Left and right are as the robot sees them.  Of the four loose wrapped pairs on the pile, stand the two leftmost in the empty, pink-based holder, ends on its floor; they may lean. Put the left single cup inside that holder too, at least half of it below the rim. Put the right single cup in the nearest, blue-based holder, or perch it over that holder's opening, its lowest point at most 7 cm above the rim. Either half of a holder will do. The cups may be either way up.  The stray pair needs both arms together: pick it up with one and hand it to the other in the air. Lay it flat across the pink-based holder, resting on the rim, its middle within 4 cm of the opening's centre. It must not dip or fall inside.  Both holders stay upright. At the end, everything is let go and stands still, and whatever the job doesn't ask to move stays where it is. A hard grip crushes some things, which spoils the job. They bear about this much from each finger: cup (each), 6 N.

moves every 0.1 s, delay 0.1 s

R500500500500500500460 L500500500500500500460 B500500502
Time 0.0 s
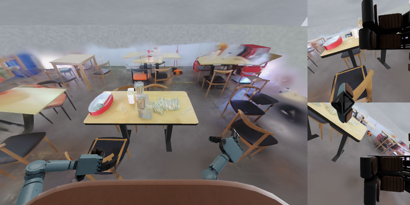C537 R611657356475570567404491474145e605625259 L411674332467545583594506534147e394630249 E500537

R499501499500500500460 L499502499500500500460
R499501499500500500460 L499502499500500500460
R499501500500500500460 L499501499499500500463
R499501500500500500469 L499500499499500500495
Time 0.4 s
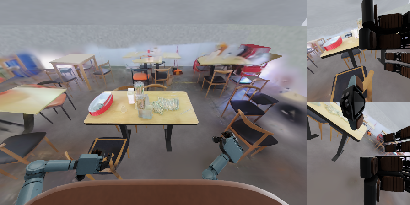C537 R611657356476570567404491474064e605625259 L411674332467545583594506533068e394630249 E500537

R499500499500499501481
hold
hold
hold
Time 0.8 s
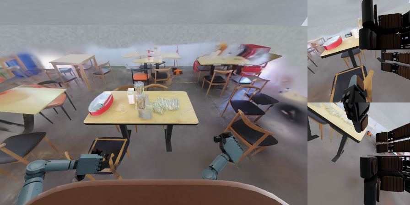C537 R611656356475569568404491474037e605625259 L411674332467545583594506534064e394630249 E500537

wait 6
L502500501500499499500e501500499
L507499505498496496500e501500498
L515496510496492492500e502500498
L522494513494489488500e503500497
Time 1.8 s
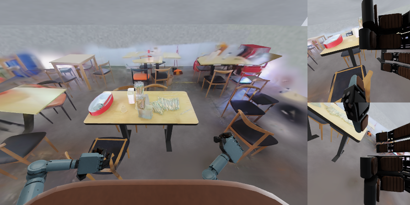C537 R611656356475569568404491474037e605625259 L413674333465549580592503538064e394630249 E500537

L528493514491487484500e502500497
L532492514488485480500e502500497
L534492511485484477500e502499497
L535494507481485475500e502499497
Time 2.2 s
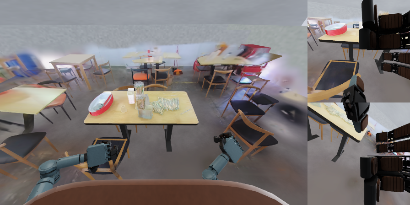C537 R611656356475569568404491474037e605625259 L425670339466570562580488558064e395630247 E500537

L535495504478485474500e502499497
L533497500476486474500e501499497
L531499497476488475500e500499497
L526501496477489477500e500499497
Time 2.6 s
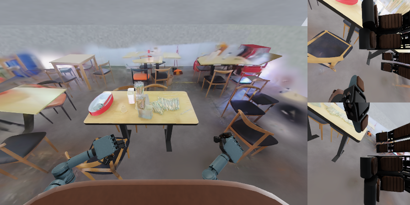C537 R611656356475569568404491474037e605625259 L440668340490596527558484580064e396630246 E500537

L521502495480491481500e501499497
L515502496485494487500e500500498
L508501498492497493500e500500499
L504500499497499497500e500500500
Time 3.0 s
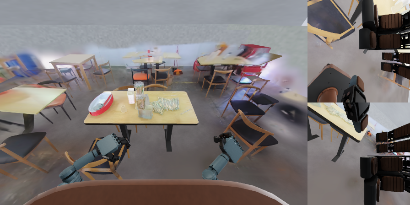C537 R611656356475569568404491474037e605625259 L448669339513599501545493589065e396629245 E500537

hold
hold
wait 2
R500500500500500498500e499500501
R499500501501498495500e500499502
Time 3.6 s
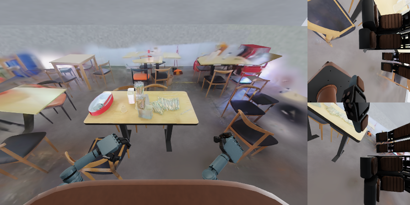C537 R611656356475570567404491474037e605625259 L449669339515599499544494589065e396629245 E500537

R498500502502495492500e503499503
R499499502503492487500e505498503
R498498502504489483500e507498503
R498498501505487480500e508497504
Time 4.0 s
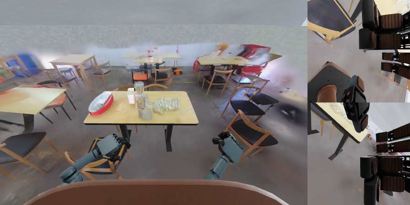C537 R610656356478570568407506464037e606625260 L449669339515599499544494589065e396629245 E500537

R497497500505484477500e508497504
R497497500505482475500e510497503
R496497499505480474500e509497504
R494497497505478473500e510497503
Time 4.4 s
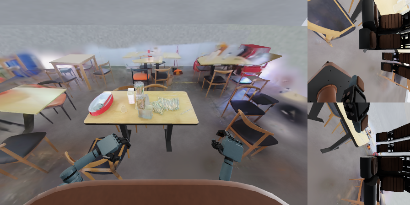C537 R608655357484571569426538444037e610624261 L449669339515599499544494589065e396629245 E500537

R493498494504476473500e510498502
R491498492503475474500e511498501
R493501490502475474500e510498500
R492503488500476475500e511499499
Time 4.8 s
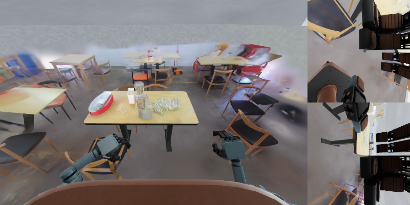C537 R603654354486572568472562427037e614623262 L449669339515599499544494589065e396629245 E500537

R491505486499477477500e511500497
R491507484498478478500e513499496
R492507483497479480500e512499497
R494507485498483483500e510498498
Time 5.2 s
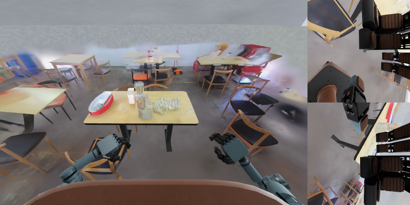C537 R599657347488578561519562424037e618622261 L449669339515599499544494589065e396629245 E500537

R496506487498487487500e508498499
R498505490498490491500e505499499
R499503495499494494500e504499500
R499501498499498497500e500500499
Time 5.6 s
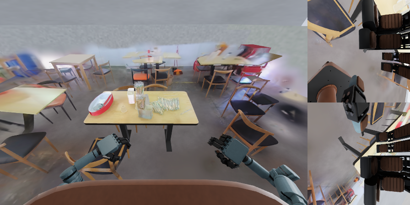C537 R598659342491582557543555428037e621622261 L449669339515599499544494589065e396629245 E500537

hold
hold
hold
hold
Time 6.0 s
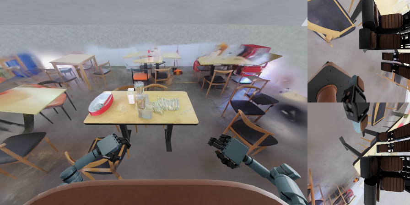C537 R598659342492582557544554428037e621622261 L449669339515599499544494589065e396629245 E500537

R493498500500497500500e500498505
R476495499500489500500e498496513
R457491497500481499500e495494523
R445488493499473497500e491491531
R442487487498468494500e489486538
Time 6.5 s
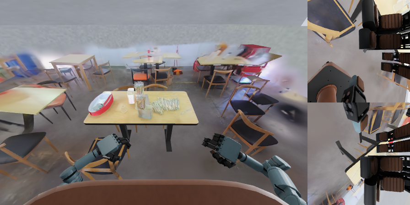C537 R585657340482583552559552439037e620620267 L449669339515599499544494589065e396629245 E500537

R451489481496466490500e487483539
R463490479496466487500e488478540
R480493479496468484500e489475538
R495494482496472482500e491475534
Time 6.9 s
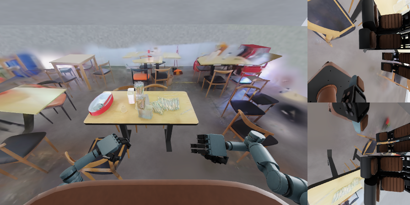C537 R566653331473590534589536474038e615612283 L449669339515599499544494589065e396629245 E500537

R507495488497479482500e492478526
R510494494498485486500e494481520
R507496497499491491500e497488512
R504498499500497496500e499496504
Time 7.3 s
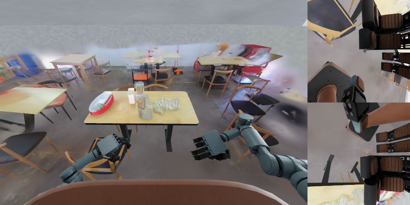C537 R568651326487596523599513500038e612604294 L449669339515599499544494589065e396629245 E500537

hold
hold
hold
hold
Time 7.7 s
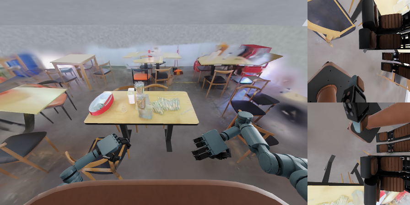C537 R569651326489597523599511502038e611603295 L449669339515599499544494589065e396629245 E500537

B505500501
B510500502
B515500503
B518499503
B519499503
B519499504
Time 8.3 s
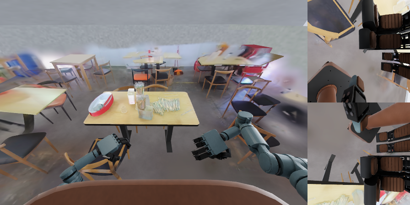C538 R568656326489597523599511502038e610608295 L448674339515599499545494589065e395634246 E500537

B519499504
B519499504
B519499504
B519498504
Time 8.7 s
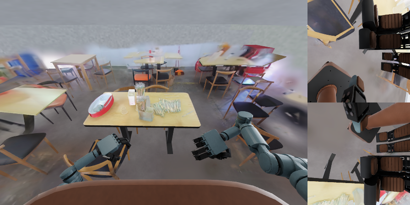C537 R571654321489597523599511502038e613606290 L451672334515599499545494589065e397632241 E500537

B519498504
B518498505
B518499505
B518499504
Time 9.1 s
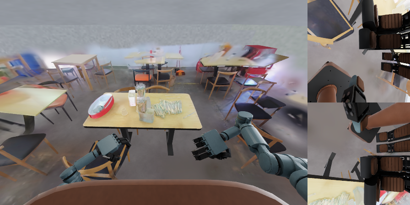C537 R568651324489597523599511501038e610603292 L448669337515599499545494589065e394630244 E500537

B519499504
B519499504
B519499504
B519499504
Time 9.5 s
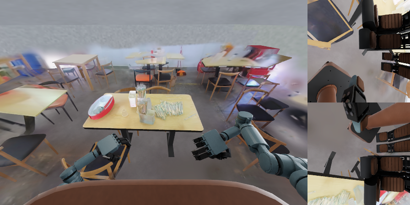C537 R567651322489597523599511500038e609603290 L447670336515599499546494589065e393630243 E500537

B519498504
B519498504
B519498504
B519499504
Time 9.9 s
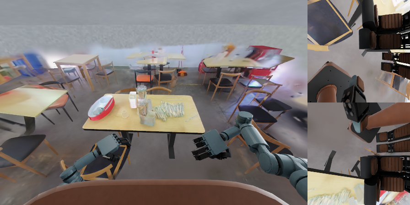C538 R567654325489597523599511501038e609606293 L447672339515599499545494589065e393632246 E500537

B519499504
B518499504
B518499504
B518499505
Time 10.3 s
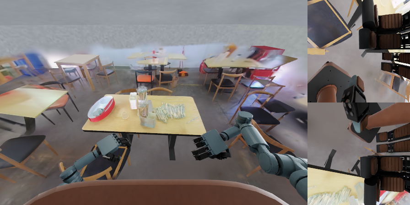C538 R569653324489597523599511502038e612605293 L449671337515599499544494589065e396632243 E500537

B519499505
B519499504
B519499504
B519499504
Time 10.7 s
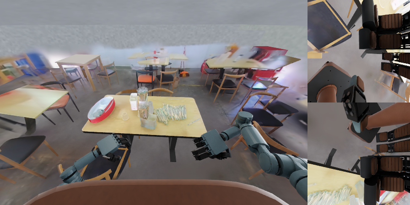C537 R568649324489597523599511501038e610601292 L448668337515599499545494589065e394628244 E500537

B519499504
B519499504
B519499504
B519499504
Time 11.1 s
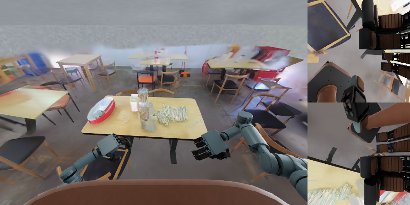C537 R567650323489597523599511502038e609602291 L447668336515599499545494589065e394629242 E500537

B519499504
B519499504
B519499504
B518499505
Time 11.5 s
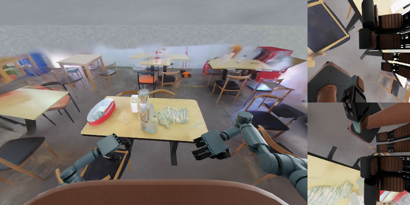C538 R572654325489597523599511502038e614606293 L452672338515599499545494589065e399632244 E500537

B518499505
B518500504
B519500504
B519500504
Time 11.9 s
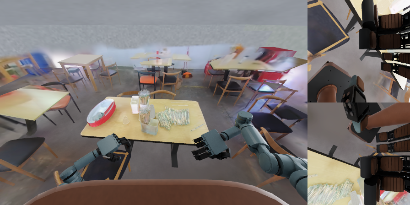C538 R569651326489597523599511502038e611603295 L448669338515599499544494590065e396629244 E500537

B519500504
B519500504
B519500504
B519500504
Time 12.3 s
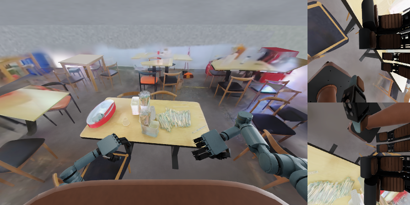C538 R571656327489597523599511502038e613608295 L451674340515599499545494589065e397635246 E500537

B519500504
B519500504
B519500505
B519499505
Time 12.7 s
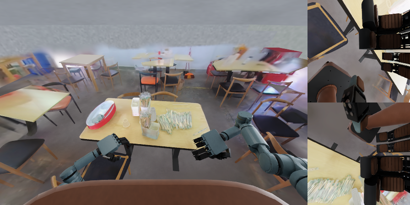C538 R565650322489597523599511502038e607602290 L445668335515599499544494589065e392629241 E500537

B519499504
B519499504
B518500504
B518500504
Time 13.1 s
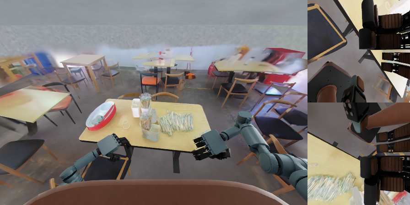C538 R569652325489597523599511502038e611604293 L449671338515599499545494589065e396631244 E500537

B518500504
B519500505
B519500504
B519500504
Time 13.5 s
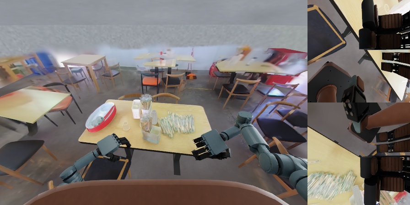C538 R568651325489597523599511502038e610603293 L448669337515599499544494589065e395629244 E500537

B519500504
B519500504
B519500504
B519500504
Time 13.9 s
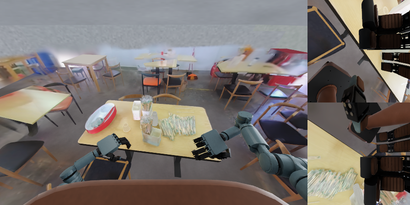C538 R568653324489597523599511501038e610605293 L448671338515599499545494589065e394632244 E500537

B519500504
B519500505
B519500505
B519500504
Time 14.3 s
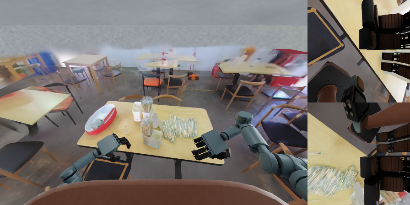C538 R566652325489597523599511501038e608604293 L446670338515599499545494589065e392631244 E500537

B519499504
B519499504
B519499504
B519500504
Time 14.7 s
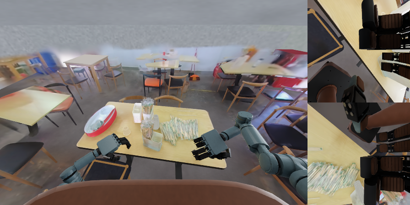C538 R566651324489597523599511502038e608603292 L445669337515599499545494589065e392630243 E500537

B519500504
B518500504
B518500504
B518500504
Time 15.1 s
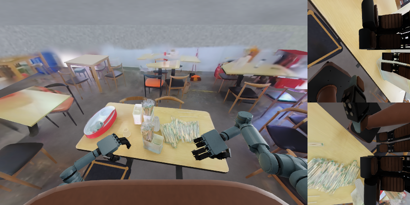C538 R568652321489597523599511501038e610604290 L448670334515599499545494589065e394630241 E500537

B519500504
B519500504
B519500504
B519500504
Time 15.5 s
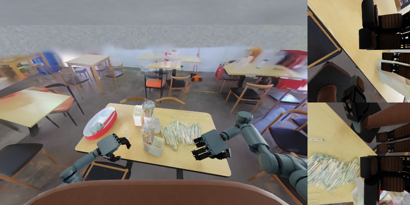C538 R568651323489597523599511501038e610603291 L448669337515599499545494589065e394629243 E500537

B519500504
B519500505
B519500505
B519500504
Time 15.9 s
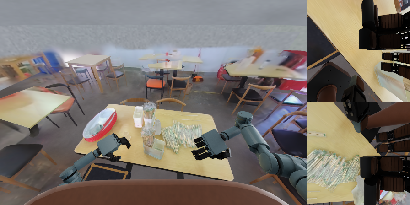C538 R571653322489597523599511501038e613605290 L450671336515599499545494589065e396631243 E500537

B519500504
B519499504
B519499504
B519499504
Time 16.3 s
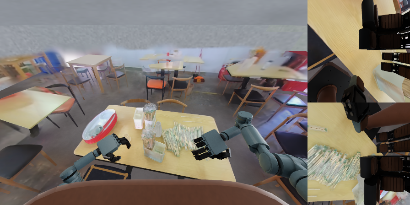C538 R569649325489597523599511501038e611601293 L449667339515599499545494589065e395628245 E500537

B519500504
B519500504
B519500504
B519500505
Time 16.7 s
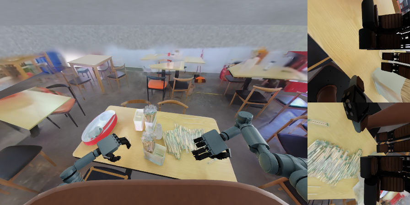C539 R563652325489597523599511500038e605604293 L443670339515599499546494589065e389630246 E500537

B519500505
B519500504
B519500504
B519500504
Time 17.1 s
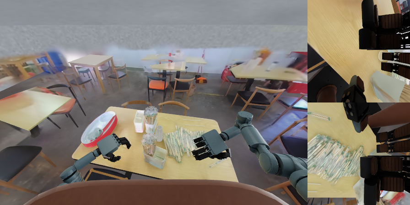C538 R566651327489597523599511502038e608603295 L446669339515599499544494589065e393630246 E500537

B519500504
B519500504
B518500504
B518500504
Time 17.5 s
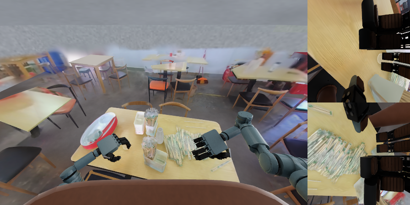C538 R565652328489597523599511502038e607603296 L445670340515599499544494589065e392630247 E500537

B518499504
B519499504
B519499504
B519500504
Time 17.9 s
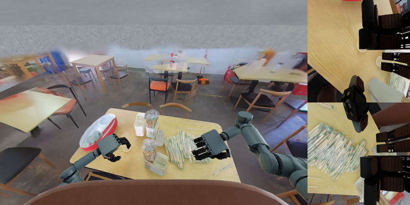C538 R566651326489597523599511501038e609603294 L446669339515599499545494589065e393629246 E500537

B519500505
B519500505
B514500503
B509500502
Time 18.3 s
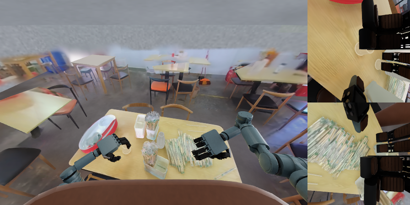C538 R569652324489597523599511501038e611604292 L448670337515599499545494589065e395630243 E500537

hold
hold
hold
hold
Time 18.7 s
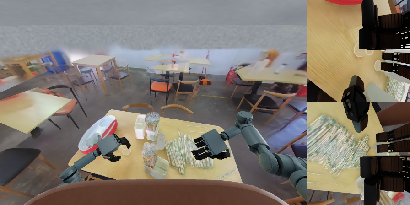C538 R567655322489597523599511501038e609607291 L447673336515599499545494589065e393633243 E500537

B506501501
B511500503
B516500503
B518500504
B519500504
B519500504
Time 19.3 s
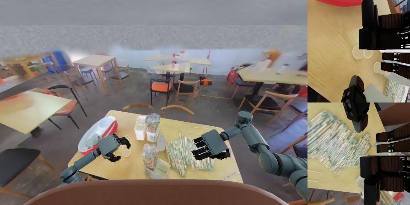C538 R567653320489597523599511502038e609605289 L446671332515599499544494590065e394632239 E500537

B519500504
B519500504
B519500504
B519500505
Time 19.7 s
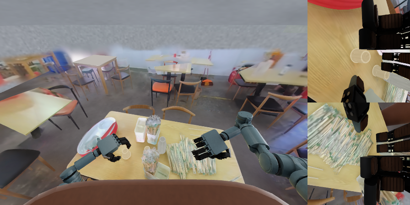C538 R567650323489597523599511502038e609602292 L447668336515599499544494590065e394629242 E500537

B519500505
B519500504
B519500504
B519500504
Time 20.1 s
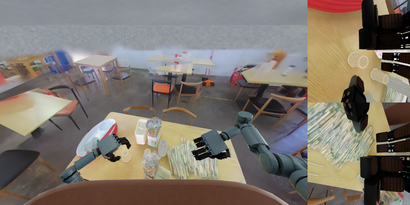C538 R569652325489597523599511502038e611604293 L448670337515599499544494590065e396631243 E500537

B519500504
B519500504
B519500504
B519500505
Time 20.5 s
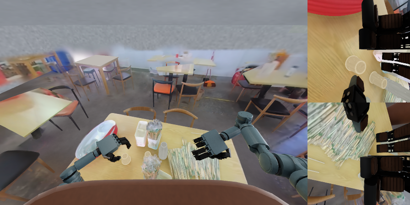C538 R569652325488597523599511504038e612604294 L448670335515599499543494590065e397631241 E500537

B519500505
B514500503
B509500502
hold
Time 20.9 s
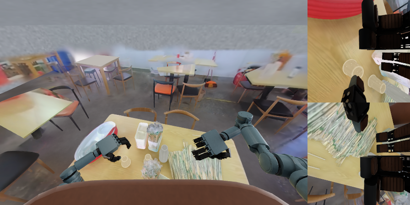C538 R569652325489597523599511502038e611604293 L448670338515599499545494589065e395631244 E500537

hold
hold
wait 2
R500506500
R500512501
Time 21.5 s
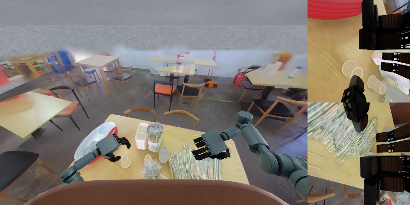C538 R569653327489597523599511501038e611604296 L449671341515599499545494589065e395631248 E500537

R501514500e499481516
R501513501e500497511
R500513501
R501516501 L499503500
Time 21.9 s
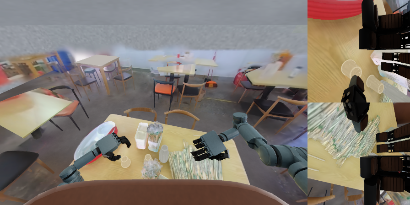C538 R569657324489597523599511501038e611599297 L449669337516599499544494590065e395631242 E500537

R501515501
R501510501e502511500 L500496500e496506497
R500512501 L500497500
R502514500 L500494499
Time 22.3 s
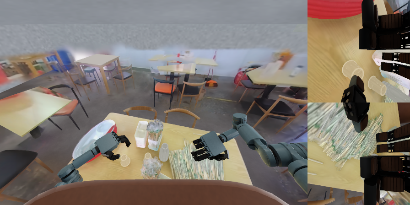C538 R568658322488597523599512500038e610601294 L448666335515599499545494589065e392632241 E500537

R501516501e506524497 L500496500
R501516501e507525496 L500498500
R501517501 L500497500
R501516501 L501495499
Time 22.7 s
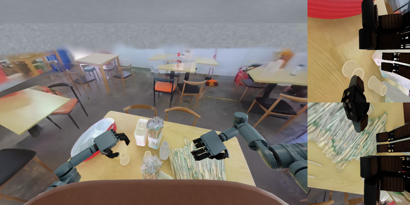C537 R567654325488597523599512501038e609598296 L446657338515599499545494589065e388628242 E500537

R502514500e504518500 L501492499e487515498
R500511501499500501500 L500495500
R501511501 L500496500
R500511501 L501494499e495503499
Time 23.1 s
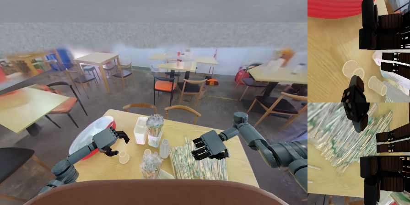C537 R570654325488597522599512502038e612598297 L449652337515599499545494589065e388628241 E500537

R500510501 L501493499e494503500
R503509500e506507497 L500492500
R501508500e508512496 L500494500
R502509500 L500497500
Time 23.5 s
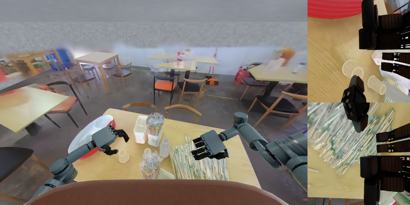C537 R567657329488597522599512501038e610601300 L447651340515599499544494589065e384630244 E500537

R501507500 L500497500
R500506501 L500497500
R500507501 Le497504500
R500505500e504504498 L501498500
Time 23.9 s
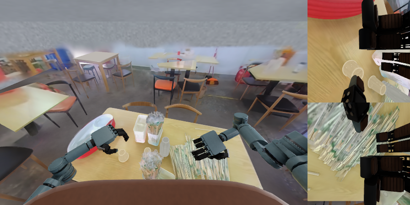C537 R568658328488597522599512501038e611601300 L447649340515599499545494589065e382630244 E500537

R500505501
R501504501 L500497499
R501504500 L500497500
R500505500
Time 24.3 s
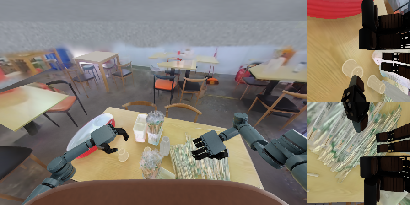C537 R571655327488597522599512503038e616598299 L450644335515599499543494590065e387627239 E500537

R500503500
R501503500 L500498499
R500503501
R500503501
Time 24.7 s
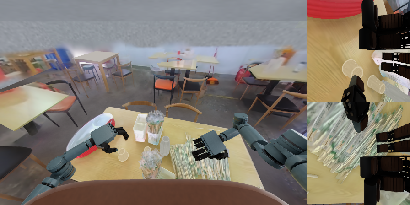C537 R571655326488597522599512503038e616598299 L450643335515599499543494590065e386627239 E500537

R500504500
R500503500
R500503500
R500503500e502502499
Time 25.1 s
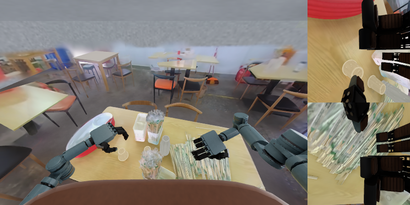C537 R570655328488597522599512502038e614599299 L449642338515599499544494590065e383627243 E500537

R500503501
R501503501
R501503500e500503500
hold
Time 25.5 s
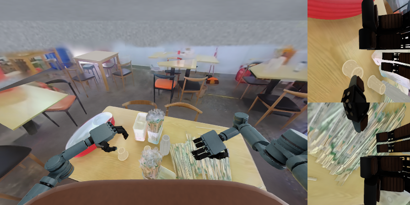C538 R571655327488597522599512502038e616599298 L449640337515599499544494590065e383626241 E500537

hold
hold
L501505498500498500500e505503493
L502517492501493500500e519507476
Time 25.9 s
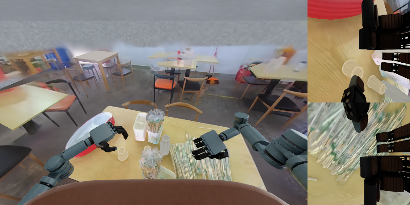C538 R571655327488597522599512502038e616599298 L449641337515599499543494590065e384626240 E500537

L502526485500489500500e529508462
L500523485498491499500e524505468
L500510493498496499500e510502487
L500502499
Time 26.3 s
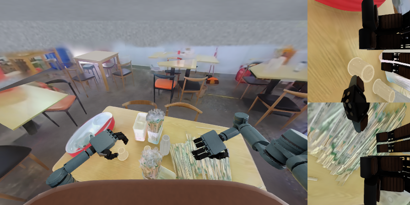C538 R571655327488597522599512502038e616599298 L450649332514599501533494594065e392629230 E500537

hold
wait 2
L500504501
L500508502
L500509501
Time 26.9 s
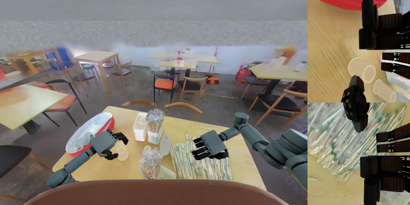C538 R571655327488597522599512502038e616599298 L450650332514599501532495595065e393629229 E500537

L500508500
L500505500
L500505500
L500506500
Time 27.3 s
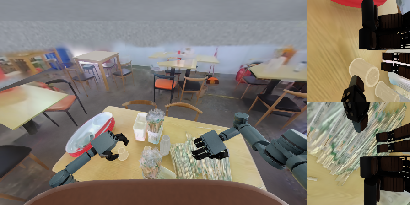C538 R571655327488597522599512502038e616599298 L450653333514599501532495595065e395629229 E500537

L500505500
L500502500500500500483
L500500500500500500483
hold
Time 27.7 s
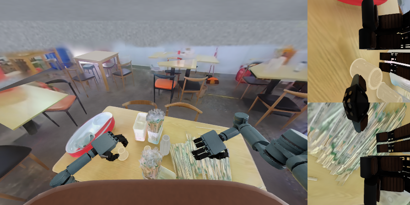C538 R571655327488597522599512502038e616599298 L450655333514599501532495595050e396629229 E500537

hold
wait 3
L500501500500500500493
L500501500500500500493
hold
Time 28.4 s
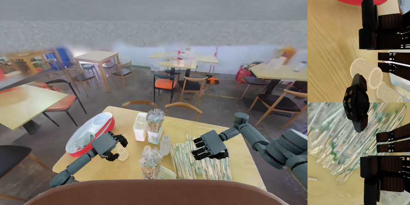C538 R571655327488597522599512502038e616599298 L450655333514599501532495595044e396629229 E500537

hold
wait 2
L500494500
L500488500
L500493500
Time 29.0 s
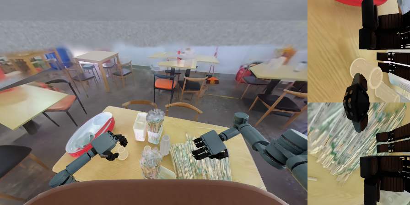C538 R571655327488597522599512502038e616599298 L450653333515599500531495595042e395629229 E500537

L500493500
L500489500
L500493500
hold
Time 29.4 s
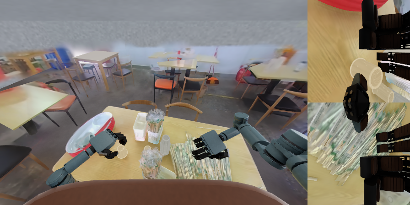C538 R571655327488597522599512502038e616599298 L450649333515599501531495595042e393629230 E500537

hold
hold
L504493505501501499500e500501506
L513474516503503498500e498501521
L522451528506504497500e495499538
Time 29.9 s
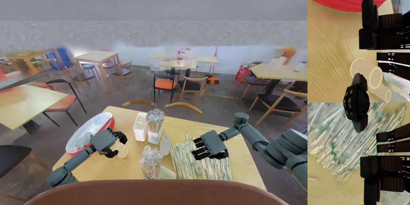C538 R571655327488597522599512502038e616599298 L451645334516599501533493594043e392628233 E500537

L527435533509505497500e494496549
L527432528510505498500e494493549
L522439522509503498500e495491542
L514461513506502499500e496493527
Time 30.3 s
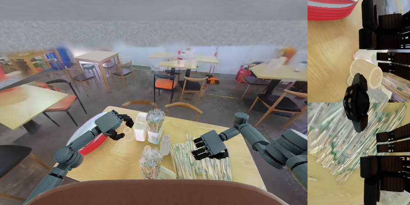C538 R571655327488597522599512502038e616599298 L462620346521597511538482591043e390627250 E500537

L505486504e499497510
L501497501
hold
hold
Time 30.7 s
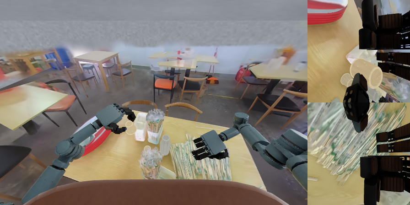C538 R571655327488597522599512502038e616599298 L465613348522597514539478589042e389625256 E500537

hold
L503504506498499500500e502499505
L510509521494497501500e504494520
L518513536491495503500e506487536
L520512543493494504500e507481543
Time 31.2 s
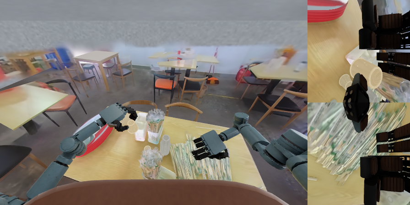C538 R571655327488597522599512502038e616599298 L467616354520598508536485592043e390623262 E500537

L516508539496494505500e506480538
L510504526498496504500e504485526
L503500510e501494510
hold
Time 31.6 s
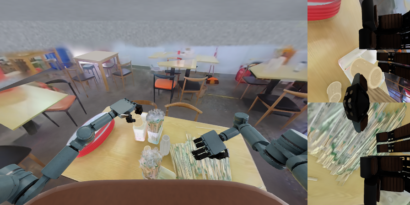C538 R571655327488597522599512502038e616599298 L473619368515599503530493595042e392616275 E500537

hold
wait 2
L500503499
L499506498
L499509498
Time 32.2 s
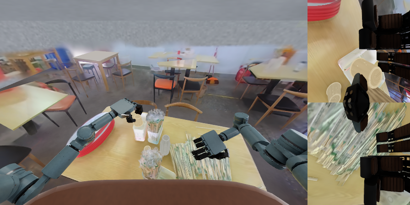C538 R571655327488597522599512502038e616599298 L473619368514599504530492595042e392616275 E500537

L500511499
L501512500
L501512500
L501512499
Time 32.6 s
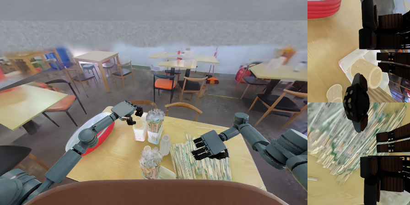C538 R571655327488597522599512502038e616599298 L473624368514599504531492595043e396619272 E500537

L501512499
L501511499
L500512499
L500512500
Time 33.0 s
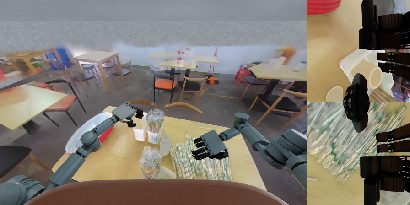C538 R571655327488597522599512502038e616599298 L473628368514599504531492595043e401621269 E500537

L501512500
L501507500499500499512
L500502499499500499512
L500500500500500500505
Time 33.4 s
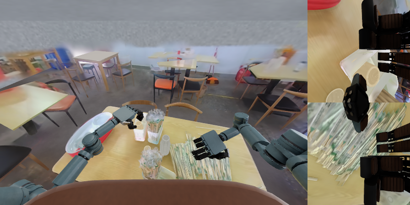C538 R571655327488597522599512502038e616599298 L473632367514599503531493595048e404622267 E500537

hold
hold
hold
hold
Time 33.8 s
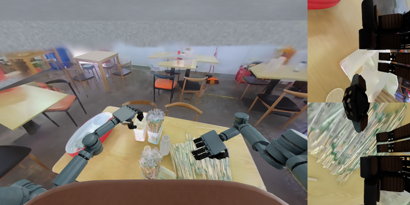C538 R571655327488597522599512502038e616599298 L473632367515599503531493595049e404622267 E500537

hold
L500496500
L500491500
L499489500
L499489500
L499489501501500501510
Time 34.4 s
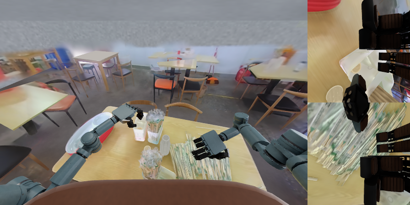C538 R571655327488597522599512502038e616599298 L473628367516599502530493595049e401621269 E500537

L500490501501500501510
L500491500500500500507
L499491500
L499491501501500501505
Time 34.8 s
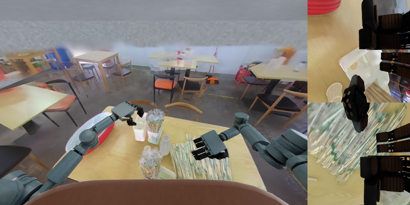C538 R571655327488597522599512502038e616599298 L473624367516599502530493595060e396619272 E500537

L500491501501500501505
L500495500
hold
hold
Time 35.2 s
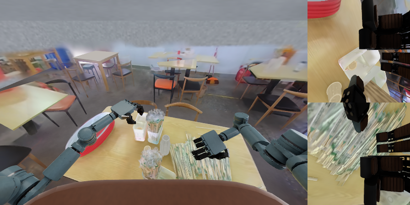C538 R571655327488597522599512502038e616599298 L473621367515599503530493595064e393617274 E500537

hold
L499502497501500501500e495500499
L498507485504500504500e484501493
L497513468507501507500e471501485
L497517451508503508500e462498479
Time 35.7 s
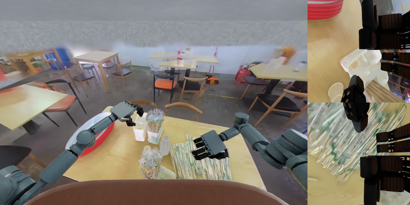C538 R571655327488597522599512502038e616599298 L473622363511599508531489595064e388617271 E500537

L498516437507505507500e457494476
L499513427504506503500e454488476
L495507431505506502500e460486477
L496504442501505500500e470488482
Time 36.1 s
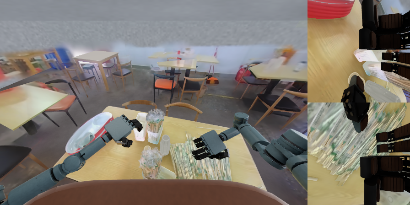C538 R571655327488597522599512502038e616599298 L472627336505598517538483591064e372614262 E500537

L497502464500503500500e482492489
L499501485e493497496
L499501497
hold
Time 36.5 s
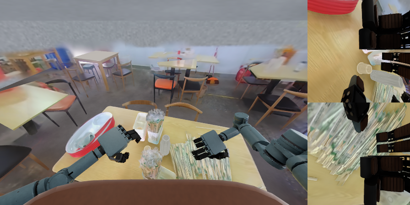C538 R571655327488597522599512502038e616599298 L471628323506598517541482589064e364611257 E500537

hold
hold
L503503503500499499500e504504500
L509509510499496497500e516513497
L516517518497492495500e531523493
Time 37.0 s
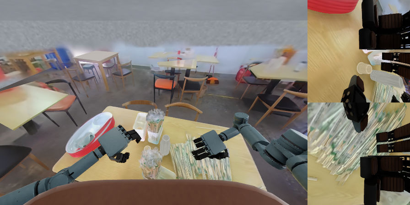C538 R571655327488597522599512502038e616599298 L472629324507598517540482590064e367613257 E500537

L522525521495488494500e544529488
L526530519494487493500e553529484
L528531513492488493500e554524481
L526531509491488495500e553518481
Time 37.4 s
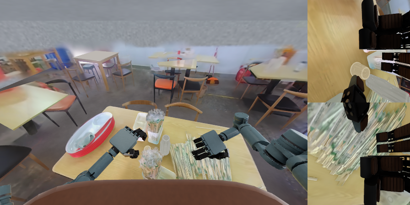C538 R571655327488597522599512502038e616599298 L481640332513598512522486596064e384623252 E500537

L522525502492491495500e542511484
L514517500495494497500e526506489
L505506500498498499500e510502496
hold
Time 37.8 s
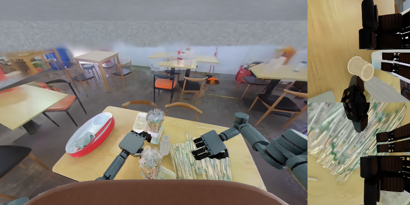C538 R571655327488597522599512502038e616599298 L489649334517598504510494599065e399628247 E500537

hold
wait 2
L499505501
L499509502
L498507502
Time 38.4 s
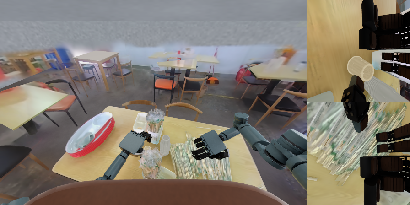C538 R571655327488597522599512502038e616599298 L489650335519598504510494599065e400628247 E500537

L499506501
L500508500
L500505500
L500504500
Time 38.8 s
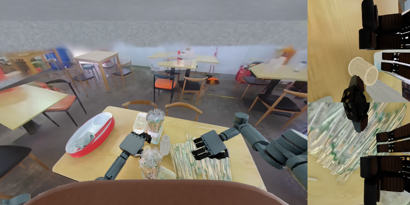C538 R571655327488597522599512502038e616599298 L489652335518598504510494599065e399627249 E500537

L500506500
L500506501
L500503501500500500483
L500501500500500500483
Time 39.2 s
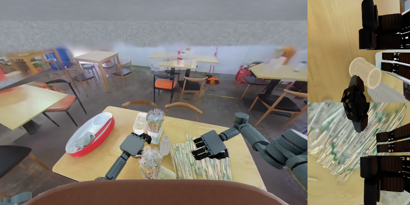C538 R571655327488597522599512502038e616599298 L489654335518598504510494599059e398627249 E500537

hold
hold
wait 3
L500500500500500500494
L500500500500500500494
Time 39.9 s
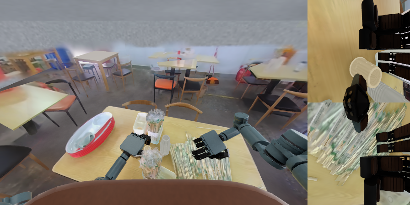C538 R571655327488597522599512502038e616599298 L489654335518598504510494599046e398627250 E500537

hold
hold
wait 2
L500494500
L500488500
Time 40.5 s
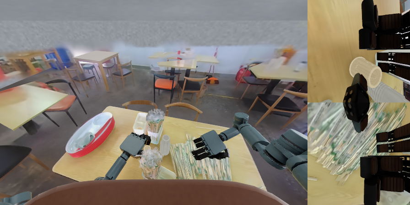C538 R571655327488597522599512502038e616599298 L489654335518598504510494599043e398627249 E500537

L500492500
L500493500
L500489500
L500492500
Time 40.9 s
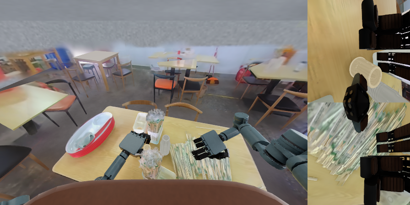C538 R571655327488597522599512502038e616599298 L488650335517598504510494599043e399627248 E500537

hold
hold
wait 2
L501495499500500499500e501501497
L502480499500501496500e503502492
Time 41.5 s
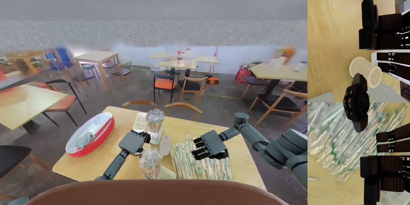C538 R571655327488597522599512502038e616599298 L488648335518598504510494599043e400628246 E500537

L500462500501502492500e505503486
L494450500503501490500e506503482
L487444499505501491500e507503479
L482445496506501493500e507503479
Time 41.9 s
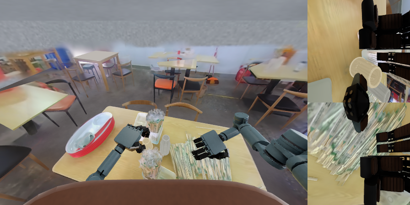C538 R571655327488597522599512502038e616599298 L487631334530595506512490599043e402629240 E500537

L479453495506500497500e506502480
L482465494505500499500e505501485
L486480496504499500500e501500491
L495493498e500500496
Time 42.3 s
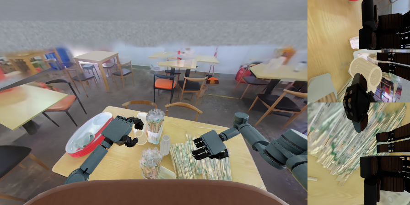C538 R571655327488597522599512502038e616599298 L480612332534593514512481597043e404629233 E500537

hold
hold
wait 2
L505499500500502500500e500501505
L518493500501507500500e504501516
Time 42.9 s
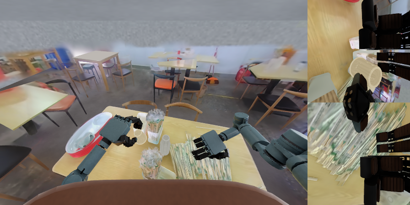C538 R571655327488597522599512502038e616599298 L480611332535593514512481597043e405629234 E500537

L534485500502512501500e511500529
L548478496501517501500e517498540
L554474492502520503500e520493549
L556472486502522505500e522487554
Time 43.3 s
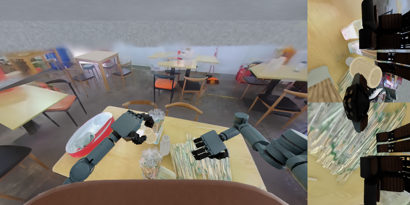C538 R571655327488597522599512502038e616599298 L496605330535593508532480592043e409628246 E500537

L554473480501523509500e524481556
L549476476502522512500e524475555
L540481474503519513500e522471549
L531487475502516514500e520470542
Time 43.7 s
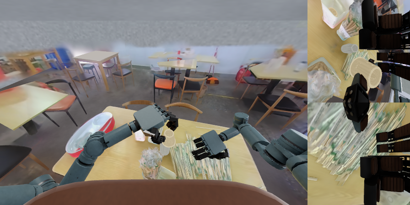C538 R571655327488597522599512502038e616599298 L518595320522598498564487576043e418620268 E500537

L522491479502513514500e518471534
L513495485502509511500e513477523
L506497492502504507500e507487513
L502499497501501503500e503495505
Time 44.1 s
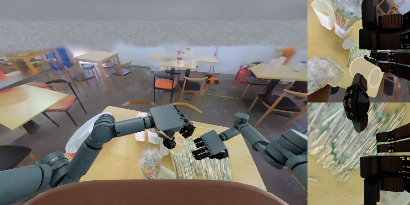C538 R571655327488597522599512502038e616599298 L526593312503600498577499564043e425609281 E500537

hold
hold
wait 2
L502508493500503504500e503499500
L505529475502510515500e511495500
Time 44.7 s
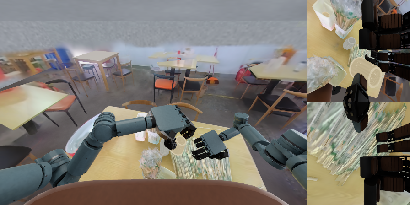C538 R571655327488597522599512502038e616599298 L527593311500600498578501563043e426607282 E500537

L504548458505517525500e519491500
L496553451506520530500e522488500
L489544458506519527500e520488499
L490527474505513518500e514492499
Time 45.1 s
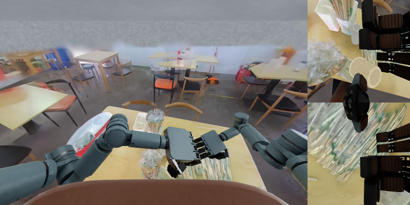C538 R571655327488597522599512502038e616599298 L526613294464593510585529544043e433604282 E500537

L496509490502505507500e506497500
hold
hold
hold
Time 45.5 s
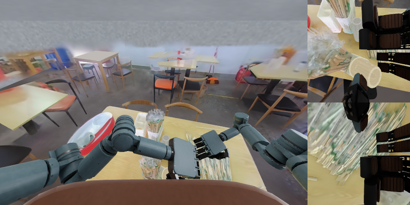C538 R571655327488597522599512502038e616599298 L524617290455588516585537538043e436602282 E500537

hold
L498503500
L495506501499499499500
L496509501
L498511501
L498511501
L498511501
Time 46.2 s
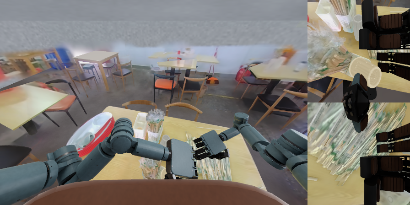C538 R571655327488597522599512502038e616599298 L523621291456588515585536538043e433605281 E500537

L498511500
L498511500
L498511501
L498511501
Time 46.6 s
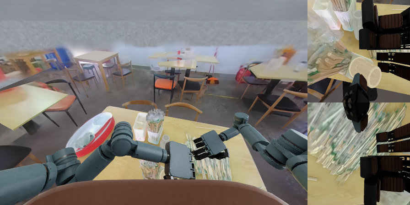C538 R571655327488597522599512502038e616599298 L522625291456588515585536538043e431607280 E500537

L498506500500500500516
L499502500500500500516
L500501500500500500507
hold
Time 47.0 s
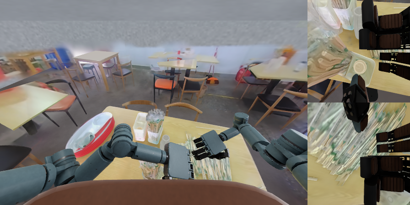C538 R571655327488597522599512502038e616599298 L521627291456588515585536538054e430608279 E500537

hold
hold
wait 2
L502496499
L503491499
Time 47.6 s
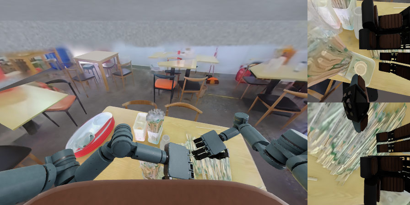C538 R571655327488597522599512502038e616599298 L521627291455588515585536538054e430608280 E500537

L503489499e505492507
L503489498
L503490499501500500508
L504490499500500500508
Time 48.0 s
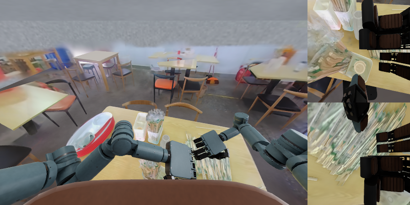C538 R571655327488597522599512502038e616599298 L523623290455588514585537538056e432605281 E500537

L503491499500500500505
L503491499
L503491499
L503491498
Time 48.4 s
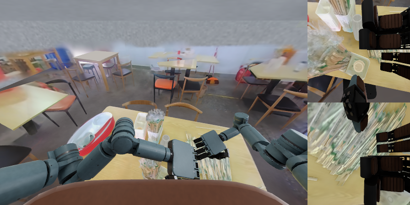C538 R571655327488597522599512502038e616599298 L524619289455588515585537538062e434603282 E500537

L502495499
hold
hold
hold
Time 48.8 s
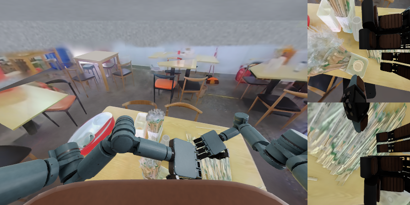C538 R571655327488597522599512502038e616599298 L525617289456588515585536538062e436601283 E500537

hold
L501499505e502497502
L506495518e504492506
L510490533499499499500e508485509
L513484543498497497500e510479512
L514481545497497496500e510476512
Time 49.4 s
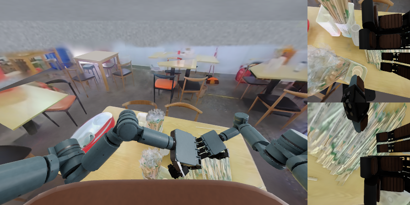C538 R571655327488597522599512502038e616599298 L527614300456589514585536539062e438597285 E500537

L514479544497498495500e511474512
L512480536497498495500e510476509
L509484527497498496500e508480507
L506490515498499497500e505488504
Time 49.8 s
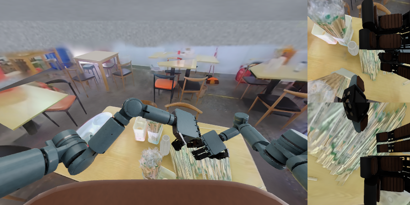C538 R571655327488597522599512502038e616599298 L533606317462592510586531540062e442587290 E500537

L502496505e502496501
hold
hold
hold
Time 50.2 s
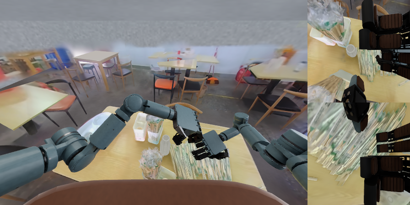C538 R571655327488597522599512502038e616599298 L534604320464593508586530540062e443585291 E500537

hold
R498501498e500502499
R493502491498498501500e499505497
R488504482497495503500e497509495
R483505474496493504500e496513491
R480505469495492504500e496517487
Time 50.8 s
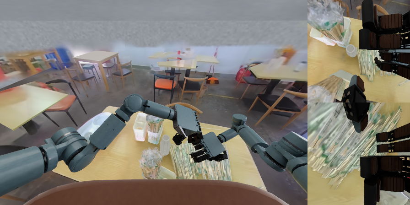C538 R567656322484597518599515507038e615601296 L534604320464593508586530540062e443585291 E500537

R479503468496492505500e495519485
R480501468497492506500e496520482
R484500472499494505500e497520480
R487500476501496503500e497521477
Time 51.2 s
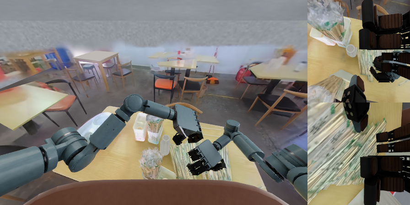C538 R559657308476597510596522517038e614609290 L534604320464593508586530540062e443585291 E500537

R492499482502498503500e498519476
R498500487503500501500e499516478
R503501492504503499500e500516476
R509502498504506498500e501514477
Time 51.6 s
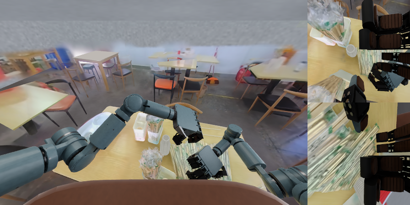C538 R556656301474596513595523520038e613616280 L534604320464593508586530540062e443585291 E500537

R514504501503508496500e501512478
R517504503503509495500e501510480
R518505502502509495500e502509481
R517505502501509496500e502506485
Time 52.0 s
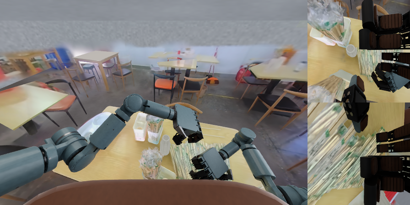C538 R563658301482596520598516510038e614621272 L534604320464593508586530540062e443585291 E500537

R514504502501507496500e502505489
R508502501501504498500e501503494
R503501500e500501498
hold
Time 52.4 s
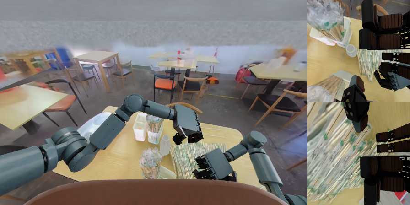C538 R567659302488597523599512502038e614622267 L534604320464593508586530540062e443585291 E500537

hold
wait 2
R498503501500499500488
R496506501500499500488
R497507500
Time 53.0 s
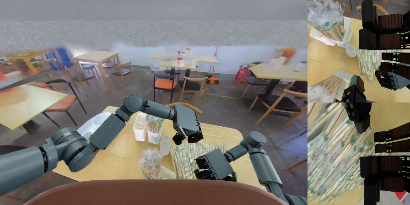C538 R567660302488597523599512502026e614622267 L534604320464593508586530540062e443585291 E500537

R499507500
R497504500e508500499
R495501500e508500498
R497502500
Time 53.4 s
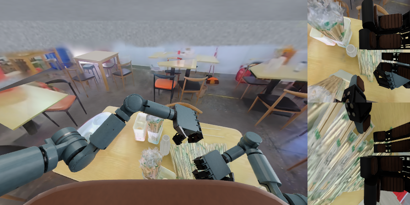C538 R565662302487597522599512503025e615622267 L534604320464593508586530540062e443585291 E500537

R495501501
R498503500
R501504500
R501504500
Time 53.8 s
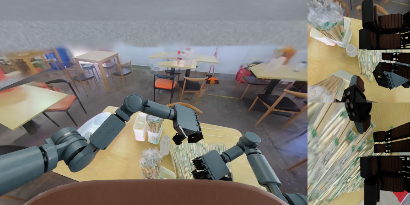C538 R565663302488597523599512503025e615622267 L534604320464593508586530540062e443585291 E500537

R501504500
R500503500500500500495e507499500
R500502500500500500495e508499499
R502502500500500499489
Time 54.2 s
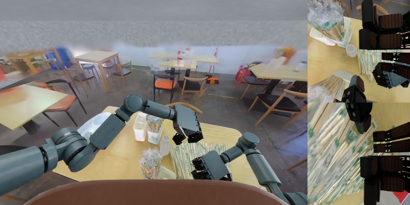C538 R564664302488597523599512503021e616622268 L534604320464593508586530540062e443585291 E500537

R500501500500500499492
hold
hold
hold
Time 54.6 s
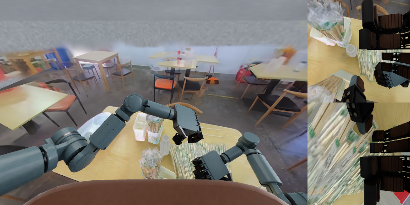C538 R565664302488597523599512503011e617622267 L534604320464593508586530540062e443585291 E500537

R500494500
R500488500
R500487500
R500487500
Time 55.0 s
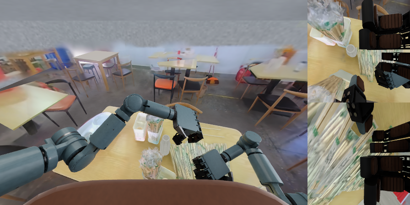C538 R565661302489597523599511503011e617622267 L534604320464593508586530540062e443585291 E500537

R500493501
hold
hold
hold
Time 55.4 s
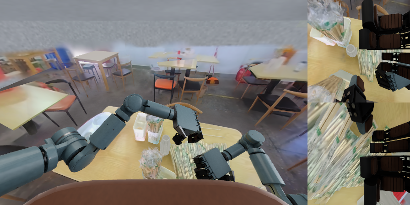C538 R564658302489597523599511503011e618622267 L534604320464593508586530540062e443585291 E500537

R498498500501499501500e500500501
R492493502504496503500e501498505
R484485504509491505500e502496511
R477478503513487507500e502494515
R474474500515484509500e503491518
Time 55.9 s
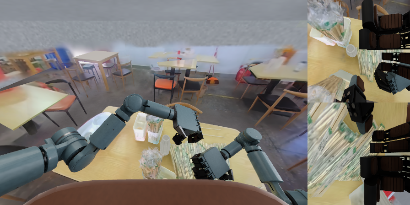C538 R559653303480593530598517514011e618621270 L534604320464593508586530540062e443585291 E500537

R473471495514482510500e505489521
R474470488513480511500e506487522
R478472482511480511500e507485522
R483474478509480511500e508483522
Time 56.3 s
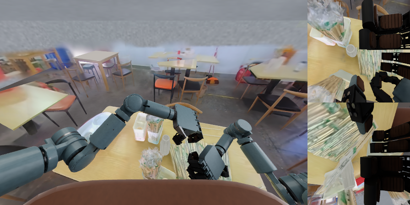C538 R548640299454580539585527544011e620616278 L534604320464593508586530540062e443585291 E500537

R489476476506481510500e508483521
R494480476503484507500e507483518
R498482477501487506500e508484516
R501486481499489505500e507486513
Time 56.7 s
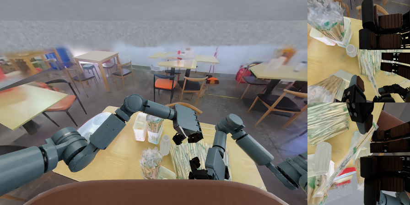C538 R543630288434569529566535567011e623609287 L534604320464593508586530540062e443585291 E500537

R502491487499493503500e504489510
R501495493500496502500e503493505
R501498498e501498502
hold
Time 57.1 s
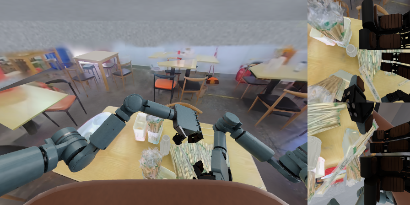C538 R544626283428566523558538572011e625604290 L534604320464593508586530540062e443585291 E500537

hold
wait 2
L500504498500499500487
L500507496500499500487
L500505497
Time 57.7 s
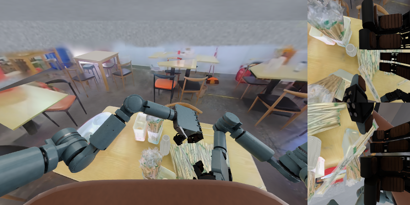C538 R544626283428566523558538572011e625604290 L534604319464593508586530541051e443586290 E500537

L499505497500500500490
L499506497499500500488
L499506497e493502504
L499505498e492501505
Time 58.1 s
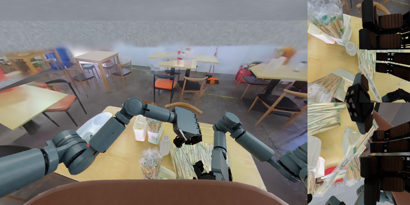C538 R544626283428566523558538572011e625604290 L534606317464593507586530541036e442587290 E500537

L498505501
L498505501
L498505500
L499504500
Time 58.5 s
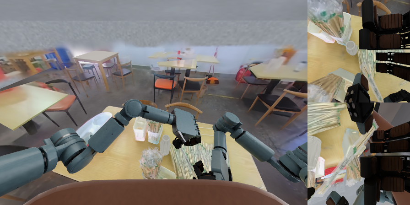C538 R544626283428566523558538572011e625604290 L533608317464593507586530541036e440588291 E500537

L499503500
L499503500
L499503501e494500504
L499503500e493499504
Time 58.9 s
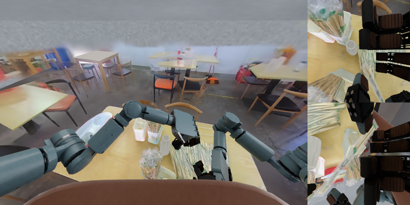C538 R544626283428566523558538572011e625604290 L533609317464593507586530541036e439589291 E500537

L498503501
L499503501
L499503500
L499503500
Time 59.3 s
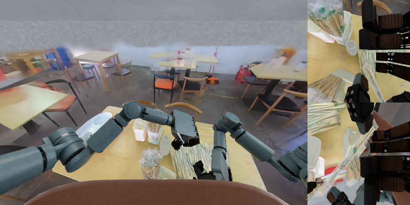C538 R544626283428566523558538572011e625604290 L532610317464593507586530541036e438589291 E500537

L499503500
L499502500
L499502500
L501502500500500500490
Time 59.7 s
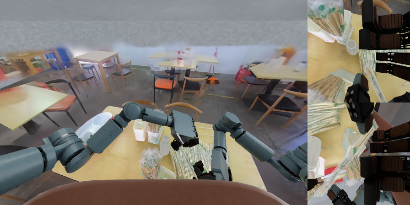C538 R544626283428566523558538572011e625604290 L532611317464593507586530541036e437589291 E500537

L502501501500500500490
Le497497503
L501501500500499500493e496498504
L500501501501500500492
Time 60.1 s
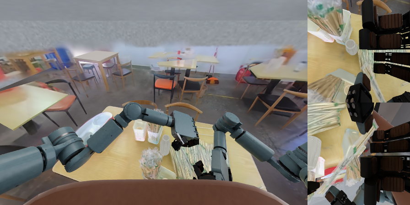C538 R544626283428566523558538572011e625604290 L533611317464593507586530541024e437589292 E500537

L500501501501500500490
L500501500500500500493
hold
hold
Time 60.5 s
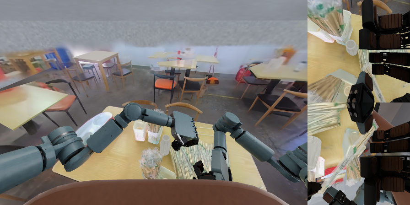C538 R544626283428566523558538572011e625604290 L532612318464593508586530541011e437589292 E500537

hold
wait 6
R500501500500500500514
R500501499500500500514
R500500500500500500506
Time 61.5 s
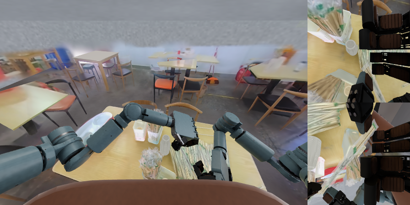C538 R544626283428566522558538572019e625604290 L532612318464593508586530541011e437589292 E500537

hold
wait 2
R501501500500500500505
R501501501500500500505
R505497499
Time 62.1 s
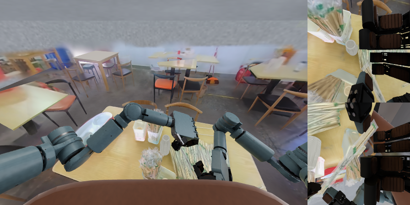C538 R544626283428566522557538572024e625605290 L532612318464593508586530541011e437589292 E500537

R509493498e500510490
R506496499e496512490
R504494499
R509492497
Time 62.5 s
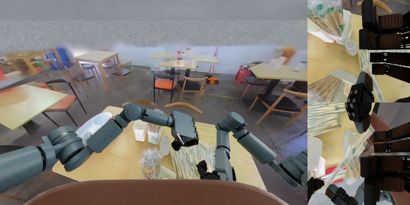C538 R547624283428566522557538572025e625607288 L532612318464593508586530541011e437589292 E500537

R506495499
Re498504497
Re497504498
hold
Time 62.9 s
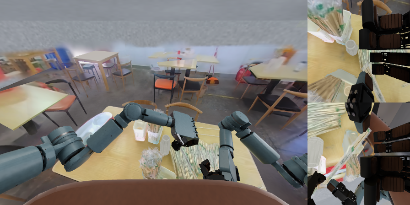C538 R549622283428566523557538573025e626607287 L532612318464593508586530541011e436589292 E500537

hold
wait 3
L489495512503500501500e494498505
L458481543513499504500e478492516
L420460574524497508500e459484526
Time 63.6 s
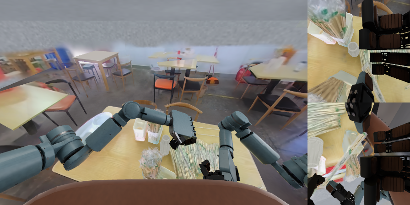C538 R549622282428566523558538573025e626607287 L528610322462592512586529542011e433587294 E500537

L393440586531495512500e447475529
L381428579533493515500e443468526
L393431557528492514500e449469518
L432454530517494508500e468480509
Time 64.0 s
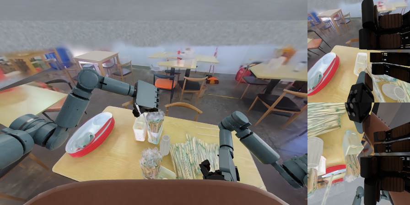C538 R549622283428566523557538573025e626607287 L483585354445570545577523559011e414578304 E500537

L472481511507497503500e486492503
L495497503
hold
hold
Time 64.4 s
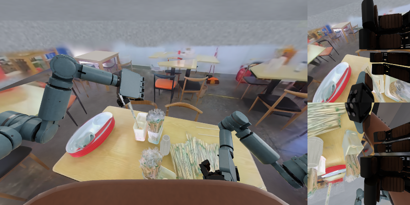C538 R549622282428566523557538573025e626607287 L470576359439562550573520565011e406573306 E500537

hold
L501501504501501500500e500501500
L506504517504501499500e500502499
L510508533507501499500e501504499
L508513544510500500500e502505499
L505516550512498500500e501506498
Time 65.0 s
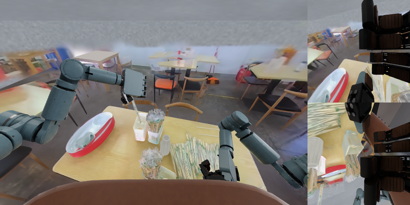C538 R549622282428566523557538573025e626607287 L473578370440557557575513565011e407574306 E500537

L499519551512496501500e501505498
L493518547511495503500e501505498
L490516536509496503500e501504499
L493512521506497502500e500504499
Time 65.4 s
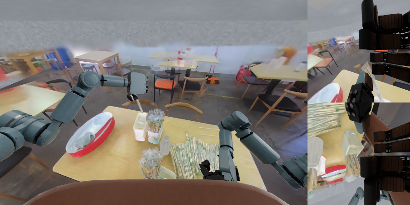C538 R549622282428566523558538573025e626607287 L472584391436543563571503570012e407576305 E500537

L497506507e500502500
hold
hold
hold
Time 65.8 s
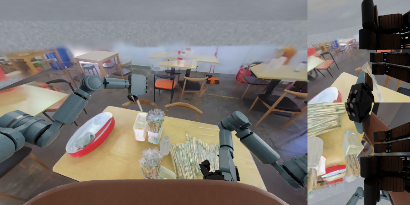C538 R549622282428566523557538573025e626607287 L471586395434541563570501572012e407577305 E500537

hold
L501510501e501505499
L503532504500501500500e503517495
L504556506e506530489
L502570503e507536485
L500567498e505534484
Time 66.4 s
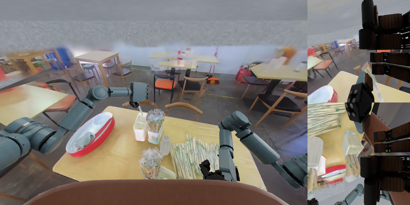C538 R549622282428566523557538573025e626607287 L471602397434539565570501571012e408584302 E500537

L499547496e504522488
L500520498e502509495
L500505500
hold
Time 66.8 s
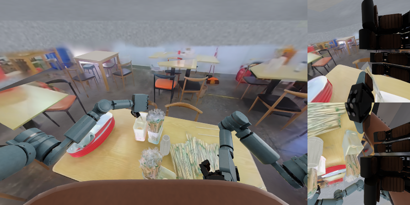C538 R549622282428566523557538573025e626607287 L471618396434540564570502571012e410593298 E500537

hold
hold
L500500500500499500511
L500500499500499500511
hold
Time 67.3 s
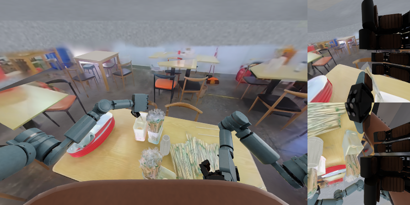C538 R549622282428566523557538573025e626607287 L471618396434541563570501572016e410593298 E500537

hold
hold
hold
L500500500500500500510
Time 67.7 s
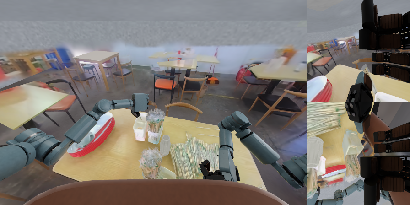C538 R549622282428566523557538573025e626607287 L471617396434541563570501572018e410593298 E500537

L501500500500500500510
L500501500499500500505
hold
hold
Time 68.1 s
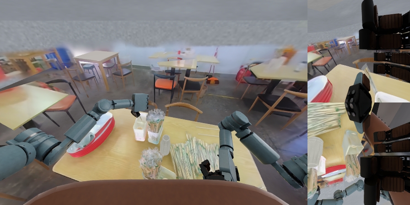C538 R549622282428566523557538573025e626607287 L471618396434541563570502572027e410593298 E500537

hold
L503499498500500500510
L505498496500500500510
L505498496
L504498496
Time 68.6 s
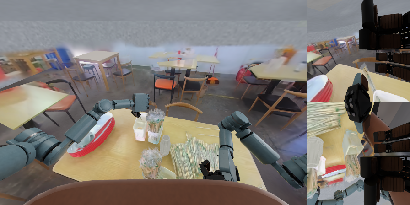C538 R549622282428566523557538573026e626607287 L472617395434541563570502572035e410593298 E500537

L502499498
L502495498
L503491496
L504488496
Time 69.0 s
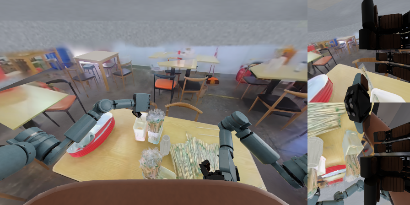C538 R549622282428566523557538573026e626607287 L474615394434541563570502572036e410592298 E500537

L504488497
L502494499
hold
hold
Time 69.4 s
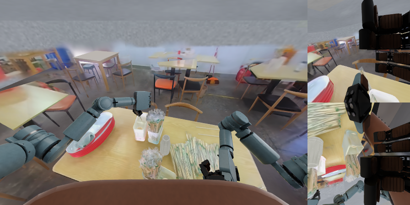C538 R549622282428566523557538573026e627607286 L475611393434541563570501572036e410591299 E500537

hold
R507520516493513492500e511504490
R535568549478542473500e534508468
R577610560468560459500e550507450
R585597537474548466500e540502457
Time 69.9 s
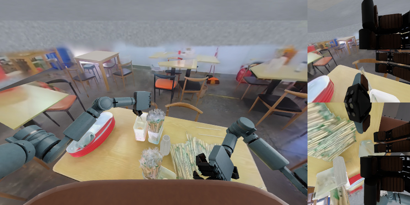C538 R559641297460587530589529534026e634609279 L475611393434541563570501572036e410591299 E500537

R542541511489520486500e516500482
R510508501498503498500
hold
hold
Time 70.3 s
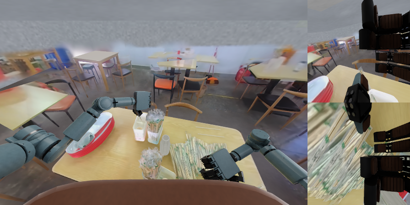C538 R575659302488597522599512502026e643609270 L475611393434541563570501572036e410591299 E500537

hold
hold
L508491499496501495500e506493503
L529468493485504484500e519476510
L547446484479508476500e529463513
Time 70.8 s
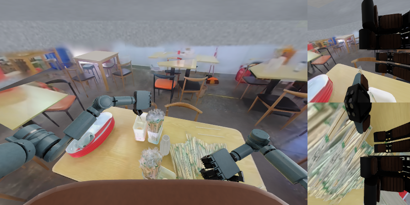C538 R575659302488597522599512502026e643609270 L478609392438549561571502570036e411589300 E500537

L541452482484509480500e523470509
L519476491494504491500e510486503
L503495499
L500500500
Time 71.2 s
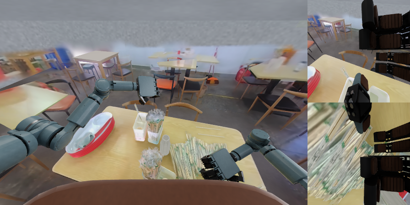C538 R575659302488597522599512502026e643609270 L491593387457572555577497564036e420579303 E500537

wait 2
L532503471492508494500e513502496
L594501401475526483500e540509486
L572499421481520487500e531507488
L568483406480523486500e535506484
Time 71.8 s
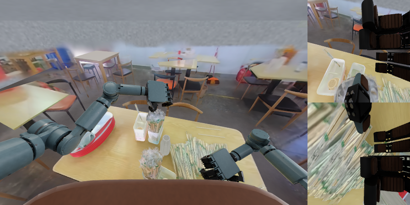C538 R575659302488597522599512502026e643609270 L513594365478586546588497547036e428581300 E500537

L567475392476527484500e537505481
L534483442489514491500e521503489
L506497490
hold
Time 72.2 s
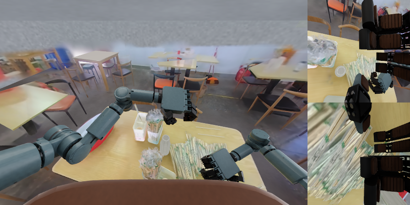C538 R575659302488597522599512502026e643609270 L532587335502596528596491525037e438582295 E500537

hold
hold
R499501500500498500500
R498502500500496500500
R498502501500496500500
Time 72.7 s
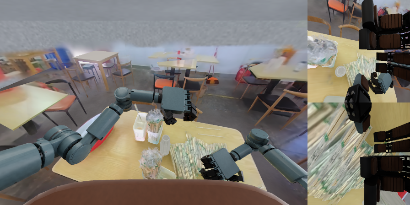C538 R575659302487597522599512504026e642609271 L532588335501596528596491525037e438582295 E500537

R498502501500495500500
R498502501500494500500
R498502501500495500500
R499504501
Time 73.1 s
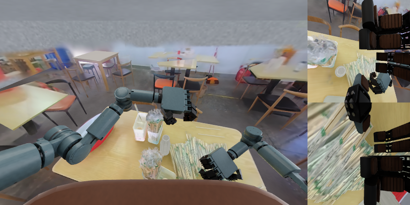C538 R574660303486597521599512511026e638609275 L532588335501596528596491525037e438582295 E500537

R500506500e490506501
R497504500e491507500
R493501500
R494501500
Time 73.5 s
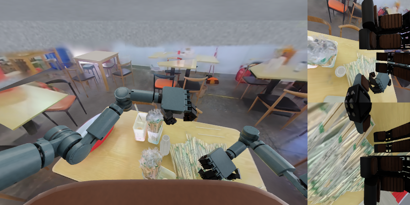C538 R574662303486597521599512512026e635611277 L532588335501596528596491525037e438582295 E500537

R495501499
R498502499
R501504500
R501504500
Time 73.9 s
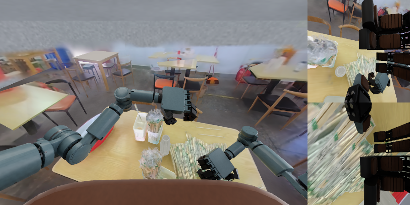C538 R572662303486597521599512512026e634611277 L532588335501596528596491525037e438582295 E500537

R500504500
R500503500500499500494
R500502499500499500494
R500501499500500500490
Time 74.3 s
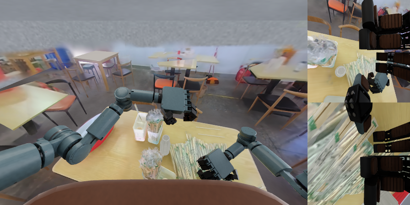C538 R572664303486597521599512512020e633611277 L532588335501596528596491525037e438582295 E500537

R500501500500500500492
hold
hold
hold
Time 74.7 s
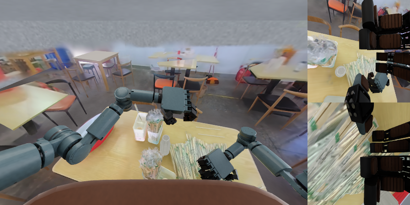C538 R572664303486597521599512512011e633611277 L532588335501596528596491525037e438582295 E500537

hold
R500494500
R500488500
R500487500
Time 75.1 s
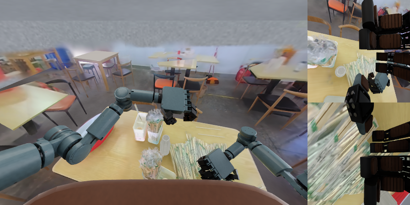C538 R572662303486597521598512513011e634611277 L532588335501596528596491525037e438582295 E500537

R500487500
R500493500
Re497503499
Re496503500
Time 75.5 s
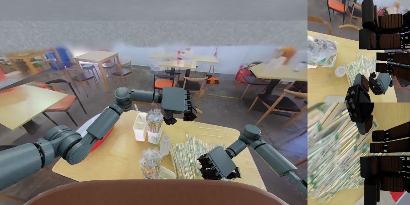C538 R572658303486597521598512513011e636610276 L532588335501596528596491525037e438582295 E500537

hold
hold
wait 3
R488485506503495501500e494497509
R459447514511484505500e481489529
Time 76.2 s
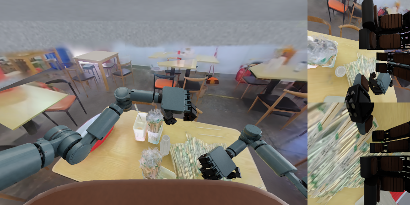C538 R572657303485597521598512514011e634610278 L532588335501596528596491525037e438582295 E500537

R436410514521474508500e467478547
R435397502528469506500e460467552
R449411489527470503500e460464546
R471445487520480501500e472473529
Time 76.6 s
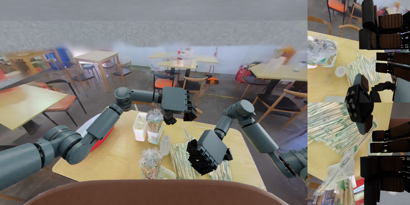C538 R548621305466585540584509553011e623601293 L532588335501596528596491525037e438582295 E500537

R490480494509493500500e490489510
R498497499
hold
hold
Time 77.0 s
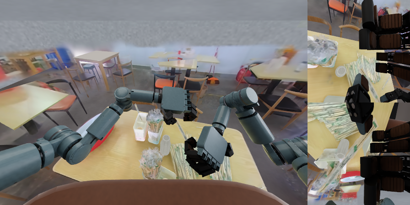C538 R543612302461580546577501564011e617595299 L532588335501596528596491525037e438583295 E500537

hold
L500504499
L500508499
L500506499
L499505499
L499506499500499500500
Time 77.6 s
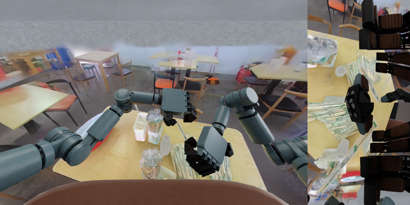C538 R543612302461580546577501564011e617595299 L532589335502596528596491525037e438584294 E500537

L500506499
L500506501
L500506501
L500505501
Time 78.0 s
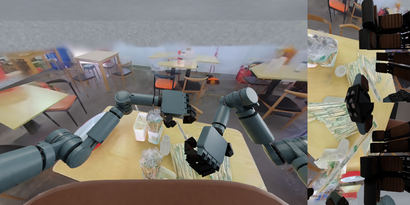C538 R543612302461580546577501564011e617595299 L532592335502596528596491526037e438586294 E500537

L500504501
L500504501
L500503501
L500503501
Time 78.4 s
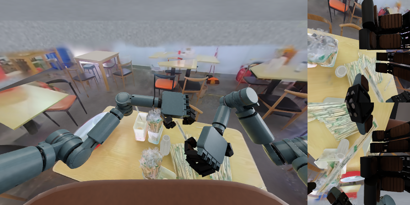C538 R543612302461580546577501564011e617595299 L532593335501596528596491526037e438586293 E500537

L500503501
L500503500
L500503500
L500503501
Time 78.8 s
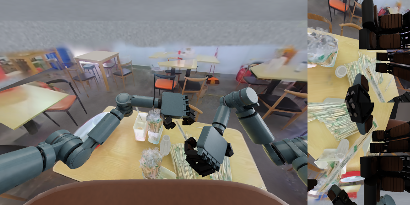C538 R543612302461580546577501564011e617595299 L532595335501596528596491526037e438586293 E500537

L500502501
L500502500
L500503501
L500503501e495500502
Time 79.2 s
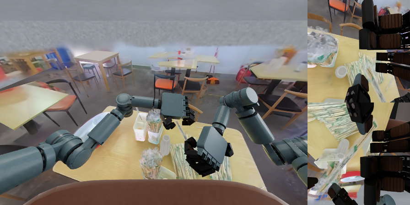C538 R543612302461580546577501564011e617595299 L532596336501596528596491526037e438587293 E500537

L500502500e495500502
L500502501500500500489
L502501501500500500490
L502500501500500500491
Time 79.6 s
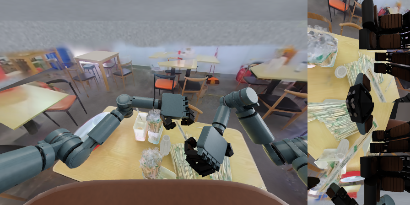C538 R543612302461580546577501564011e617595299 L532596336501596528596491526027e437586294 E500537

L501500500500500500493
L500500500500500500490
L500500500500500500493
hold
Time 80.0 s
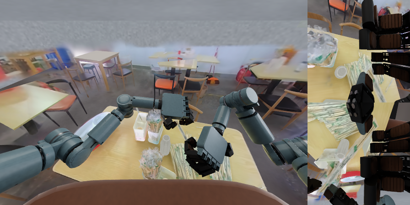C538 R543612302461580546577501564011e617595299 L532596336501596528596491526013e437586294 E500537

hold
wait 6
R500500500500500500514
R500500500500500500514
R500500500500500500505
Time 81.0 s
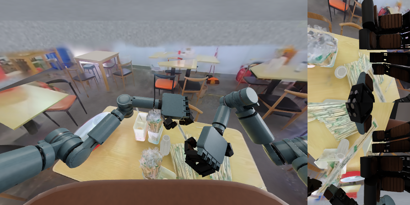C538 R543612302461580546577501563019e617595299 L532596336501596528596491526011e437586294 E500537

hold
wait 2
R501500501500500500505
R502500501500500500505
R504496498
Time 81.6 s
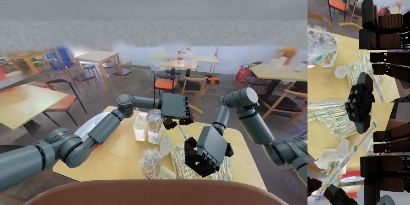C538 R543611302461580546577501563024e616596299 L532596336501596528596491526011e437586294 E500537

R505491495e491508496
R505489494e488510496
R503489493
R503494497
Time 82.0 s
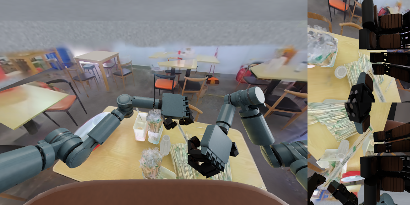C538 R545608300461580546578501563025e614597298 L532596336501596528596491526011e437586294 E500537

hold
hold
hold
L495500504503500501500e498499502
L480498512510502506500e492495507
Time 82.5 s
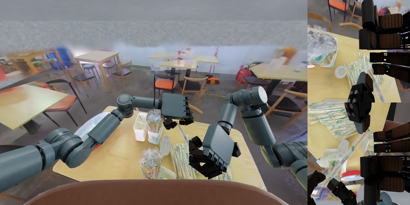C538 R546607300461580546577501563025e615597298 L532596336501596529596491526011e436585294 E500537

L460496524517504512500e484487514
L443492534522505516500e478481519
L431487539524504520500e474477520
L425482540522502521500e473474518
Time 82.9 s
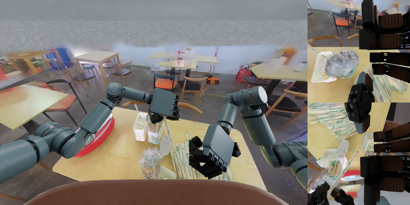C538 R546607300461580546577501563025e615597298 L513594347486583553598505519011e430580300 E500537

L427479536519501520500e475475515
L439480527514500516500e480479511
L462486516508499509500e487487506
L487495506503499503500e495496502
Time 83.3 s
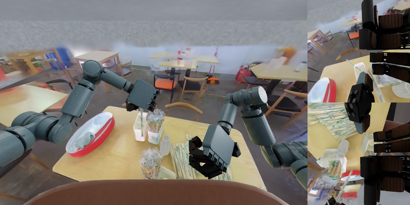C538 R546607300461580546577501563025e615597298 L485587359467562571594526521011e421571305 E500537

L497500501
hold
hold
hold
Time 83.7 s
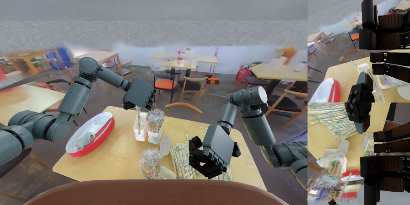C538 R546607300461580546577501563025e615597298 L483585360466560572594527522011e420569306 E500537

L500499511502498499500e502497500
L499496536506492498500e506492501
L494495560511487499500e511485501
L488498569514486502500e513482500
L486503560514488504500e512482499
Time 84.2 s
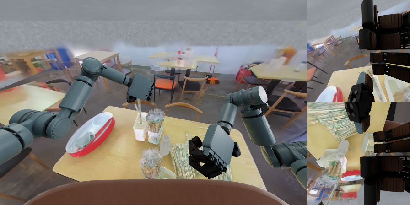C538 R546607300461580546577501563025e615597298 L480584380456550575590523538011e422566306 E500537

L488505544512492506500e510486499
L492506525506495505500e507489499
L499502508e503494500
hold
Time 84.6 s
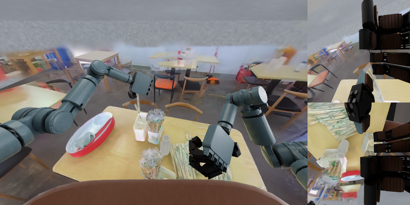C538 R546607300461580546577501563025e615597298 L476586396445536575583522551011e426560306 E500537

hold
hold
hold
L500504500e499504500
L500513502501501500500e496511500
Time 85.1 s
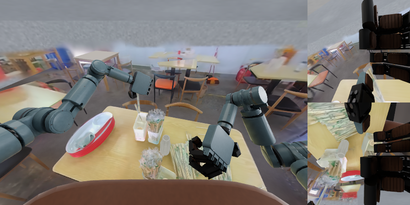C538 R546607300461580546577501563025e615597298 L476586397445536575583522551011e426560305 E500537

L501526503e492518500
L500538502501500500500e488524500
L498547500e485528499
L495551498e485526498
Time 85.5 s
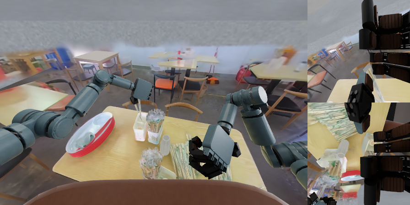C538 R546607300461580546577501563025e615597298 L477598397446535577584521550011e423567305 E500537

L494547496e487522497
L494539495498500501500e490517497
L495525496e495509498
L498510498e497505499
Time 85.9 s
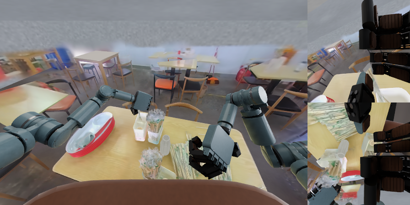C538 R546607300461580546577501563025e615597298 L475615396446535576584522550012e418576304 E500537

L500503499
L500500500
hold
hold
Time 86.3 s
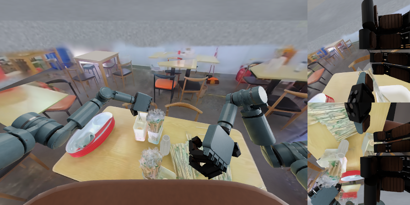C538 R546607300461580546577501563025e615597298 L475617396446535576584522550012e418577304 E500537

L500501500500499500511
L500500500500499500511
hold
hold
hold
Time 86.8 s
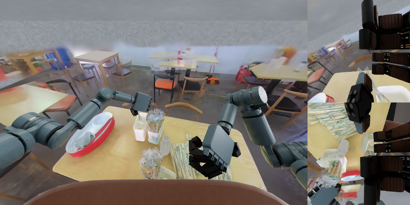C538 R546607300461580546577501563025e615597298 L475617396445536576584522550018e418577304 E500537

hold
L500501500500500500510
L500501500500500500510
L500500500500500500505
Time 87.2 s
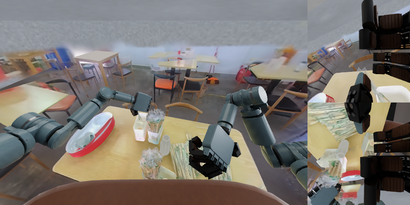C538 R546607300461580546577501563025e615597298 L475616396445535576584522550025e418577304 E500537

hold
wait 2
L502499497500500500510
L504498495500500500510
L504498495500501500505
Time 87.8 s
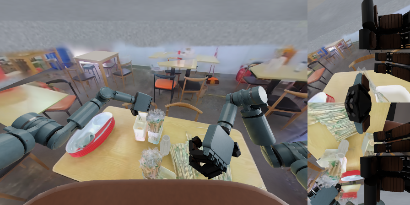C538 R546607300461580546577501563025e615597298 L476616395445536575583522551034e417577304 E500537

L503499496
L502499498
L502495497
L503490496e504505498
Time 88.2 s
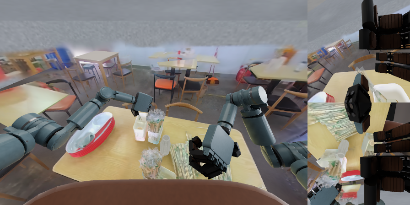C538 R546607300461580546577501563025e615597298 L477615393445536576584522550036e417578304 E500537

L503489496e505505498
L504489495
L503494497
hold
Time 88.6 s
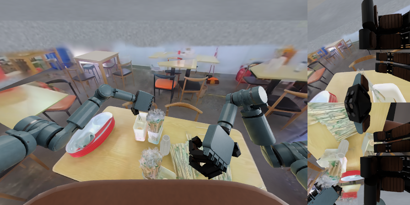C538 R546607300461580546577501563025e615597298 L478611392445536576584522550036e417579303 E500537

hold
hold
R500501499498500501500e501502498
R502505498494502504500e507509493
R506509497488506508500e514517484
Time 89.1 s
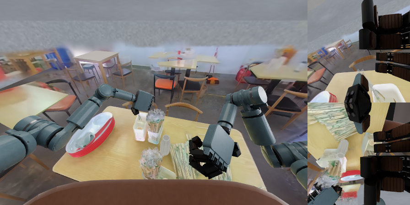C538 R546607300460580545578504563025e616599297 L478611392445536576584522550036e417579303 E500537

R510513496483510512500e522524474
R514517497480513514500e527527466
R520521501477518515500e531527457
R528526504475524515500e535525448
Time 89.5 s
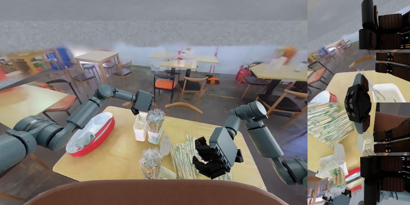C538 R550612299450581531583533545025e625607285 L478611392445536576584522550036e417579303 E500537

R537532506475528514500e536520440
R547538509477532511500e536512437
R559545508478535507500e537503433
R571551503480536501500e535493434
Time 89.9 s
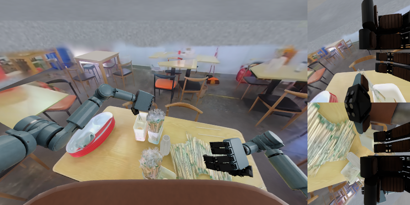C538 R567626303446580527581558491025e641614260 L478611392445536576584522550036e417579303 E500537

R580553497482537496500e533484435
R587551490484535492500e530477441
R591547483486532488500e526471450
R587539479489527486500e522469459
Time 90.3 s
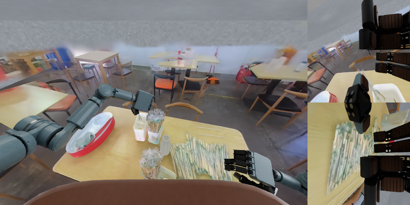C538 R602647302468590531565544438026e654608235 L478611392445536576584522550036e418579303 E500537

R581531475490522485500e518469467
R569522477492518486500e514472475
R552513482495512489500e509479483
R529507488497506494500e505488491
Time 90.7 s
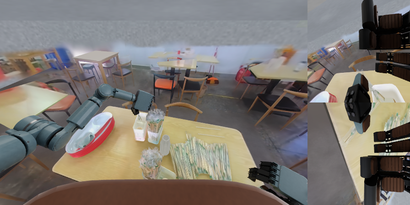C538 R633658294496597525549524416026e661596222 L478611392445536576584522550036e417579303 E500537

R511502495499503498500e502495496
R503501498
hold
hold
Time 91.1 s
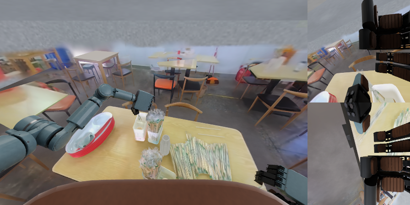C538 R638659292500597524546521414026e662594220 L478611392445536576584522550036e417579303 E500537

hold
L501498502501498498500e499503499
L505493505503494493500e498511497
L511487507505490486500e497519493
L514481505507487480500e495526490
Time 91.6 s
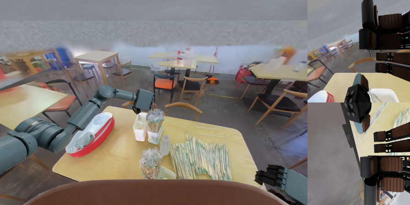C538 R638659292500597524546521414026e662594220 L480608393443538573582513556036e417582302 E500537

L514476501507486476500e494530487
L512474496506488474500e495529486
L510474492505490475500e495526486
L507479490503493479500e496521488
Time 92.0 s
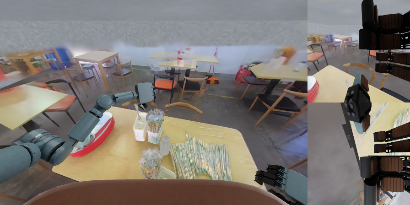C538 R638659292500597524546521414026e662594220 L485596393446552566567479571036e415593297 E500537

L503488493501497488500e498512492
L501496497500499496500e500505497
hold
hold
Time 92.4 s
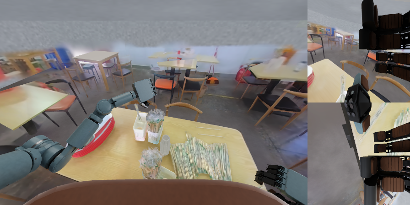C538 R638659292500597524546521414026e662594220 L487592391452558565560468573036e415598294 E500537

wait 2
L507501495500500497500e503505496
L527499479499500489500e513514487
L549494460496501479500e525522476
L559484446495501471500e534526465
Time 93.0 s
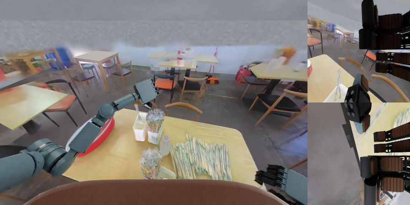C538 R638659292500597524546521414026e662594220 L495591385459565564555461574036e419602290 E500537

L555469438494500464500e539526456
L541456440492499461500e538521453
L523452450492498462500e535513456
L507456465495496469500e527507464
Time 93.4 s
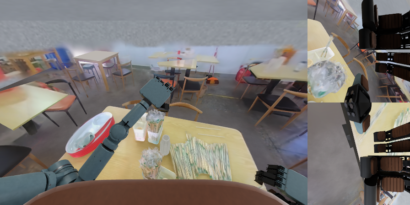C538 R638659292500597524546521414026e662594220 L515575360500582557528445579036e433611274 E500537

L502473479496498481500e517503478
L498490493499499494500e507501491
L500498498
hold
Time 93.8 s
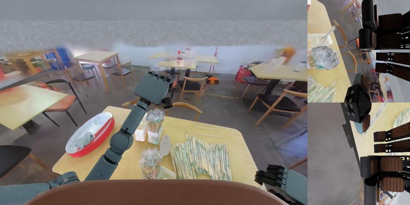C538 R638659292500597524546521414026e662594220 L516565353518582554513444582036e440613265 E500537

hold
hold
R497503502500500499513
R495505504500500499513
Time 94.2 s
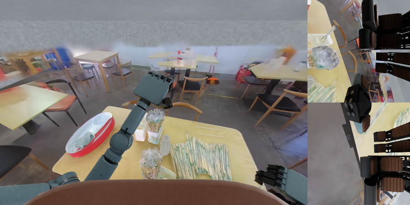C538 R639660292501597524546521414029e662594221 L516565353518582554513444582036e440613265 E500537

R494505504500500500506
R494506504
R496508502
R498510500
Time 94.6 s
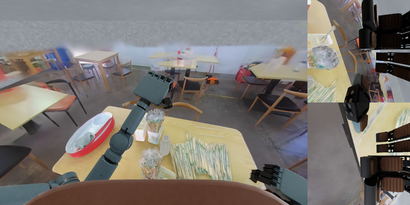C538 R637662293502597524546520413037e661595221 L516565353518582554513444582036e440613265 E500537

R500509500
R499508501500500501489
R499508502500500500489
R499505502
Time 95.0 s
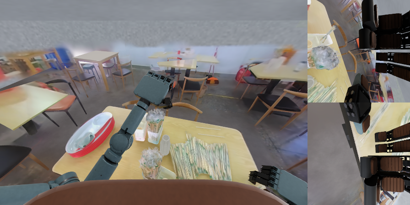C538 R636665293501597524546521414027e660599223 L516565353518582554513444582036e440613265 E500537

R500503501500500500496
R500504501
R500504501500500500489
R501501500501500499492
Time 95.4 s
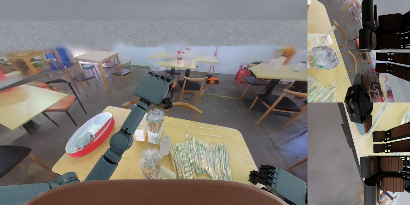C538 R635666294500597524546521414016e659600224 L516565353518582554513444582036e440613265 E500537

R500494500
R501489499
R500487499
R500486499
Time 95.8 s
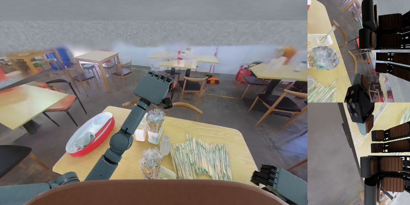C538 R636664294501597524546521414010e660598223 L516565353518582554513444582037e440613265 E500537

R500492499
hold
hold
hold
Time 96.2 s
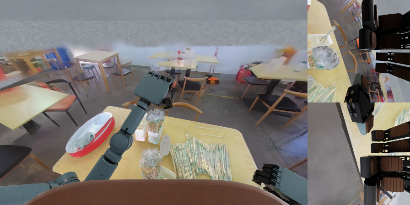C538 R636661294501597524546521414010e662595221 L516565353518582554513444582037e440613265 E500537

hold
R500500500500501500528
R500500500500500500528
R500501500499500500513
hold
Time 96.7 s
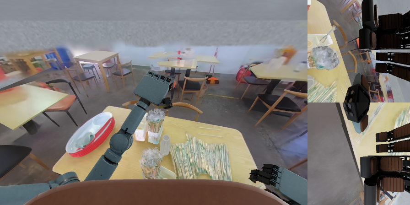C538 R636661293501597524546520414036e662595221 L516565353518582554513444582037e440613265 E500537

hold
hold
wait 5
R501498498500499500500e500500501
R502494495500497500500e502498502
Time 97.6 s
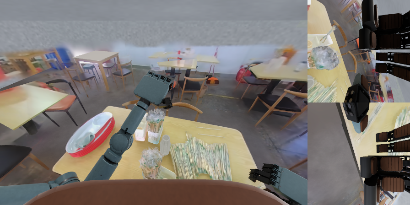C538 R636661294502597523546520413037e662594221 L516565353518582554513444582037e440613265 E500537

R502494494500496500500e502497502
R502497497e501499502
hold
hold
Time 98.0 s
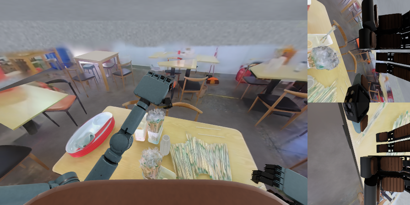C538 R636659292500597523549520415037e662594221 L516565353518582554513444582037e440613265 E500537

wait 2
R499504502
R498508504
R497509504501501501500
R497508504
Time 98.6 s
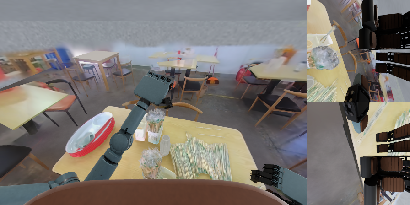C538 R636661293501597524549520415037e661595222 L516565353518582554513444582037e440613265 E500537

R498510503
R499510501
R499509501
R500508501500500500489
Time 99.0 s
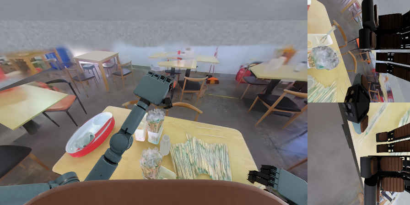C538 R635665293499597524549521415035e660599224 L516565353518582554513444582037e440613265 E500537

R500508502500500499491
R500506502
R500507502501501498495
R500506501500501499494
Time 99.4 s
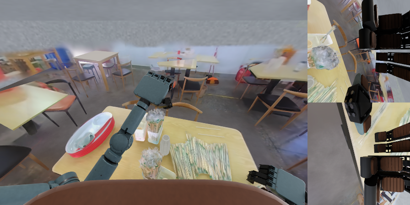C538 R634666294498597524549522416024e659601226 L516565353518582554513444582037e440613265 E500537

R503507502500502498490e498504502
R500500500500500500492
R500500500
R501501500
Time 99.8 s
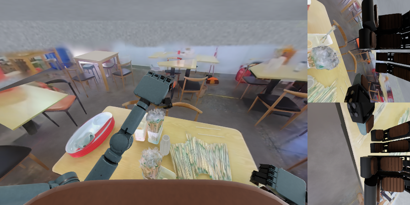C538 R635665294499597524549522415009e659600224 L516565353518582554513444582037e440613265 E500537

R500496502
Re501498499
hold
hold
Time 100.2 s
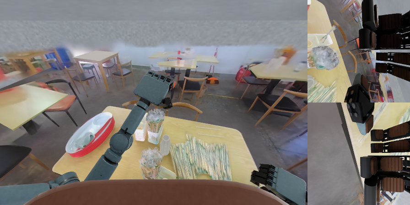C538 R635665294500597524548521415009e660599224 L516565353518582554513444582037e440613265 E500537

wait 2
R500496500
R499492500
R501493499500500499519
R502496498500500499519
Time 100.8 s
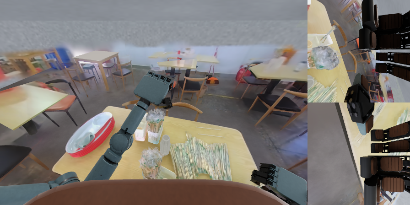C538 R635663294500597524549521415014e660598223 L516565353518582554513444582037e440613265 E500537

R501501499500500500508
R501504500
R500504499
R500503500
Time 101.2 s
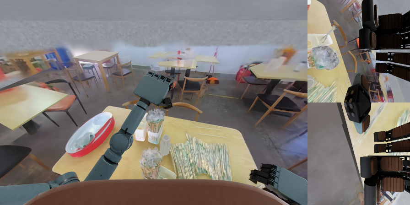C538 R635663294501597524548520415027e661597223 L516565353518582554513444582037e440613265 E500537

R500503500
R500503500
R500502500
R500502501
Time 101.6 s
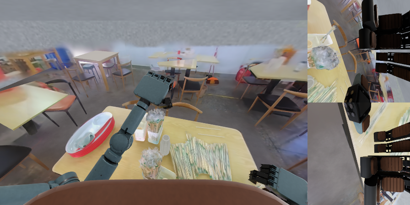C538 R635664294501597524548520415027e660598223 L516565353518582554513444582037e440613265 E500537

R500502500
R499502500500500500493
R499503501500500500493
R500503501
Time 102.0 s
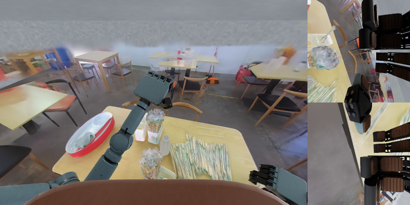C538 R635665294501597524548520415021e660599224 L516565353518582554513444582037e440613265 E500537

R500502501
R499502501
R499502500
R500502500500500500492
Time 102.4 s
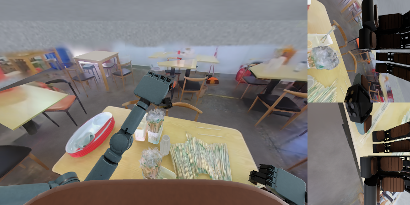C538 R635666294501597524548520415018e659600225 L516565353518582554513444582037e440613265 E500537

R500502500500500500492
hold
hold
hold
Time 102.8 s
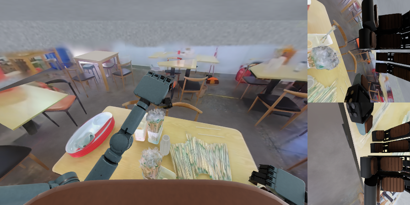C538 R635666294501597524548520415011e659600225 L516565353518582554513444582037e440613265 E500537

hold
R500498500
R500496500
R500495500
R500494500
R500492500
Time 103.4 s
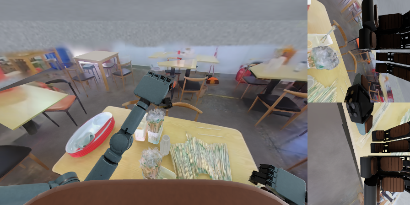C538 R635665294501597524549520415011e660599224 L516565353518582554513444582037e440613265 E500537

R500491500
R500490500
R500490500
R500494499
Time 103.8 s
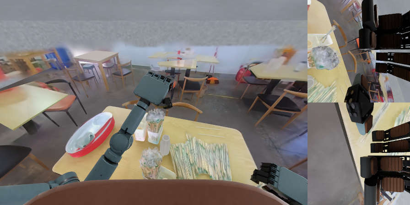C538 R635661295501597524549520415011e661596222 L516565353518582554513444582037e440613265 E500537

hold
hold
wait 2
R499499503e500500501
R495496512e501500503
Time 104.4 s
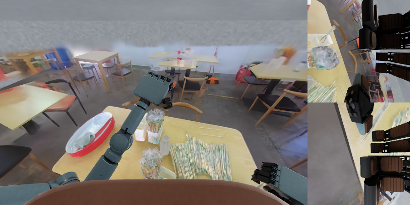C538 R635660294501597524549520415012e662594222 L516565353518582554513444582037e440613265 E500537

R490491522502499500500e502499506
R484485531503499499500e503498508
R478480538503499499500e504497509
R474474541504499499500e505497511
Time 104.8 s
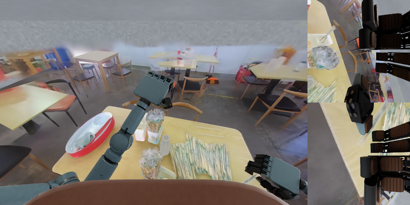C538 R629655305501597526549522416012e663594224 L516565353518582554513444582037e440613265 E500537

R470470540504499499500e505496511
R466465539504499499500e505495511
R464461536505500498500e505494511
R463461529505500498500e505493509
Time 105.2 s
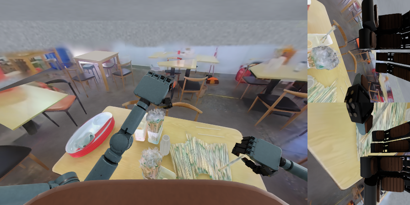C538 R616642322503595531550525417012e665592229 L516565353518582554513444582037e440613265 E500537

R462460522505500499500e505494510
R464461516505500499500e504493508
R467465511504500499500e504494508
R471470506504501499500e503495506
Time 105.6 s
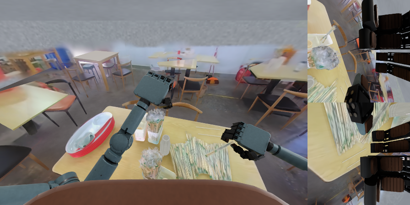C538 R600625331504593536549530418012e667589233 L516565353518582554513444582037e440613265 E500537

R475474502504501499500e503495504
R480479499e502496503
R486486498502500500500e502497502
R492492499e501498501
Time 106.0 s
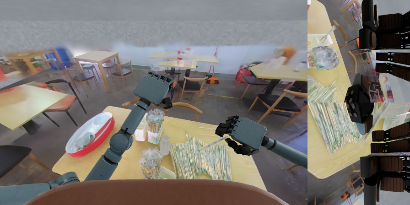C538 R590615332506592540549532419012e668587235 L516565353518582554513444582037e440613265 E500537

R497498499e500499500
hold
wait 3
R497497504501501500500e499502502
R491488513505503502500e497508508
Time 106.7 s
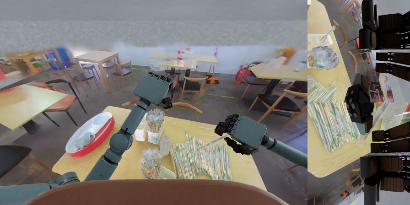C538 R589614332506591541548533419012e668588236 L516565353518582554513444582037e440613265 E500537

R482476523509505505500e493516517
R476465531511507508500e488523525
R472457535513509509500e482528532
R469454534512511509500e477529536
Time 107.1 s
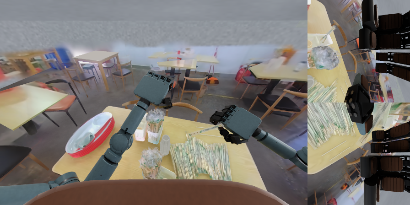C538 R581602343504585553537548421012e664594243 L516565353518582554513444582037e440613265 E500537

R468453530509511509500e471529540
R468456524507510509500e467526541
R468460518505510507500e461525540
R467468511500507505500e459521538
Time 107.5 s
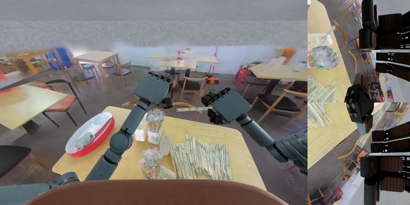C538 R569584356506577563517562423012e651606259 L516565353518582554513444582037e440613265 E500537

R468475504498504503500e461515533
R469480499498502502500e463511529
R474485497498501500500e469507522
R478489495e475504517
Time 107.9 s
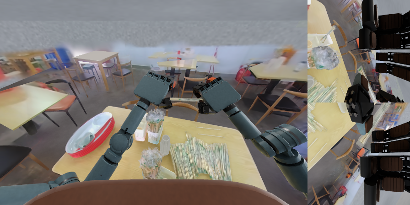C538 R557574358509578561509561421012e636612272 L516565353518582554513444582037e440613265 E500537

R487494496499499500500e486502509
R495498498e494501504
hold
hold
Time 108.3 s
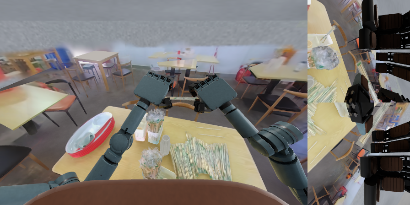C538 R552571356509579560510560420012e630613276 L516565353518582554513444582037e440613265 E500537

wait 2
L501503503500501500500
L503506504500502500500
L502505503
L501504503500501502500
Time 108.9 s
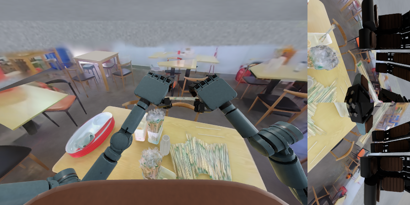C538 R552571356509579560510560420012e630613276 L516566354519582554514444581037e437613268 E500537

L502505504
L502505503500502501500
L501504503
L501504503
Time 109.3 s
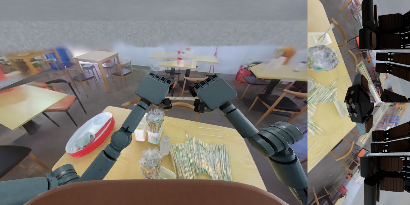C538 R552571356509579560510560420012e630613276 L517568355519583553516444581037e435612271 E500537

L501504503
L500504503
L500504502
L501503501
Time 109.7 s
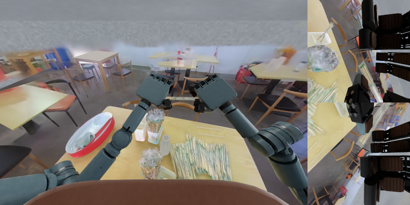C538 R552571356509579560510560420012e630613276 L517570356519583553517444581037e433612273 E500537

L501502501
L500502501
L500502501
L501502502
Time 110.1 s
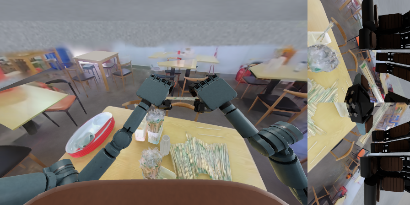C538 R552571356509579560510560420012e630613276 L517571357519583553517444581037e432612274 E500537

L501503502
L500503501
L500502501
L501502501
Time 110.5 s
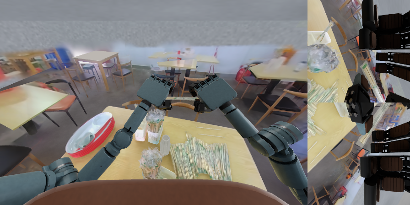C538 R552571356509579560510560420012e630613276 L518572357519583553517444581037e431611275 E500537

L501502501
L500502501
L500501502500499500489
L500499502500499500489
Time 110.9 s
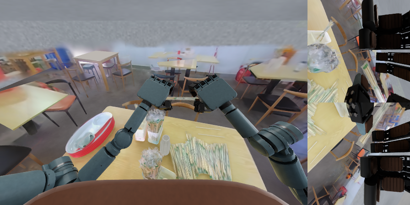C538 R552571356509579560510560420012e630613276 L518572358519583553517444581033e430611276 E500537

L500499501500500500490
L501499501500501500494
L500500501500500500491
L500500500500500500492
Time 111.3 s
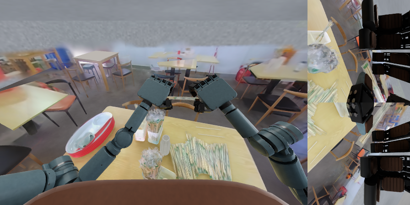C538 R552571356509579560510560420012e630613276 L518572358519583553517444581016e430611276 E500537

hold
hold
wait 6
R500500501500500500513
R500500501500500500513
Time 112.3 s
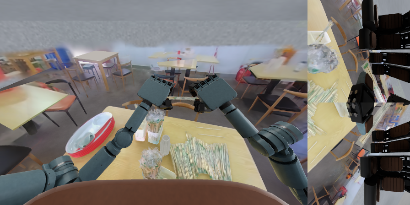C538 R552571356509579560510560420014e630613276 L518572358519583553517444581010e430611276 E500537

R500500500500500500505
hold
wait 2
R500501499500500500505
R500501498500500500505
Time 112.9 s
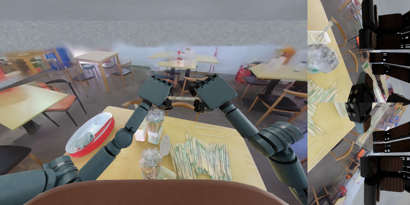C538 R552571356509579561510560420022e630613276 L518572358519583553517444581010e430611276 E500537

R500496495
R499491492
R499493495
R499493495
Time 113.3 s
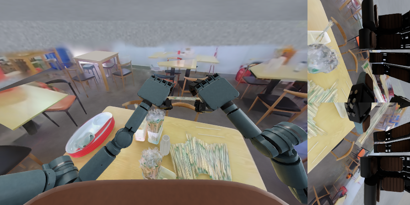C538 R552570355509579560510559420024e629612277 L518572358519583553517444581010e430611276 E500537

R499491493
R499493495
R500498499
hold
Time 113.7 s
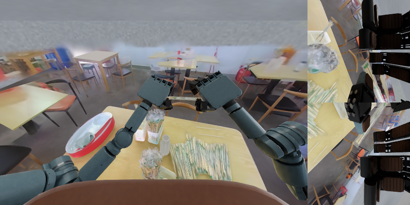C538 R552567353509579560510559420025e629612279 L518572358519583553517444581010e430611276 E500537

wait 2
L490506507498496498500e500504496
L462524523492486492500e502513482
L428552535485474488500e504521465
L402583533479465489500e505524453
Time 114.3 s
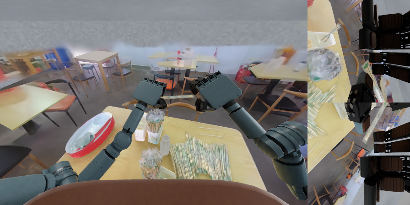C538 R552567353509579560510559420025e629612279 L506579365518585549499450587010e431614271 E500537

L393600516477463492500e506521449
L405593497480468496500e504514455
L437564489486480499500e502508470
L476526493494493500500e501503488
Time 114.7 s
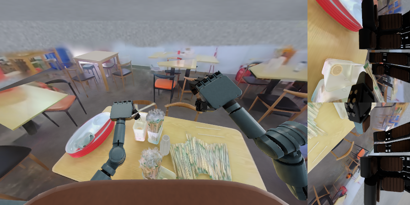C538 R551567353509579560510559420025e629612279 L465616370507596529452478585010e433622253 E500537

L496505499
hold
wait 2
L499511491e494504493
L496532475497502500500e482510479
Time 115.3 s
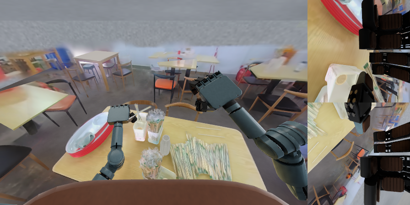C538 R552567353509579560510559420025e629612279 L461620369507596526449481584010e432623250 E500537

L495536471496502501500e480510476
L497518485e490505488
L500505497
hold
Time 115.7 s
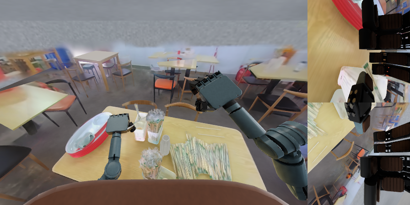C538 R552567353509579560510559420025e629612279 L460630361507597523450484585010e427626243 E500537

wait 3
L499504500
L498507501
L498508501
L499509501500499500500
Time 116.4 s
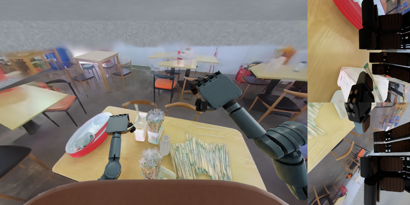C538 R552567353509579560510559420025e629612279 L460632361508597523450484585010e426626244 E500537

L499508501
L500505501
L500504500
L500505500
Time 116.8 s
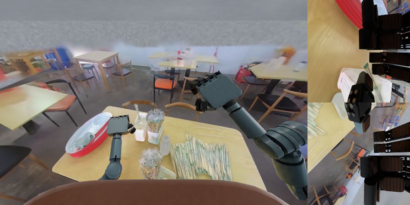C538 R552567353509579560510559420025e629612279 L460635362508597523450484585010e425626245 E500537

L500503500500500500511
L500501500500500500511
hold
hold
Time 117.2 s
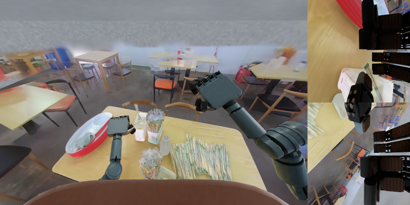C538 R552567353509579560510559420025e629612279 L460636362508597523449484585017e425626245 E500537

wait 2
L500500499500500500508
L500500499500500500508
L501500499500500500516
L501500499500500500513
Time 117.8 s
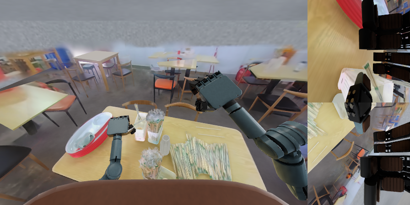C538 R552567353509579560510559420025e629612279 L460636361508597523450484585027e425626245 E500537

L500495499500500500505
L500489500
L500487500
L500487499
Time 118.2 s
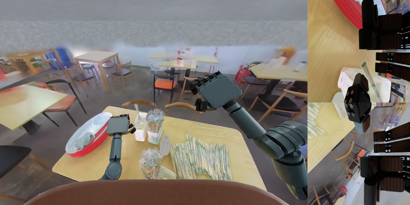C538 R552567353509579560510559420025e629612279 L460633361506597523450483585035e426626244 E500537

L500487499
L501487500
L501487500
L500487500
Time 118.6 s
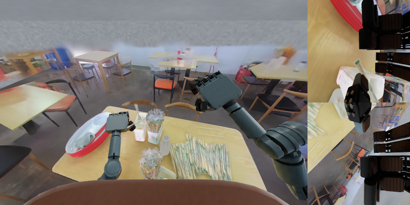C538 R552567353509579560510559420025e629612279 L460627361506597523450483585036e428625243 E500537

L500493500
hold
hold
hold
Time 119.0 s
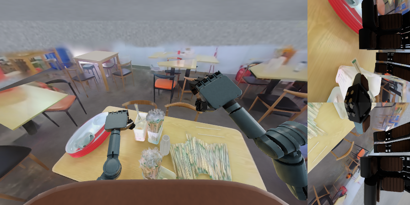C538 R552567353509579560510559420025e629612279 L460625361507597523450483585036e430625243 E500537

hold
hold
hold
hold
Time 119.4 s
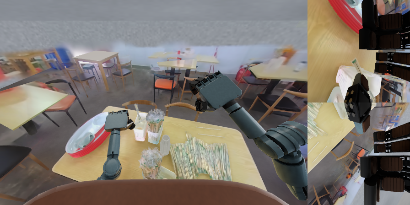C538 R552567353509579560510559420025e629612279 L460625361507597523450483585036e430625243 E500537

hold
hold
hold
hold
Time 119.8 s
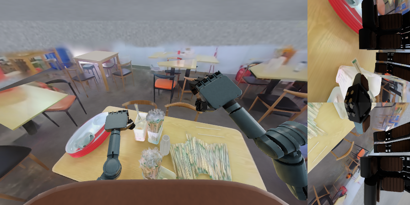C538 R552567353509579560510559420025e629612279 L460625361507597523450483585036e430625243 E500537

hold
hold
hold
hold
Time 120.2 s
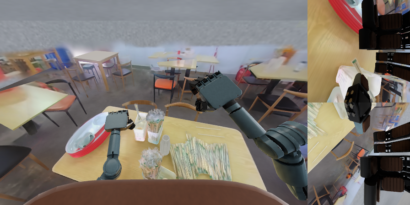C538 R552567353509579560510559420025e629612279 L460625361507597523450483585036e430625243 E500537

done
